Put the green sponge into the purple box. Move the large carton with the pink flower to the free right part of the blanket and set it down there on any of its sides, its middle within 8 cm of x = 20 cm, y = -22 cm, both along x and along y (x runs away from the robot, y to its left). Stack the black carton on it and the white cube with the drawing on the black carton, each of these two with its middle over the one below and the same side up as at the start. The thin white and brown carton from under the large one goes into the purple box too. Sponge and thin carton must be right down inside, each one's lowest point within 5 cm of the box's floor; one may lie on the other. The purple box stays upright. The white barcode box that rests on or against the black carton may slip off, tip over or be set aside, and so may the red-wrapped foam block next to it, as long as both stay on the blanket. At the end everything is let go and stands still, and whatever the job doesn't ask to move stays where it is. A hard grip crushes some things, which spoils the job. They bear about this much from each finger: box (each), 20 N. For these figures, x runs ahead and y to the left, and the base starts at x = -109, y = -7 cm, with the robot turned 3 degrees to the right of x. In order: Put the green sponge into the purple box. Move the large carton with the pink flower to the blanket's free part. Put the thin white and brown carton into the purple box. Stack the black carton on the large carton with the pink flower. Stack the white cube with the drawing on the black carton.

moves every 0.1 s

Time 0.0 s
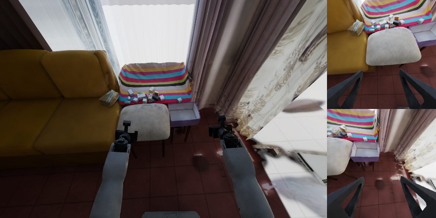C550 R593683359508560580599486501089e585656207 L443690353490563577599516500089e454656202 E500549

B505498497
R500502499 L500498502 B510497499
R500502499 L500498502 B514496500
B518495501
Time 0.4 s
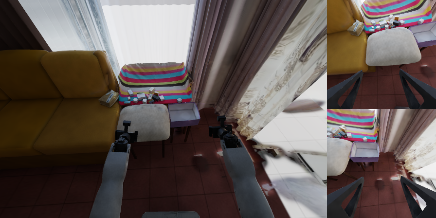C550 R592680364509560580599486499089e583653212 L442687360491563577599516499089e452653209 E500549

B519494501
B519494501
B519493501
B519494501
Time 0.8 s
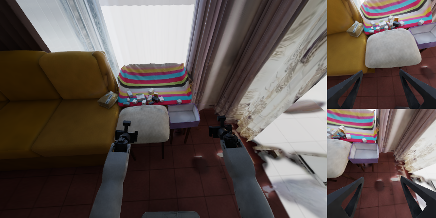C550 R591680365509560580599486500089e581653213 L441687360491563577599516499089e451653210 E500549

B519494500
B519494500
B519494501
B519493501
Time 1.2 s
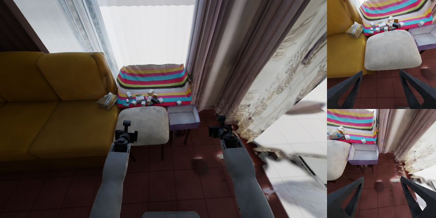C549 R589681371510560580599486499089e578654219 L439688368491563577599516498089e447654217 E500549

B519493501
B519493500
B519494500
B519494501
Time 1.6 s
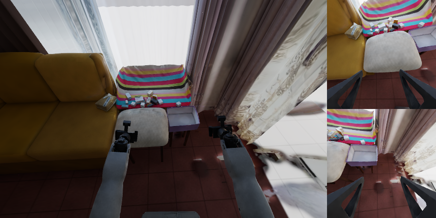C550 R589680367509560580599486500089e580653215 L439687362491563577599516499089e449653212 E500549

B519494501
B519494501
B519494501
B519494501
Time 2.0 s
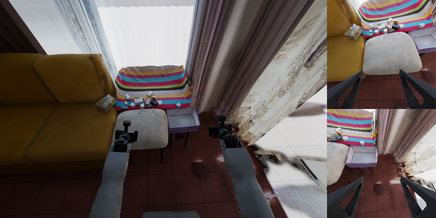C550 R588683361509560580599486499089e578656209 L438690356491563577599516499089e447656206 E500549

B519493501
B519493500
B519493500
B519494501
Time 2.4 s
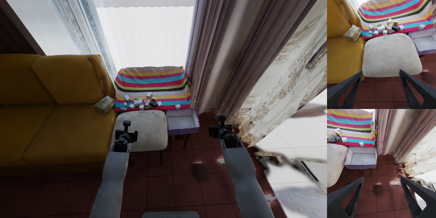C549 R590680365509560580599486499089e580653213 L440687361491563577599516499089e449653211 E500549

B519494501
B519494501
B519494501
B519494501
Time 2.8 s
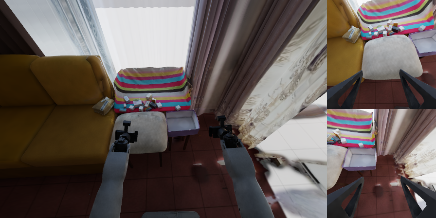C549 R590681366509560580599486500089e581654214 L440688361491563577599516499089e450654211 E500549

B519494501
B520493501
B520493501
B520493500
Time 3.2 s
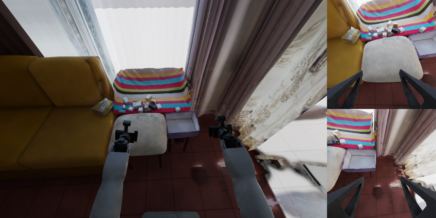C550 R589682365509560580599486500089e580655213 L439689360490563577599516499089e449655209 E500549

B519494500
B519494501
B519494501
B519494501
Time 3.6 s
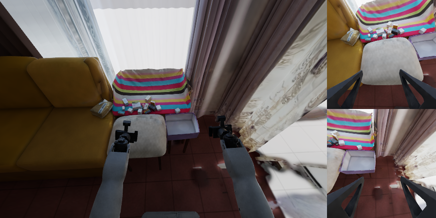C550 R593683366509560580599486500089e583656214 L442690361491563577599516499089e453656211 E500549

B519494501
B519494501
B519493501
B519493500
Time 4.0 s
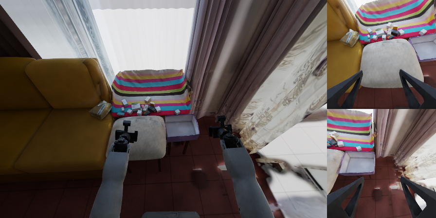C549 R586683368508560580599486500089e578656216 L436690362490563577599516500089e447656212 E500549

B519493501
B519494501
B519494501
B519494501
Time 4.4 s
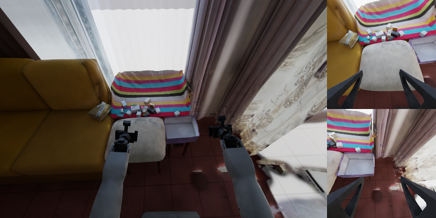C549 R588676364509560580599486500089e579649212 L438683359490563577599516500089e448649208 E500549

B519494500
B519494500
B519493501
B519493501
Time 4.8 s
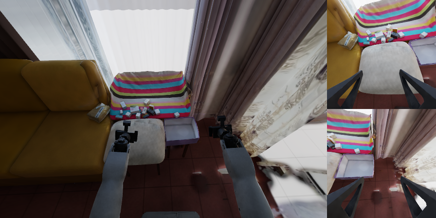C549 R590681368509560580599486500089e581654216 L440688363490563577599516499089e450654213 E500549

B519493501
B519494501
B519494501
B519494501
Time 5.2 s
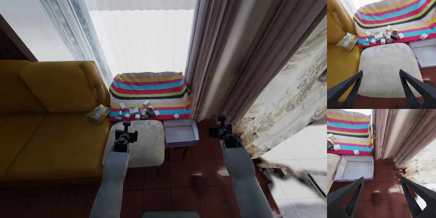C549 R589681367509560580599486500089e579654215 L439687362491563577599516499089e448654212 E500549

B519494501
B519494501
B520494501
B520493501
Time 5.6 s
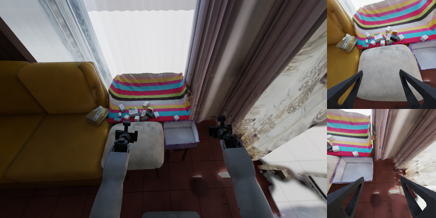C550 R592682364509560580599486500089e583655212 L442689358490563577599516500089e453655208 E500549

B520493501
B519493500
B519494500
B519494501
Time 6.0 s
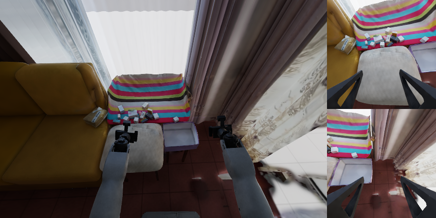C550 R592679364509560580599486500089e584652212 L442686359490563577599516500089e453652209 E500549

B519494501
B519494501
B519494501
B519494501
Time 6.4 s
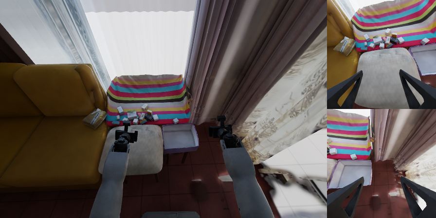C550 R590684367509560580599486500089e582657215 L440691361490563577599516500089e451657211 E500549

B519493501
B519493501
B519493500
B519494501
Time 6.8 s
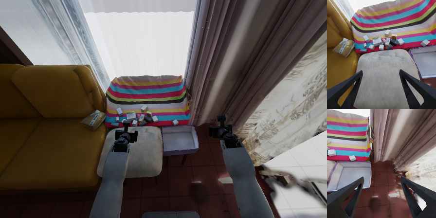C550 R585683362509560580599486499089e575655210 L435689358491563577599516499089e444656207 E500549

B519494501
B519494501
B519494501
B519494501
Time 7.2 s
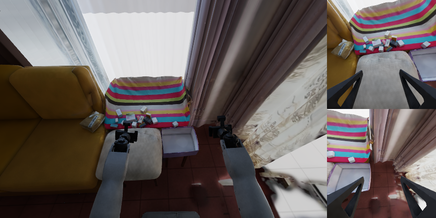C549 R589680366509560580599486500089e580653214 L439687361490563577599516499089e450653211 E500549

B519494500
B519493500
B519493501
B519493501
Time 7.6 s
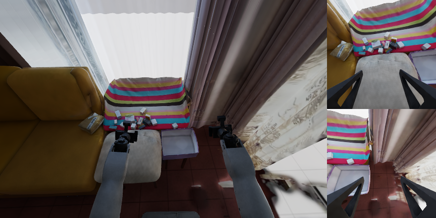C550 R591682365509560580599486500089e583655213 L441689360490563577599516500089e452655210 E500549

B519494501
B519494501
B519494501
B519494501
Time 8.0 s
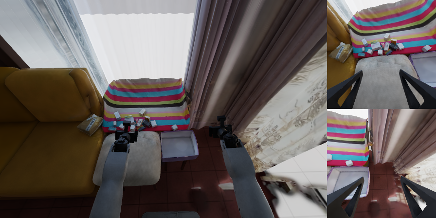C549 R589682365509560580599486500089e579655213 L439689360491563577599516499089e448655210 E500549

B519494501
B519494501
B519493500
B519493500
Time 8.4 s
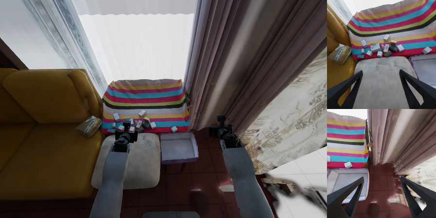C549 R589681367508560580599486501089e582654215 L439688361490563577599516500089e451654210 E500549

B519493501
B520494501
B520494501
B519494501
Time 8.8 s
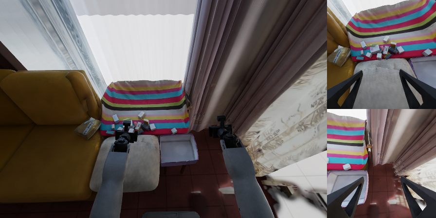C550 R588681365508560580599486501089e581654213 L438688358490563577599516500089e450654208 E500549

B519494501
B519494501
B519494501
B519493500
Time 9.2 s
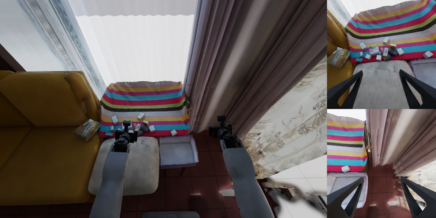C550 R590682365509560580599486500089e581655213 L440689359490563577599516500089e451655209 E500549

B519493500
B519493501
B519494501
B519494501
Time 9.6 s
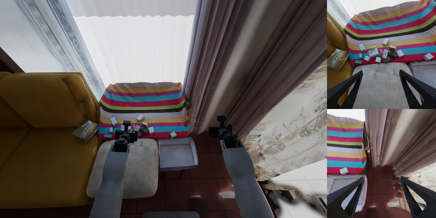C549 R583682369509560580599486500089e574655217 L433689364490563577599516500089e443655213 E500549

B519494501
B519494501
B519493501
B519493501
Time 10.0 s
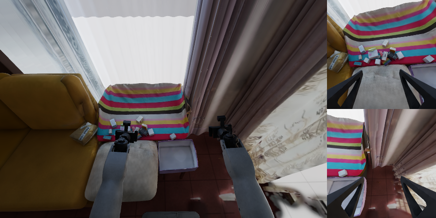C550 R591682365508560580599486501089e584655213 L441689359490563577599516500089e453655209 E500549

B519493500
B519494500
B519494501
B519494501
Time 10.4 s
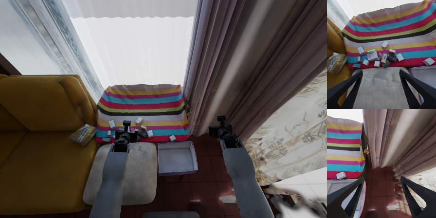C550 R590682368508560580599486501089e582655216 L440689361490563577599516500089e451655211 E500549

B519494501
B519494501
B519494501
B519493501
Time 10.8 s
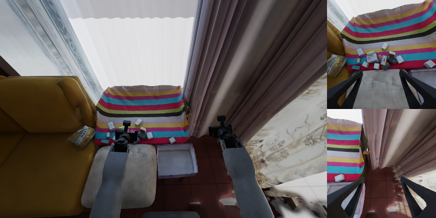C549 R584680371508560580599486501089e577653219 L434687365490563577599516500089e446654215 E500549

B519493501
B515495500
B510496500
B505498500
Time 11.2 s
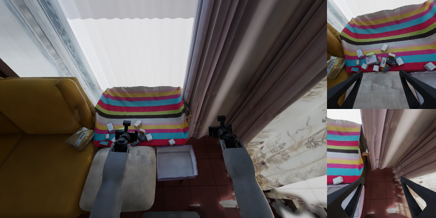C550 R594678365509560580599486500089e585651213 L444685360491563577599516499089e454651210 E500549

hold
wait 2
L497498504499499499500
L493496508497498499500
L484487520494495497500
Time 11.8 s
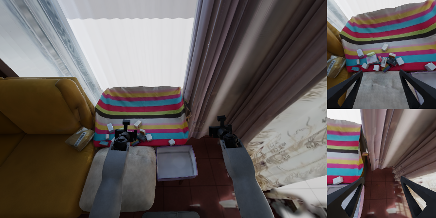C550 R594678365509560580599486500089e585651213 L442684361490566574599515501089e454651214 E500549

L477479530493492495500
L467469544491489494500
L463472545489488493500
L477473536492492495500e400459549
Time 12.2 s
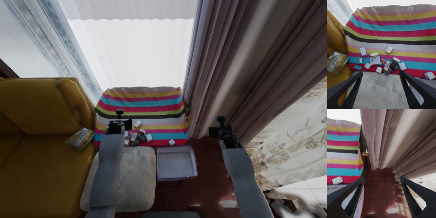C549 R591682360509560580599486500089e582654208 L432680369488573568599507511089e448651225 E500549

R499497500 L464473540486490494500e376443563
L438469548480484494500e372425584
L423461559475481493500e378407604
L413447572473478492500e389389621
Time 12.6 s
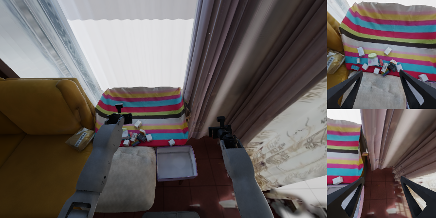C549 R591683360509560580599486500089e582654208 L430680376489578562599502514089e431646234 E500549

L407452571472477492500e406383622
L402458569471475492500e423378622
L403471558473476493500e434386607
L406478550476478495500e443394594
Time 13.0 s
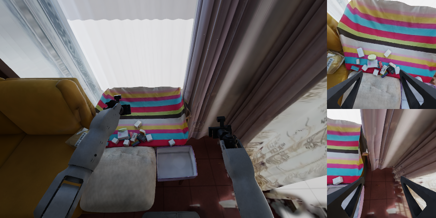C549 R591683360509560580599486500089e582654208 L427675388491584554598499518089e420634251 E500549

L409482543480479496500e451403581
L411483537484480498500e457411569
L415481530487481499500e464424555
L423480523490484500500e471437543
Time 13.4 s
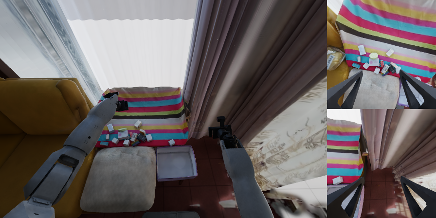C549 R591683360509560580599486500089e582654208 L419677395491591541597498526089e412620265 E500549

L435480517493486501500e478450531
L450481512497490501500e484465520
L468483509499494501500e491479510
L487490504
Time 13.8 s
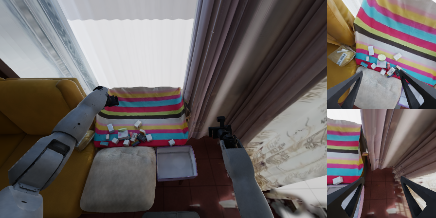C549 R591683360509560580599486500089e582654208 L402672399485592536593501536089e407609272 E500549

L498498500
L505502499
L504501499
L502500499
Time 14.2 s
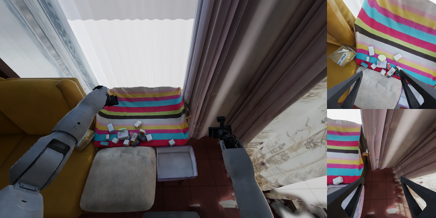C549 R591683360509560580599486500089e582654208 L403672399486592536593500536089e407609272 E500549

hold
R500506500e500505500 L501507499e499506499
R500513500e500512500 L501513499e499513499
R500519500e500519500 L500519500e499519499
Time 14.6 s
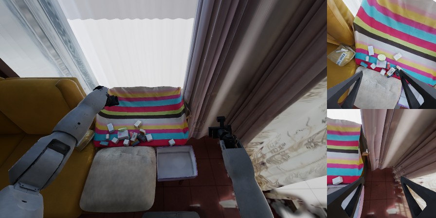C549 R591683360509560580599486500089e582654208 L403672399486592536593500536089e407609272 E500549

R500522500e500522500 L499522500e499523499
R500523500e500523500 L499523500e500523499
R501523500e500523500 L499522500e499523499
R500523500e500523500 L498522500e499523499
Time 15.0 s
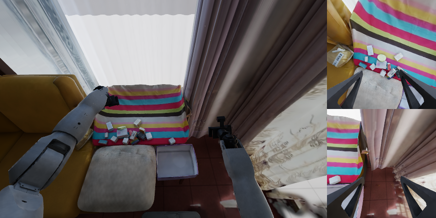C549 R591683365509560580599486500089e582654213 L404673404486592536593500536089e407610277 E500549

R500523500e500523500 L498522500e499523499
R500523500e500523500 L499523500e500523499
R500523500e500523500 L498523500e500523499
R500523500e500523500 L498523500e499523499
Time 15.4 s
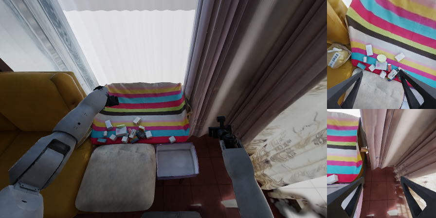C549 R586681365508560580599486501089e578653212 L398671402486592535593500537089e402608276 E500549

R501523500e500523500 L499523500e499523499
R501524500e500523500 L498522500e499523499
R500524500e500523500 L499521500e499523499
R500523500e500523500 L498522500e499523499
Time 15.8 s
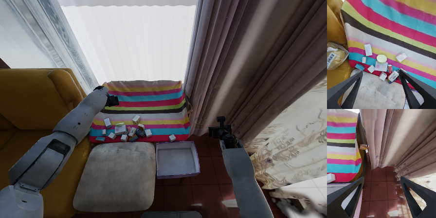C549 R589684365508560580599486501089e582655213 L401674401485592535593500537089e407610275 E500549

R500523500e500523500 L499523500e500523499
R500523500e500523500 L499523500e500523499
R500523500e500523500 L499522500e500523499
R500523500e500523500 L498522500e499523499
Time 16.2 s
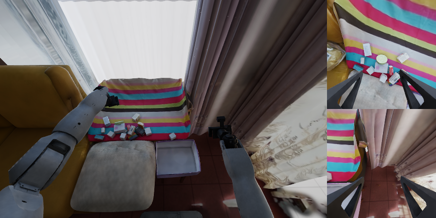C550 R590684364509560580599486500089e581655212 L403674403486592535593500536089e406610276 E500549

R500523500e500523500 L499523500e499523499
R500523500e500523500 L498523500e499523499
R501523500e500523500 L498522501e499523500
R500524500e500523500 L499522501e500523500
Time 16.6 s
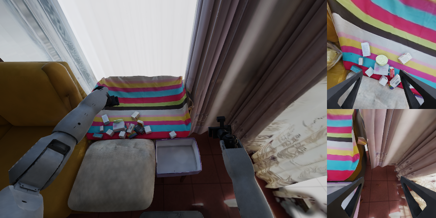C550 R590683365508560580599486500089e582654212 L403673402486592535593500536089e407610276 E500549

R500523500e500523500 L499521501e500523500
R500523500e500523500 L499521501e499523499
R500523500e500523500 L499522501e499523499
R500524500e500523500 L498522501e499523499
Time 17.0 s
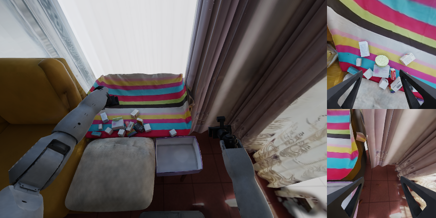C550 R590684368507560580599486503089e585656215 L402674401485592535592500538089e408611275 E500549

R501523500e500522500 L498521501e499522499
R501523500e500522500 L499521501e499523499
R500523500e500523500 L499521501e499523499
R500523500e500523500 L499521501e499523499
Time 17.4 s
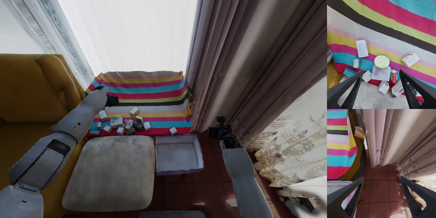C550 R589685366508560580599486501089e582656213 L402675402486592535593500537089e406611276 E500549

R500523500e500523500 L498521501e499523499
R500523500e500522500 L498521501e499523499
R500523500e500522500 L498522500e499523499
R500523500e500522500 L499521501e499523499
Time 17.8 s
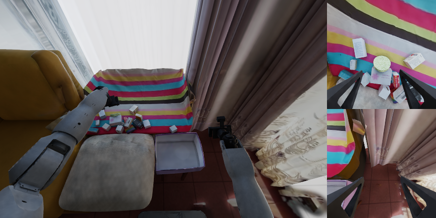C549 R589688363509560580599486499089e579659211 L402678403486592535593500536089e405615276 E500549

R500523500e500523500 L499522500e499523499
R501524500e500523500 L499522500e499523499
R500518500e500517500 L499516501e499517499
R500511500e500511500 L498510501e500511500
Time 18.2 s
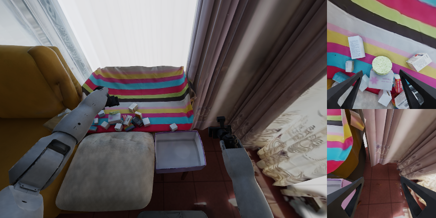C549 R591684368508560580599486501089e583654216 L404674405486593535593500537089e408610279 E500549

R500506500e500507500 L498505501e499506499
R500504501e500506501 L500503501e499505499
R500505501e500507501 L499503501e498506499
R500505500e500508500 L499504500e498507499
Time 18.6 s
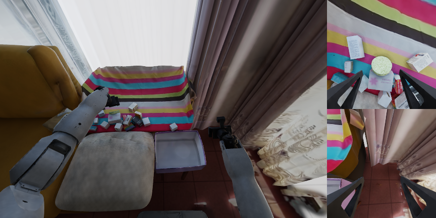C549 R591682370508560580599486501089e583653218 L403672407486593535593500537089e408608281 E500549

R500505501e500507500 L499504501e498506499
R500505501e500505501 L498503501e499505500
R500504501e500505500 L498502501e499505500
R500504500e500506500 L499503501e498505499
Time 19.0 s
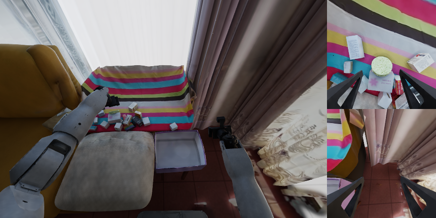C549 R591682370508560580599486501089e583653218 L403672407486592535593500537089e408608281 E500549

R500504501e500507500 L499504500e498506499
R500505501e500507501 L499504501e498506499
R500504501e500506500 L498504500e499505499
R500504500e500506500 L498503501e498505499
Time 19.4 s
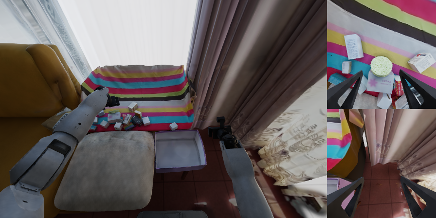C549 R590683366509560580599486500089e582654213 L403673404486593535593500536089e407609277 E500549

R500504500e500507500 L498503501e498505499
R500504501e500507501 L499503501e498506499
R500505501e500507501 L498503501e498506499
R500503501e500504500 L498503500e499504499
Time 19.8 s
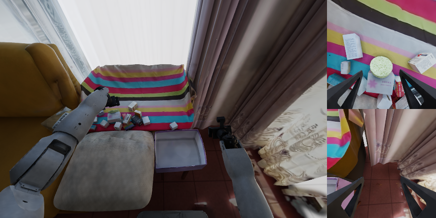C549 R590683366509560580599486500089e582653213 L404673404486593535593500536089e407609277 E500549

Re500503500 Le499503499
Re500503500 Le499502500
Re500503500 L498500501e498502500
Re500503500 Le499502500
hold
hold
R500502500
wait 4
R500502499
hold
R500502500
hold
L500502500
hold
R500502500 L500504500501503500500
R500502500 L500505499501505500500
R500502500 L499510498500510500500
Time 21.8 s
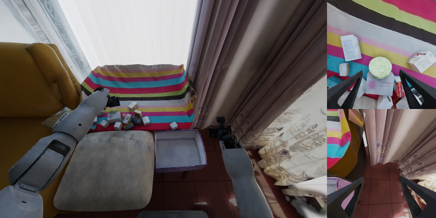C549 R590683366509560580599486500089e582653213 L405674404489592537595499531089e406609277 E500549

L497512498500514501500e483484501
L495517502500509501500e491485507
L489515509
L490512512
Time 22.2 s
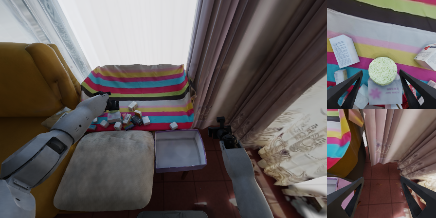C549 R590683366508560580599486500089e582653213 L401681404491592538598501521089e404605279 E500549

R500502500 L499515510
R500502500 L506518508
L506518508e514497514
R500502500 L502515507e512495513
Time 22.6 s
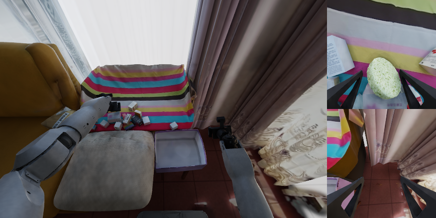C549 R590683366509560580599486500089e582653213 L403687406492592538598501520089e409605283 E500549

R500502500 L499509508
R500502500 L498502507500499500495
L500501503500500500495
L501501501500500500492
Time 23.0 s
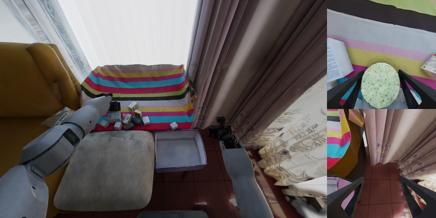C549 R590683366509560580599486500089e582653213 L402689409492592538598500521083e412603286 E500549

L500503500500500500492
L500503500500500500492
R500502500 L500503499500500500492
L500502499500500500492
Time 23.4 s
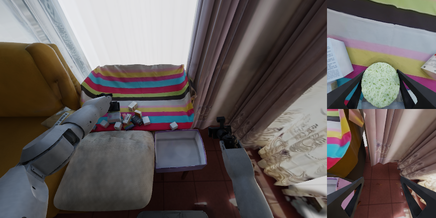C549 R590683366509560580599486500089e582653213 L402689408492592538598500521074e412603286 E500549

L500502500500500500492
R500502500 L500502500500500500493
R500502500 L501502500500500500495
L501502500500500500495
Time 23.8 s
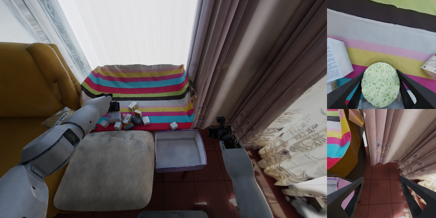C549 R590683366509560580599486500089e582653213 L402689408492592538598500521073e411603286 E500549

R500502500 L500497500500500500506
R500502500 L500492500
L501480500
L498469500
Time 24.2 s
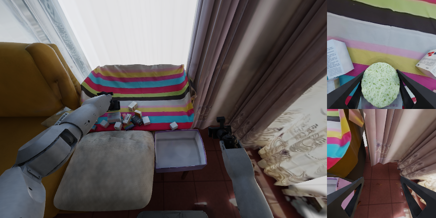C549 R590683366509560580599486500089e582653213 L404684408492592537598500520073e409602285 E500549

L496463500
R500502500 L496463500e477484494
R500502500 L497473500e482484498
R500502500 L496479502
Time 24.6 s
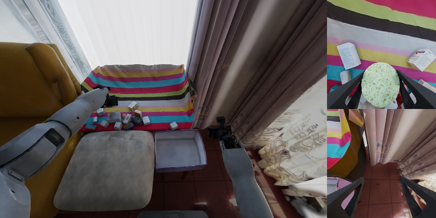C549 R590683366509560580599486500089e582653213 L404674408493593537598500520073e402598282 E500549

L497488503
L500497500
hold
R500502499
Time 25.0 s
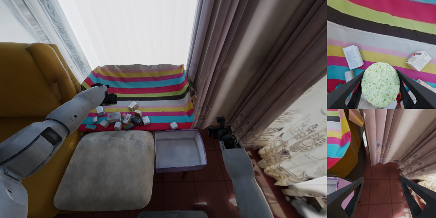C549 R590683366509560580599486500089e582653213 L403669409492592538598500520073e401596282 E500549

L500502500
R500502500 L500502500
L500502500
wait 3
R500502500
R500502500 L500502500
L500502500
L505500497500502500500
L510498495500504500500
R500502500 L524495487500508500500
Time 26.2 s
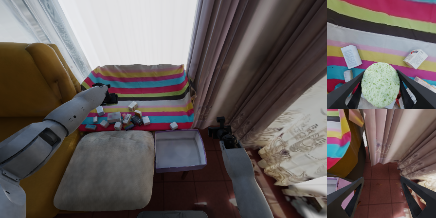C549 R590683366509560580599486500089e582653213 L406668408493592539599500517073e399596281 E500549

R500502500 L534493481500511500500
R500502500 L549495472499516500500e477490486
R500502500 L555498468500519500500e478488488
L559497468500520501500
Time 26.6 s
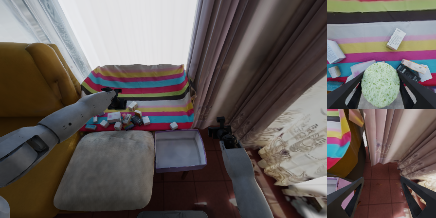C549 R590683366509560580599486500089e582653213 L427668396502593537600500494073e392593276 E500549

L560491473502519500500
L562497471501520500500
R500502500 L564502467500521500500e496491502
R500502500 L563503467500520500500e498489506
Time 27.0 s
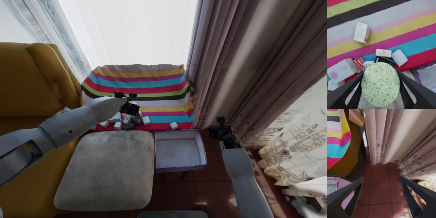C549 R590683366509560580599486500089e582653213 L451668383512593535594500467073e390591275 E500549

L564496470501520500500
L564489477503520500500
L565494473501520500500
L569501467500521499500e513493519
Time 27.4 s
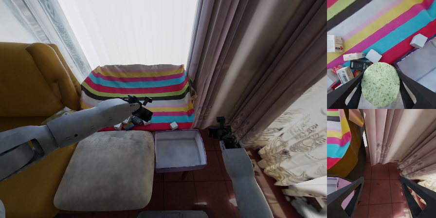C549 R590683366509560580599486500089e582653213 L475665373521592532582501443073e392589279 E500549

L569502466500521499500e516491522
R500502500 L567498469501521500500
L568490476502521499500
R500502499 L569494472501521499500
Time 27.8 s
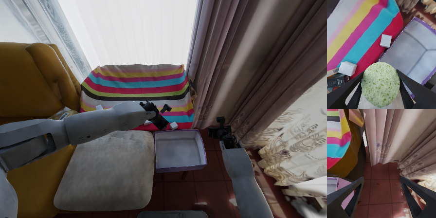C549 R590683366509560580599486500089e582653213 L501665360530592524563500422073e399587287 E500549

R500502500 L568500467501521500500
L568502466501521500500
L569503465500522500500
R500502499 L564514470500522500500
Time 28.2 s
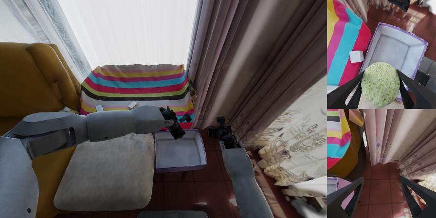C549 R590683366509560580599486500089e582653213 L526668346535593513537499407073e412588295 E500549

R500502500 L561525474501522499500
R500502500 L543546484502513500500e539532504
L528561489501504500500e532549489
L512580489e525559479
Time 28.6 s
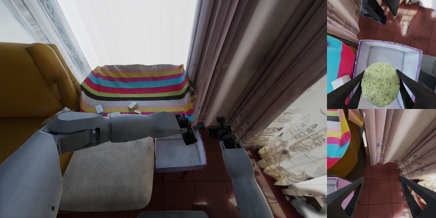C549 R590683366509560580599486500089e582653213 L543676342539591511522502403073e425593299 E500549

R500502500 L502594488e525558476
L501584487497500501500e523551476
L500568492
L505544494
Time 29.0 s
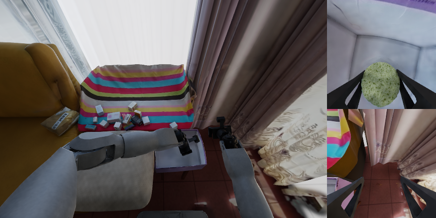C549 R590683366509560580599486500089e582653213 L540710339536593509524500403073e433612290 E500549

L505526499e512524486
R500502500 L504517501e508523485
L501518497
L497519490
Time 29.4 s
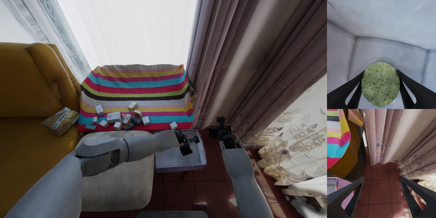C549 R590683366509560580599486500089e582653213 L543714341538592510524501403073e437617287 E500549

L499510494
R500502500 L502503498
L501503499
L501502500
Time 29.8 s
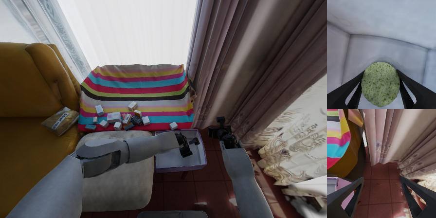C549 R590683366509560580599486500089e582653213 L542716339537592509523500403073e437618286 E500549

hold
hold
R500502500
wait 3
R500502500
hold
R500502499
L500501500500500500518
L500501500500500500518
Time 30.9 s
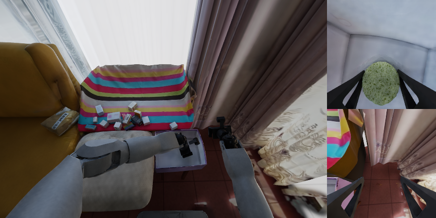C549 R590683366509560580599486500089e582653213 L542716339537592509523500403083e437618286 E500549

L500495500500500500512
L500489499e494505495
L499474500e488502496
L499462500
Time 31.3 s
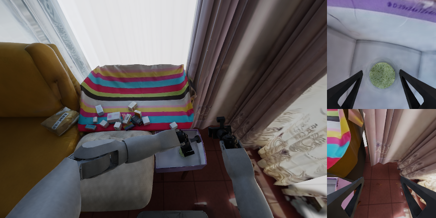C549 R590683366509560580599486500089e582653213 L544708340538592510523501403089e435617286 E500549

L496450497
L497438500
L495428506500500501500
L491427509500500504500
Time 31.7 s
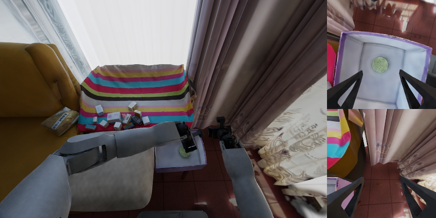C549 R590683366508560580599486500089e582653213 L543685338536593507522499403089e427609289 E500549

L474438515500500505500
L457441520500500507500e469420534
L435450531500499508500e459425522
L417458539500498508500e451431511
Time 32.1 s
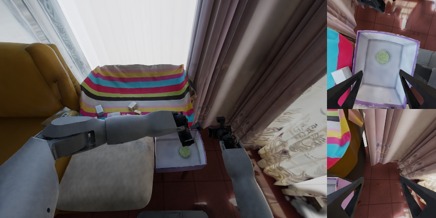C549 R590683366509560580599486500089e582653213 L534673341531595506521499402089e420593296 E500549

L406466544500498508500e448441500
L402476546500498507500e450454492
L406486545501497507500e456469486
L420493538501497506500
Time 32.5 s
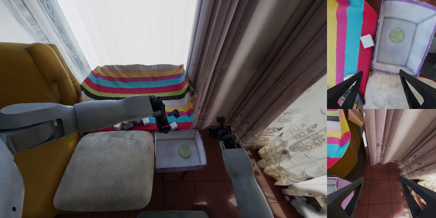C549 R590683366508560580599486500089e582653213 L499664357522597506523501403089e404577294 E500549

L431499528499498505500
L435499525499499504500e478498485
L435494530500499504500e480504483
L432497531500498503500
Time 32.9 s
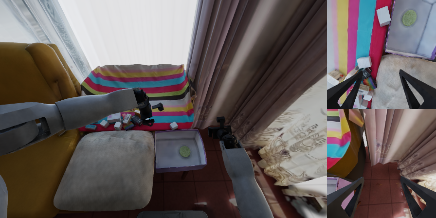C549 R590683366509560580599486500089e582653213 L476662367517598505522501402089e397574290 E500549

L426506523498498505500
L430500527499498505500e488504489
L434494529500498505496e492509490
L436496530500498503500
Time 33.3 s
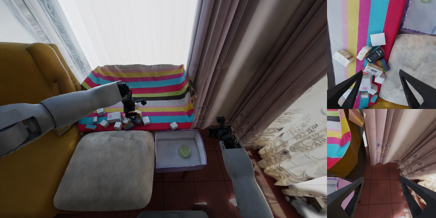C549 R590683366509560580599486500089e582653213 L449661378511599504523501403087e392574286 E500549

L432506521497499504500
L430503525499499505500e501510498
L435498527500499505500e505515500
L439498527500498503500
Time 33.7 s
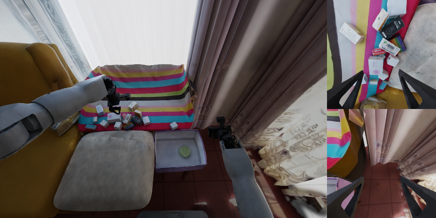C549 R590683366509560580599486500089e582653213 L421660389504600502524501403085e393576286 E500549

L449513516498498503500
L463518514499499503500
L484519508e515519506
L499521502e513521503
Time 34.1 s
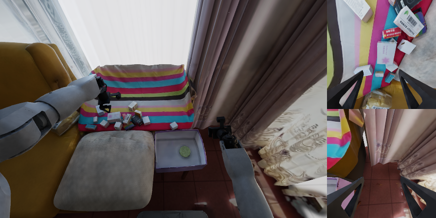C549 R590683366509560580599486500089e582653213 L406664394500600502526502403085e397579289 E500549

L505523496
L503521495
L501512498
L500505500
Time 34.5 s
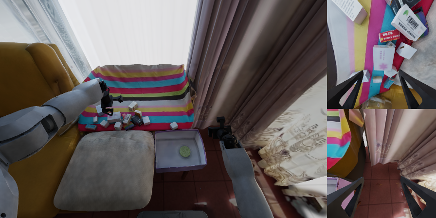C549 R590683366509560580599486500089e582653213 L408670392501600500525500403085e400583289 E500549

L499502500
hold
hold
L501502501
hold
hold
R500502500
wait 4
L503505498499503500500
L505509496499505500500
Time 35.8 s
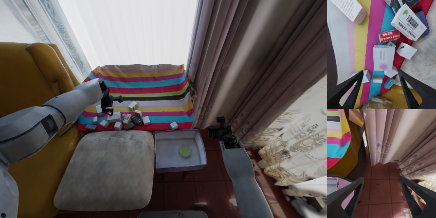C549 R590683366509560580599486500089e582653213 L408671392501600500523500403085e400583289 E500549

L505522496499504501500
L504532497
L503536496
L502534494
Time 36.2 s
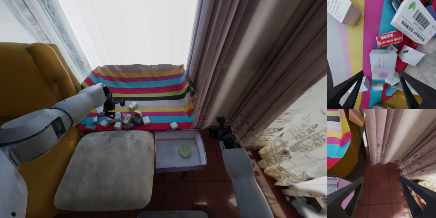C549 R590683366509560580599486500089e582653213 L410680392501600500520500402085e404587290 E500549

L501524497
L500519499
L501512499500500500495
L501506500500500500495
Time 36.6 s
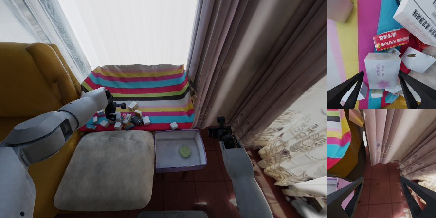C549 R590683366509560580599486500089e582653213 L409685392500600500520500402082e407590291 E500549

L501503500500500500495
L500502500500500500495
L500502500500500500495
L500503499500500500495
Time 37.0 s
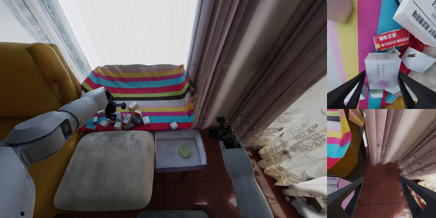C549 R590683366509560580599486500089e582653213 L409685392500600500520500402075e407590291 E500549

L500502499500500500495
L500502499500500500495
L500503500500500500495
L500503500500500500495
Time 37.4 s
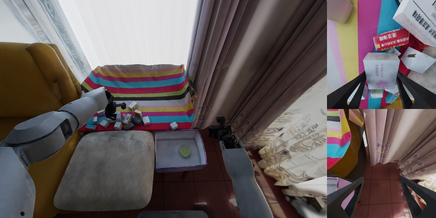C549 R590683366509560580599486500089e582653213 L409686392500600500520500402067e407590291 E500549

L500502500500500500495
L500502500500500500495
L500502500500500500495
L500501500500500500495
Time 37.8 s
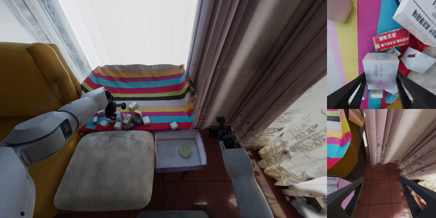C549 R590683366509560580599486500089e582653213 L409686391500600500520500402066e407590291 E500549

L500497500500500500507
L499492500
L501479500
L498467501
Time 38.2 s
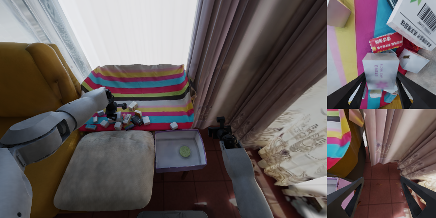C549 R590683366509560580599486500089e582653213 L411683390501600499519499402066e404589290 E500549

L496458504e481486494
L495455506e483486495
L497470502
L498483499
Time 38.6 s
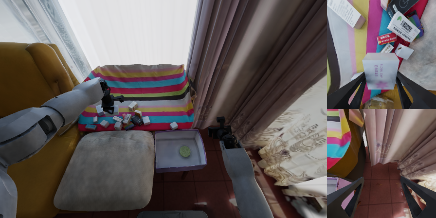C549 R590683366509560580599486500089e582653213 L410668392501600501520500402066e399583288 E500549

L498492500
L499497500
hold
hold
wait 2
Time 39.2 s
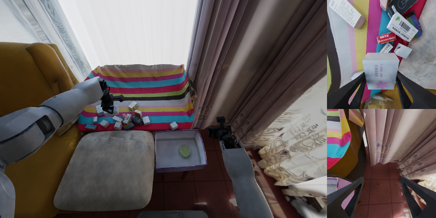C549 R590683366509560580599486500089e582653213 L410667392501600500520500402066e398583288 E500549

R500502500
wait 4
R500502500
hold
L500502500
L500502500
L507501500
R500502500 L513501501500501500500
R500502500 L531500502500504500500
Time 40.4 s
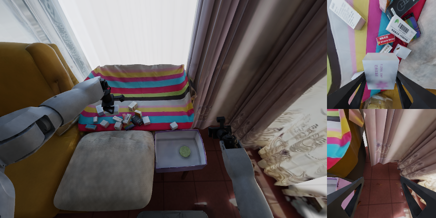C549 R590683366508560580599486500089e582653213 L412667391500600500520500402066e398583288 E500549

L545498503500505500500
L567499504500507499500
L579499505500509499500
R500502500 L582501505500509499500
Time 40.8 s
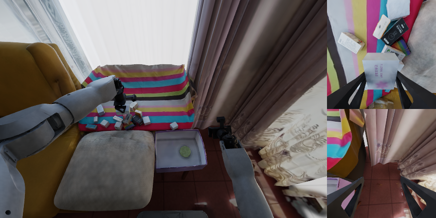C549 R590683366509560580599486500089e582653213 L431666393500600500513500401066e403583292 E500549

L582501505500509499500
L580502505500509500500e539513518
L580502504500509500500e543514517
L583503504500508498500
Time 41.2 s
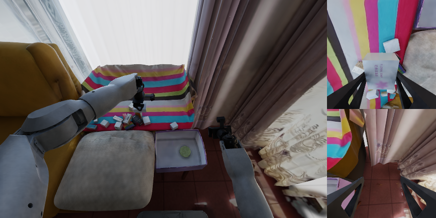C549 R590683366509560580599486500089e582653213 L465664396500600501500501400066e419586300 E500549

L583505502499508499500
L579505502500508500500
L579505502500508500500
L553502502500506499500
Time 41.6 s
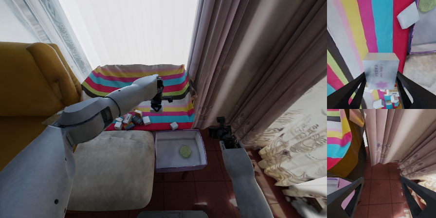C549 R590683366509560580599486500089e582653213 L493666396500600499490499400066e437588305 E500549

L544512503500505499500
L526515503500503500500
L531523502500503500500
L531521499500504499500
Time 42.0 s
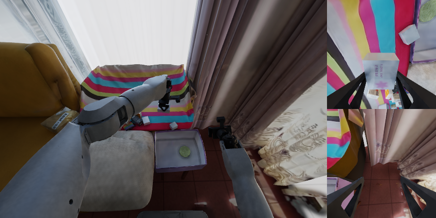C549 R590683366508560580599486500089e582653213 L504669399500600500486500401066e450590307 E500549

L526537497
L522550495
L512548496
L508540492
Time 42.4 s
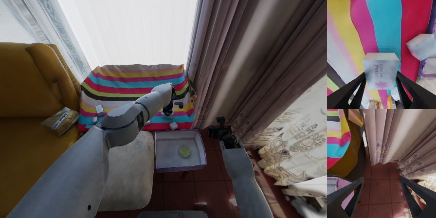C549 R590683366509560580599486500089e582653213 L510685398501600500484500401066e465595305 E500549

L507526495
L504518499
L502510501
L502506499
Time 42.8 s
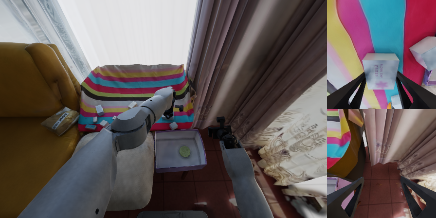C549 R590683366509560580599486500089e582653213 L510690398500600500484500401066e471598304 E500549

L503504499
L501504499
L502504499
L501504499
L502503499
L501502500
L501502499
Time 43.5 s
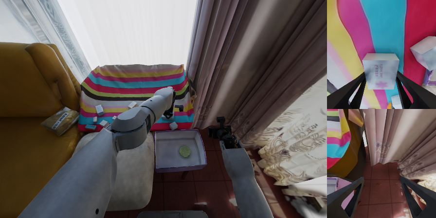C549 R590683366509560580599486500089e582653213 L510690398500600500484500401066e471598304 E500549

L501502499
L500503499
L500503499
L500502499
L500502499
L501502499e504504498
L500502500e504504499
L499504499
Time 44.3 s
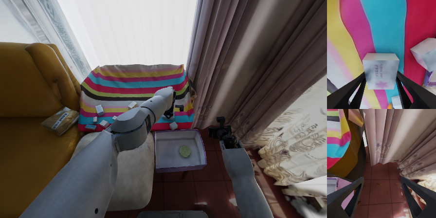C549 R590683366509560580599486500089e582653213 L511690398501600501484501401066e472598303 E500549

L499502499
L500501500
hold
R500502500
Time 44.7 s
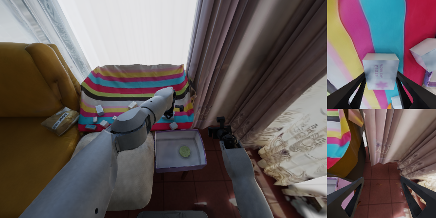C549 R590683366509560580599486500089e582653213 L511690398501600500484500401066e471598303 E500549

hold
L500501500500500501518
L500501500500500501518
L500495501500500500512
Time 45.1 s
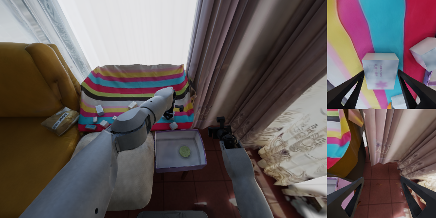C549 R590683366509560580599486500089e582653213 L511690398500600500484500401081e470598303 E500549

L500489501
L501472501500501500500
L497459503501501500500
L483449507502503500495
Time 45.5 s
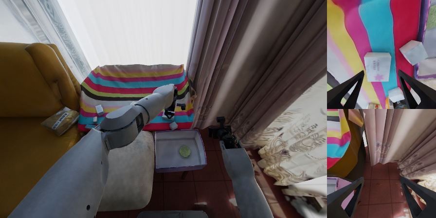C549 R590683366509560580599486500089e582653213 L513680395501600498482498402082e461596305 E500549

L480462508502503500495
L469462506501504501495
L455474502501504501494
L464486499501504500495
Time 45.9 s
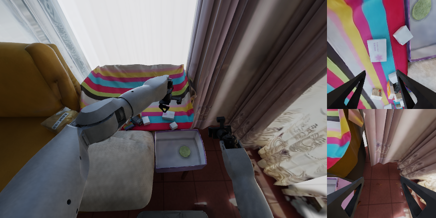C549 R590683366509560580599486500089e582653213 L502667396501600499475500403073e445590306 E500549

L449496501500502500500
L463498501
L453498498500503501495
L441498497501505500495
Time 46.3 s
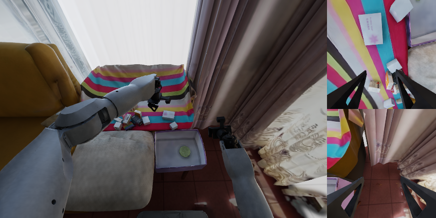C549 R590683366509560580599486500089e582653213 L486666395501600499471500404069e432589303 E500549

L430498495500506500492e451501482
L417498498500503501495e451501480
L417500497500503501493
L422502494500504501500
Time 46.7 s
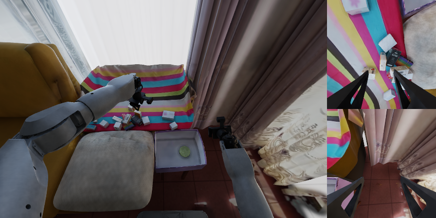C549 R590683366508560580599486500089e582653213 L455664394501600500465500406059e414587297 E500549

L426500494500505501493
L427499496500505501495
L428499497501504500493
L428499497501504500500
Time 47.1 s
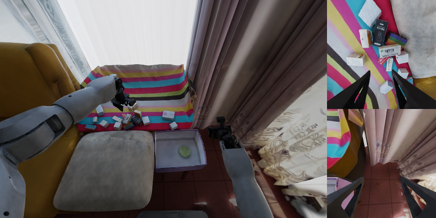C549 R590683366509560580599486500089e582653213 L430663392501600499457500410051e402585290 E500549

L440505497500503501495
L449511498500502501500e491507491
L473517499e500511495
L493522498
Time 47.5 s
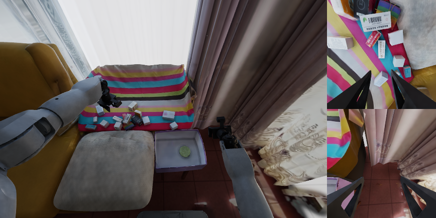C549 R590683366509560580599486500089e582653213 L411665392499600500456500410047e398585286 E500549

L504521498
L505517500
R500502500 L504509502
L501504501
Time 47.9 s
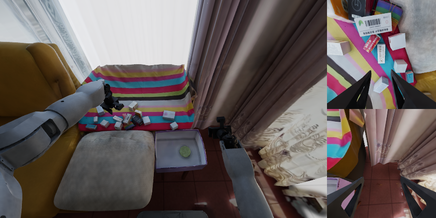C549 R590683366509560580599486500089e582653213 L413671391500600499454499411047e400588287 E500549

L500502501
L499502501
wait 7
R500502499
hold
R500502500 L502506499
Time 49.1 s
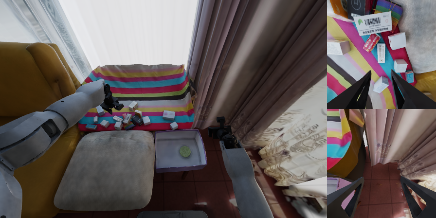C549 R590683366509560580599486500089e582653213 L413671391500600500454500411047e400588287 E500549

L503511498
L505523497
L507535496500499500500
L507539495
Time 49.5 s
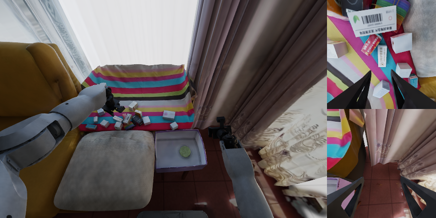C549 R590683366509560580599486500089e582653213 L413677391500600501455501411047e402590287 E500549

L505537496
L503529498
L502523499
L502518500
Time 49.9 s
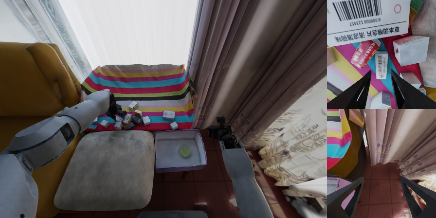C549 R590683366509560580599486500089e582653213 L414688390500600500455500411047e407595288 E500549

L502516499
R499502500 L502511499499500500495
L502506499499500499495
L502502500500500499495
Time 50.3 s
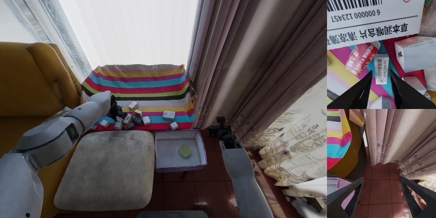C549 R590683366509560580599486500089e582653213 L414692390500600500455500411042e410596289 E500549

L502502499500500500495
L501502499500500500495
L502502500500500500495
L501502500500500500495
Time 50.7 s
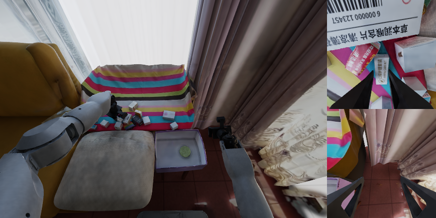C549 R590683366509560580599486500089e582653213 L414692390500600500455500411034e410596289 E500549

L501502499500500500495
L500502499500500500495
L500502500500500500495
L499502500500500500495
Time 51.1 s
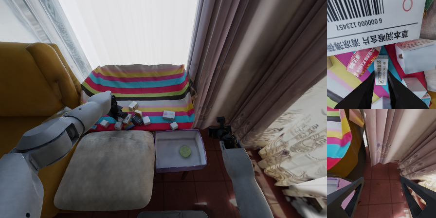C549 R590683366509560580599486500089e582653213 L415692390501600500455500411028e410597289 E500549

L500502500500500500495
L500502500500500500495
L500502500500500500495
L500497500500500500508
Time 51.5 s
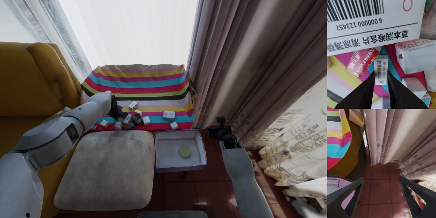C549 R590683366509560580599486500089e582653213 L415692390501600500455500411028e410596289 E500549

L500492500
L499479500
L497468500
L497459504
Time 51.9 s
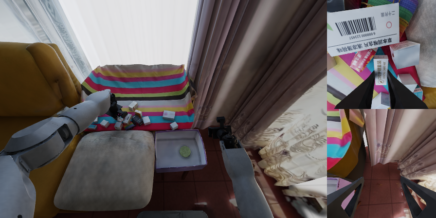C549 R590683366508560580599486500089e582653213 L416685388500600498454499411028e405594287 E500549

L496456506
L498468505
L499480502
L499492501
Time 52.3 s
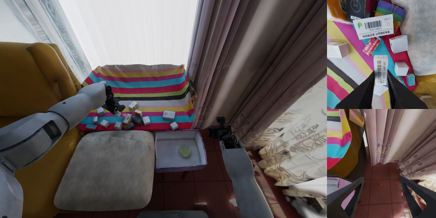C549 R590683366508560580599486500089e582653213 L415673390500600500455500411028e400589286 E500549

Le500505498
hold
L500502499
L499503498
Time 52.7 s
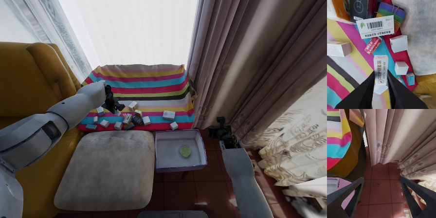C549 R590683366508560580599486500089e582653213 L415672391501600501456501410028e400589286 E500549

L499503499
hold
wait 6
L505499497
L510497494
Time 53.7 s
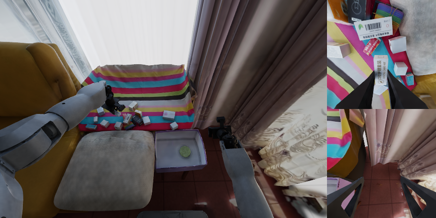C549 R590683366508560580599486500089e582653213 L416672390500600500455500411028e399589285 E500549

L523493487500498500500
L531491481500497500500
L544492473500497499500
L553495468500497499500
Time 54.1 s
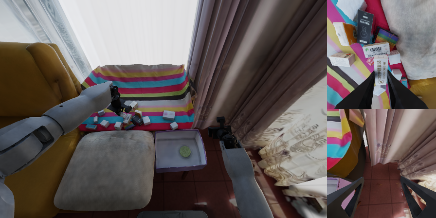C549 R590683366508560580599486500089e582653213 L430668382499600500459500409028e395589282 E500549

L560499464500497499500
L561502463500497499500
L562503463499497499500
L561503463499497499500e507518496
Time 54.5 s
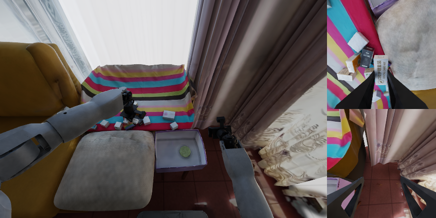C549 R590683366508560580599486500089e582653213 L450667370500600501464501407028e393591279 E500549

L562503464500498499500e511519499
L565505462500498499500
L565505462499498500500
L565502464500497499500
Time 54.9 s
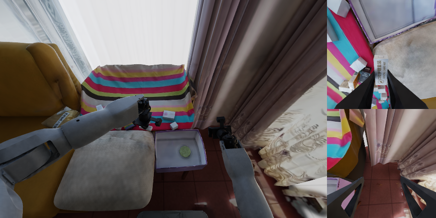C549 R590683366508560580599486500089e582653213 L476667355500600500469500405028e399598280 E500549

L565503464500498499500
L564505463500498499500
L560519465499497499500
L557531467499497499500
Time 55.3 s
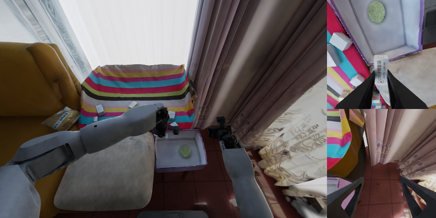C549 R590683366508560580599486500089e582653213 L500670342501600501474501404028e409604283 E500549

L542552475
L527566482
L511573490e526542479
L502574494e524540476
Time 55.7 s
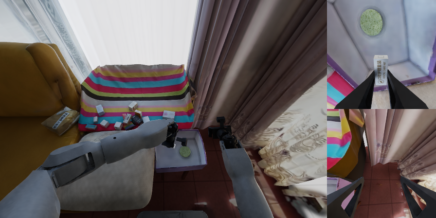C549 R590683366508560580599486500089e582653213 L509694337501600501474501404028e420617279 E500549

L500567495
L501559494
L502540496
L505527499
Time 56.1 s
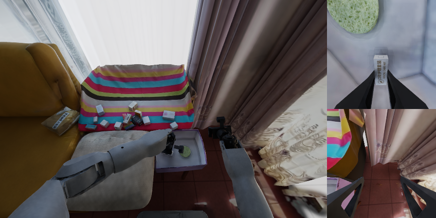C549 R590683366508560580599486500089e582653213 L508714335500600499474499403028e426626273 E500549

L504517501
L503514501
L501509501
L501505500e503507495
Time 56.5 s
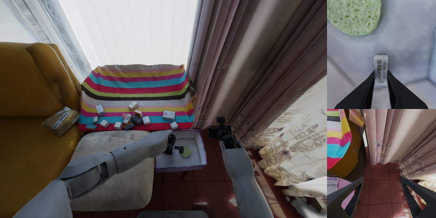C549 R590683366508560580599486500089e582653213 L508718336500600500474500403028e428627272 E500549

L502502500
L502503499
L501503498
L501503499
L501502500
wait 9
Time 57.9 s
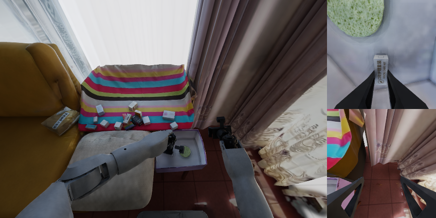C549 R590683366508560580599486500089e582653213 L509718337501600500475500403028e429628272 E500549

L500501500500500500518
L500501500500500500518
L500495500500500500512
L499490500
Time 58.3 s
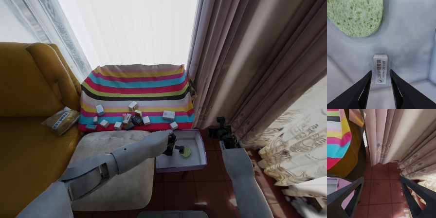C549 R590683366508560580599486500089e582653213 L509717336501600500474500403045e428628272 E500549

L499475501
L498463502
L496447506
L496436508e480483510
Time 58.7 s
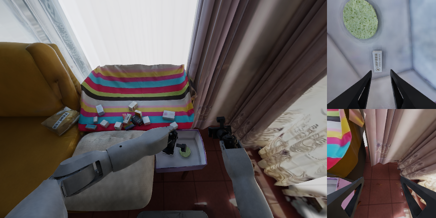C549 R590683366508560580599486500089e582653213 L510702334501600498474498403045e423623275 E500549

L496430509503504502500e481479515
L496432508504507504500
L486437515504510505505
L476439527505511505505
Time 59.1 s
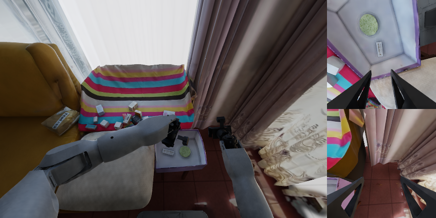C549 R590683366508560580599486500089e582653213 L508676336496600500463499407047e417613281 E500549

L460455540506510506505
L449470548506509506500
L444486549504508506500e477469508
L443496547503507506500e480473507
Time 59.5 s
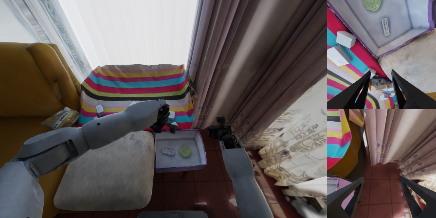C549 R590683366508560580599486500089e582653213 L490666353489599507450501414050e409601286 E500549

L443497548502507506505
L445492551504507505505
L447493549504507504500
L448497545503506504500
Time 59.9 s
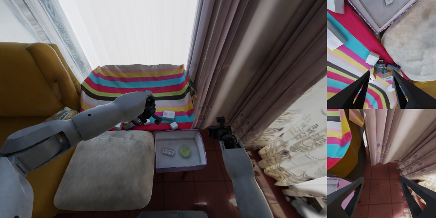C549 R590683366508560580599486500089e582653213 L470664371485598512440501420054e404594287 E500549

L457505536502505504500
L467511528502504503500
L482515515
L491516507
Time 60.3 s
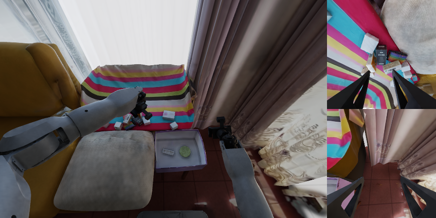C549 R590683366508560580599486500089e582653213 L457667381482597515437500422054e404592287 E500549

L498515502
L500515501
L500510500
L498505501
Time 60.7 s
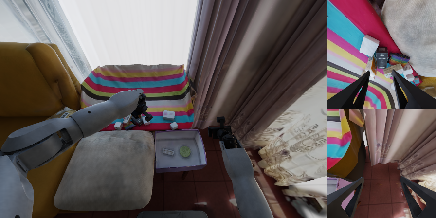C549 R590683366508560580599486500089e582653213 L458671381482597515437500423054e405594287 E500549

L499502501
L499502501
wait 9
L502507497501499502500
L505512495502499504500
L503525496
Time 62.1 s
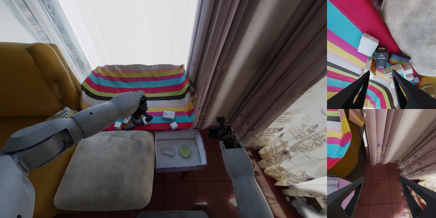C549 R590683366508560580599486500089e582653213 L457672382479596517438500422054e405594287 E500549

L501535498
L496535500
L494529500
L495521502
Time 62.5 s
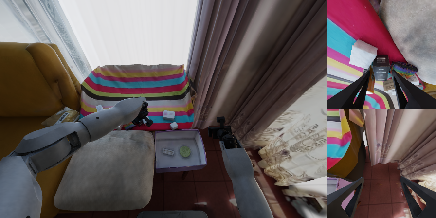C549 R590683366508560580599486500089e582653213 L457684381478596517437499422054e409599287 E500549

L496517502
L500510501500500500495
L501506499500500500495
L501503499500500500495
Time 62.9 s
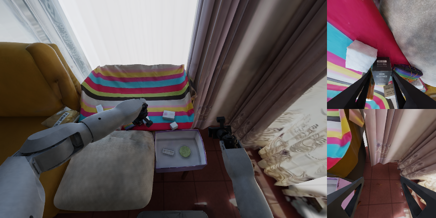C549 R590683366508560580599486500089e582653213 L456687382478596517437500422050e411600287 E500549

L500502499500500500495
L500502499500500500495
L500502499500500500495
L499503499500500500495
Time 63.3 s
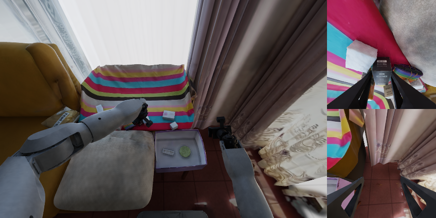C549 R590683366508560580599486500089e582653213 L456687382478596517437500422042e411600287 E500549

L499503499500500500495
L500502499500500500495
L500501500500500500495
L500502500500500500495
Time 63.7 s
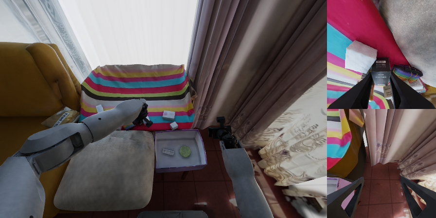C549 R590683366508560580599486500089e582653213 L456688382478596517437500422039e411600287 E500549

L500502501500500500495
L502496499500500500507
L503491498
L506477496
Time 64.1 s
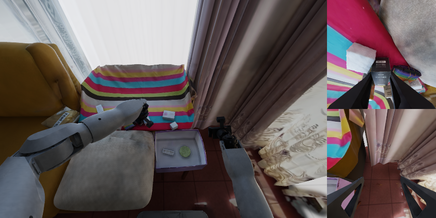C549 R590683366508560580599486500089e582653213 L458686380478596517436499423039e410599287 E500549

L507465494
L507456497
L507453500
L505465500
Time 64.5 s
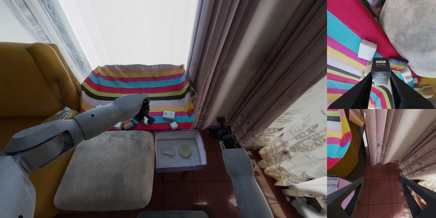C549 R590683366508560580599486500089e582653213 L461671378478596517436499423039e406595287 E500549

L503479499
L501491500e499502499
L500498500
L499503499
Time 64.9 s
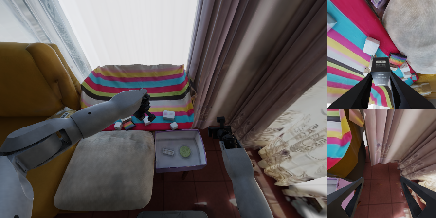C549 R590683366508560580599486500089e582653213 L462666379479596518437501422039e405594287 E500549

L499503499
L499502499
hold
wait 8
L506500502500498500500
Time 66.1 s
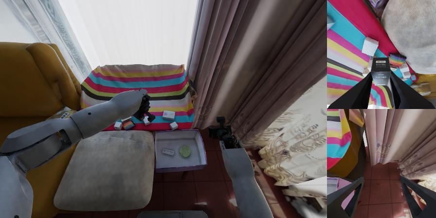C549 R590683366508560580599486500089e582653213 L461667378479596517437500422039e405594287 E500549

L511498504500497500500
L526494509500494499500
L541490513500491499500
L560489519501487498500
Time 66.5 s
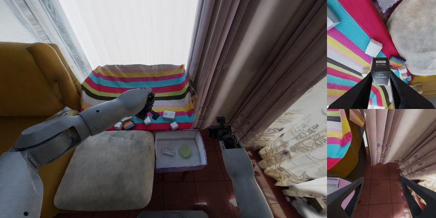C549 R590683366508560580599486500089e582653213 L468666381475596513447498415039e413595292 E500549

L571489523501485498500
L579493525501484498500e576499533
L582497526500482499500e587496532
L585501528500480499500e600495528
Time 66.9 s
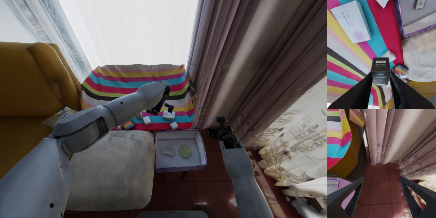C549 R590683366508560580599486500089e582653213 L489664389475596510463500407039e434595301 E500549

L592506529500478499500e619495523
L585520525500480500500e621499514
L580533521500482500500e627501504
L565538515500486500500e611504498
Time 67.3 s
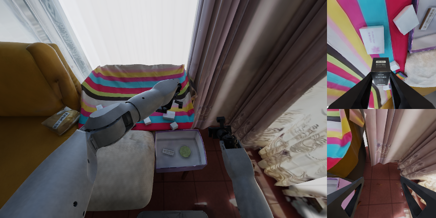C549 R590683366508560580599486500089e582653213 L502667394474596506475499403039e453595305 E500549

L552540510501489500500e597505494
R500502500 L540537505500492500500e579506492
L529532500500495500500e561506491
L520524497e539506492
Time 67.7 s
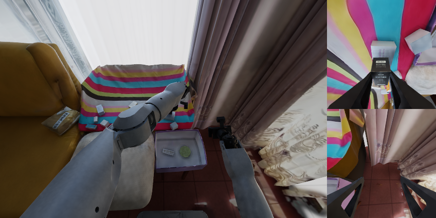C549 R590683366508560580599486500089e582653213 L513677398473596505484500401039e476595304 E500549

R500502500 L512513494
L506502498
L498498503
L498499504
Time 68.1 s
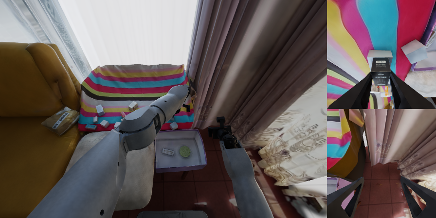C549 R590683366508560580599486500089e582653213 L516680396473596503483499401039e480597303 E500549

L500499503
L501499502
hold
hold
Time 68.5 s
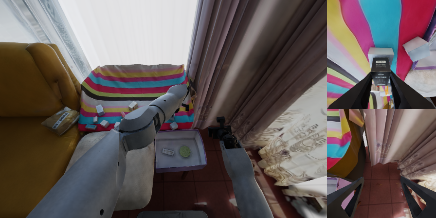C549 R590683366508560580599486500089e582653213 L515679397473596503484499401039e479596303 E500549

L501501500
L501502500
L501502500
L501502500
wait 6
R500502499
L500501500500500500518
L500500500500500500518
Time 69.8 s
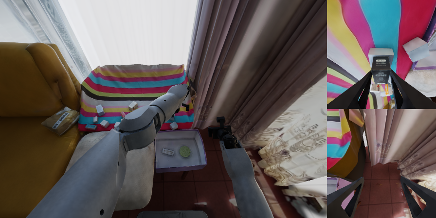C549 R590683366508560580599486500089e582653213 L515679397473596504484499401049e479596303 E500549

L499494500500500500512
L499489499
L494473499500500499500
L484461499500499498500
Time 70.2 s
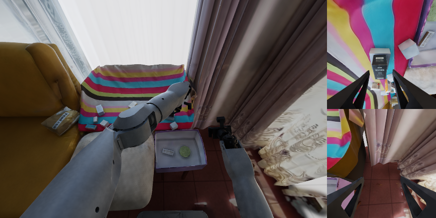C549 R590683366508560580599486500089e582653213 L518674395475597503483499402055e475595304 E500549

L454468496500499496500
L431480492500500495500
L412496484499500495500e397503489
L400504476497500494500e390505480
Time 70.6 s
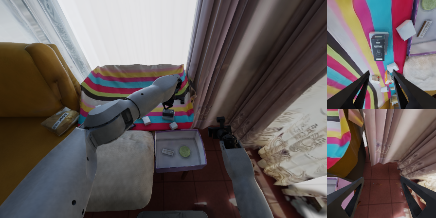C549 R590683366508560580599486500089e582653213 L502662395480598505482502402055e450593306 E500549

L391506472497500493500e386504471
L382504470497500493500e383502463
L374504468498500492500e383500456
L367503466498500491500e382498448
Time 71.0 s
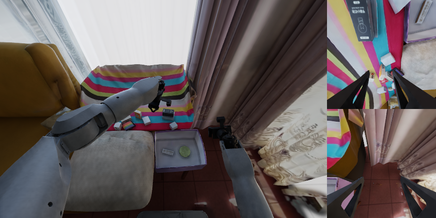C549 R590683366508560580599486500089e582653213 L481663390485599503482500402055e428593300 E500549

L360503463498500491500e384496441
L354503461498500490500e387493436
L351503459498500490500e392491432
L347503458498500490500e398489429
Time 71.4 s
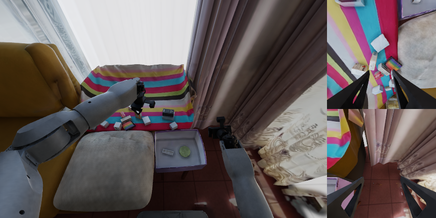C549 R590683366508560580599486500089e582653213 L456663385492600502481500402055e408592290 E500549

L356509460498500491500e411491432
L367514462498500492500e425493437
L394521467498500494500e445498450
L424526474498499496500e464502463
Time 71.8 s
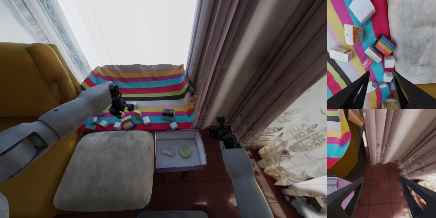C549 R590683366508560580599486500089e582653214 L426666378500600501480501402055e392591277 E500549

L457527481e483506479
L487522490
L507513496
R500502500 L507507499
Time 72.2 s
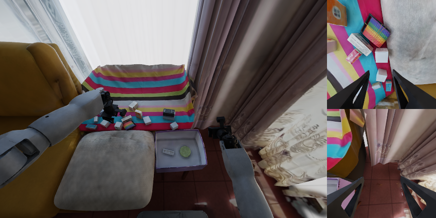C549 R590683366509560580599486500089e582653213 L418672374500600500481500402055e388592273 E500549

L502504499
L500504498
L500504498
L499504498
L499503499
L500503499
L500503499
L500502499
hold
hold
hold
L500502500
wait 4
R500502500 L504504498500499500500
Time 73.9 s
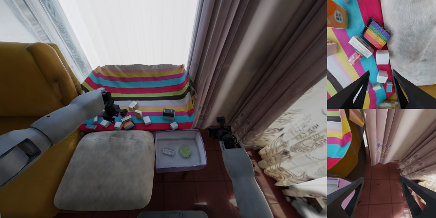C549 R590683366508560580599486500089e582653213 L419672374501600500481500402056e389593273 E500549

L508506495500497501500
L507518496
L504530497
L500534496
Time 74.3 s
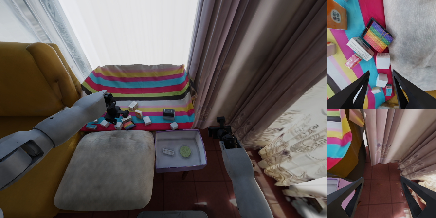C549 R590683366508560580599486500089e582653213 L421676374500600501484501401056e389594273 E500549

L502531496
L502522498
L500517500
L500511500500501500495
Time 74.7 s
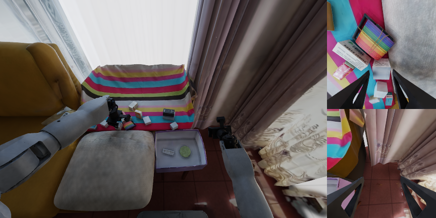C549 R590683366508560580599486500089e582653213 L421685373501600500484500401055e392597273 E500549

L499506500500501500495
L499503499500500500495
L499503500500500500495
L499503499500500500495
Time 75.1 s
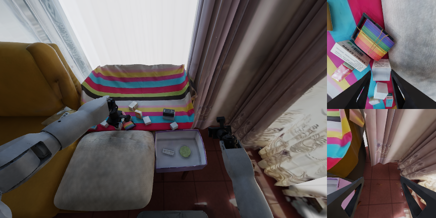C549 R590683366508560580599486500089e582653213 L421686373501600500483500401047e392598273 E500549

L499503499500500501495
L500503499500500500495
L500502500500500500495
L500503500500500500495
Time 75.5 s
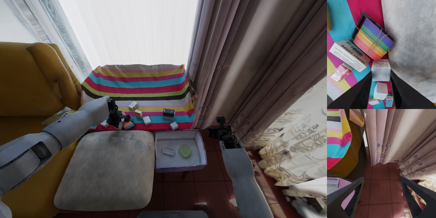C549 R590683366508560580599486500089e582653213 L421686373501600500483500401041e392598273 E500549

L500502500500500500495
L500502500500500500495
L500502500500500500495
L500497500500500500507
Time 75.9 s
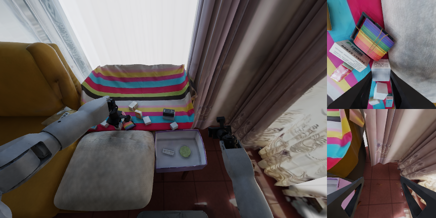C549 R590683366508560580599486500089e582653213 L421686373501600500483500401041e392598273 E500549

L500492500
L500479500
L500467501
L497459504
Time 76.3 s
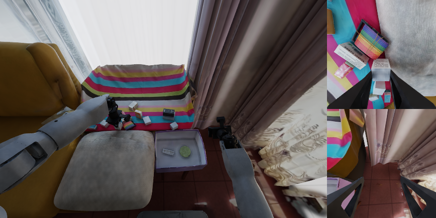C549 R590683366508560580599486500089e582653213 L422679371500600498482499402041e390596272 E500549

L496456506
L498468504
L499480502
L500491501
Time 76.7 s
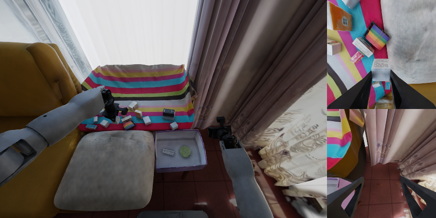C549 R590683366508560580599486500089e582653213 L421668373500600501483501401041e387591272 E500549

L500496500
hold
hold
hold
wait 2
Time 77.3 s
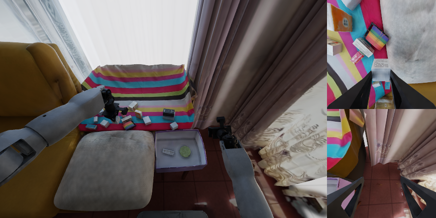C549 R590683366508560580599486500089e582653213 L421667373501600500483500401041e387591272 E500549

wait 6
L506499502
L511496503
L525488508
L538482512
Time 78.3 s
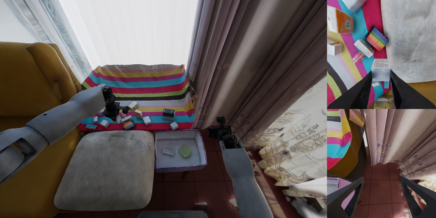C549 R590683366508560580599486500089e582653213 L425664374500600499485499401041e389590274 E500549

L558483518
L570488521
L576496521
L577500520
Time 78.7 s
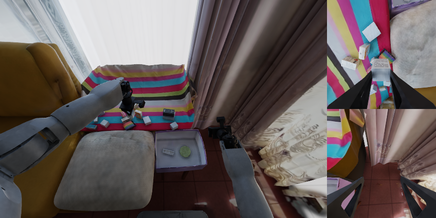C549 R590683366508560580599486500089e582653213 L451660381501600500484500401041e401592285 E500549

L575501520
L574501521
L575500521
L577500521
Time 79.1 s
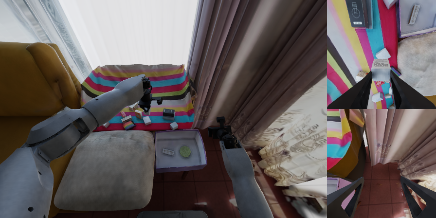C549 R590683366508560580599486500089e582653213 L477660388501600500484500401041e420594296 E500549

L579500521
L581501522e574498526
L575505520e574498521
L572508519e576498517
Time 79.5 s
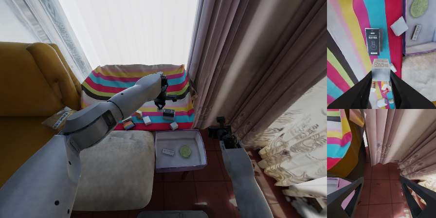C549 R590683366508560580599486500089e582653213 L499661394501600499484499401041e441594303 E500549

L554515513e561501510
L536520508e545505504
L518519502
L504516500
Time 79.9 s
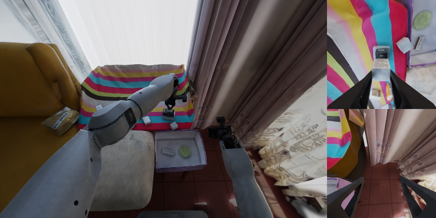C549 R590683366509560580599486500089e582653213 L513666397501600500482500402041e456594306 E500549

L496513501
L497509500
L500504500
L500503501
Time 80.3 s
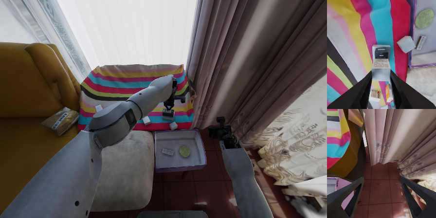C549 R590683366508560580599486500089e582653213 L511668398501600499484500401041e456595305 E500549

L500503501
L501502500
L500502500
L499503500
L500503500
L500503500
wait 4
L500501500500499500518
L500500500500499500518
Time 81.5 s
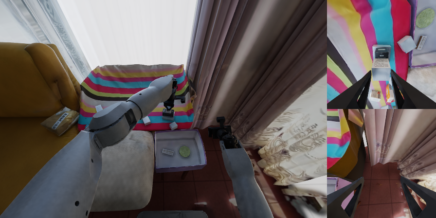C549 R590683366508560580599486500089e582653213 L511668398501600500483500401046e456595305 E500549

L500495500500500500512
L500490500
L500476500
L499464499
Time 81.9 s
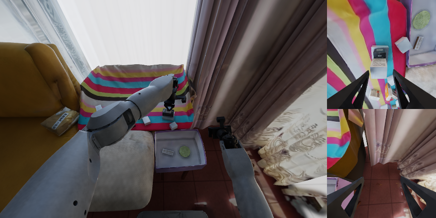C549 R590683366508560580599486500089e582653213 L512664396501600499483499401057e454594306 E500549

L497458494
L496460487
L496476484
L495488487
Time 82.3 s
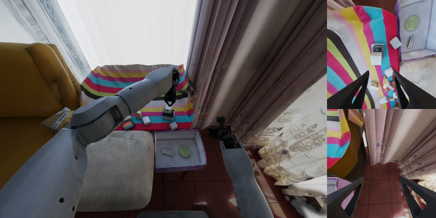C549 R590683366508560580599486500089e582653213 L512649392501600501483501401057e444590306 E500549

L496498493
L497502497e495497501
L499503498e498497502
hold
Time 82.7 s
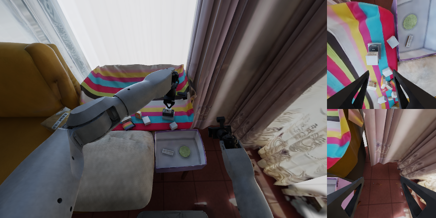C549 R590683366508560580599486500089e582653213 L511652389500600499483499401057e442589306 E500549

L501498502
L501497502
hold
hold
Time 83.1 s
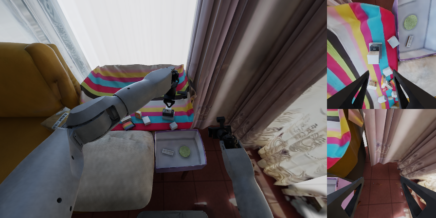C549 R590683366508560580599486500089e582653213 L511650390500600500483500401057e442589306 E500549

L500502499
L500502500
hold
hold
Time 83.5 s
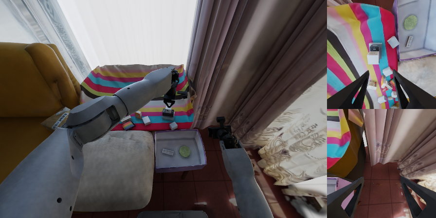C549 R590683366508560580599486500089e582653213 L511650390500600500484500401057e442589306 E500549

hold
hold
hold
hold
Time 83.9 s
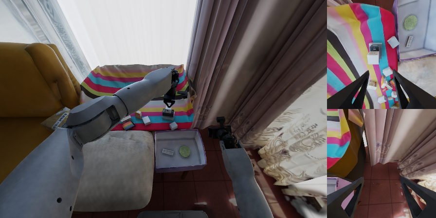C549 R590683366508560580599486500089e582653213 L511650390500600500484500401057e442589306 E500549

hold
hold
hold
hold
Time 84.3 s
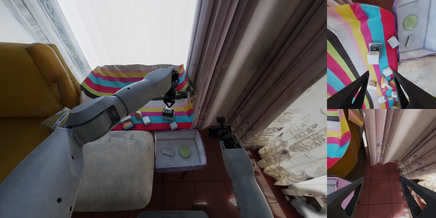C549 R590683366508560580599486500089e582653213 L511650390500600500484500401057e442589306 E500549

done
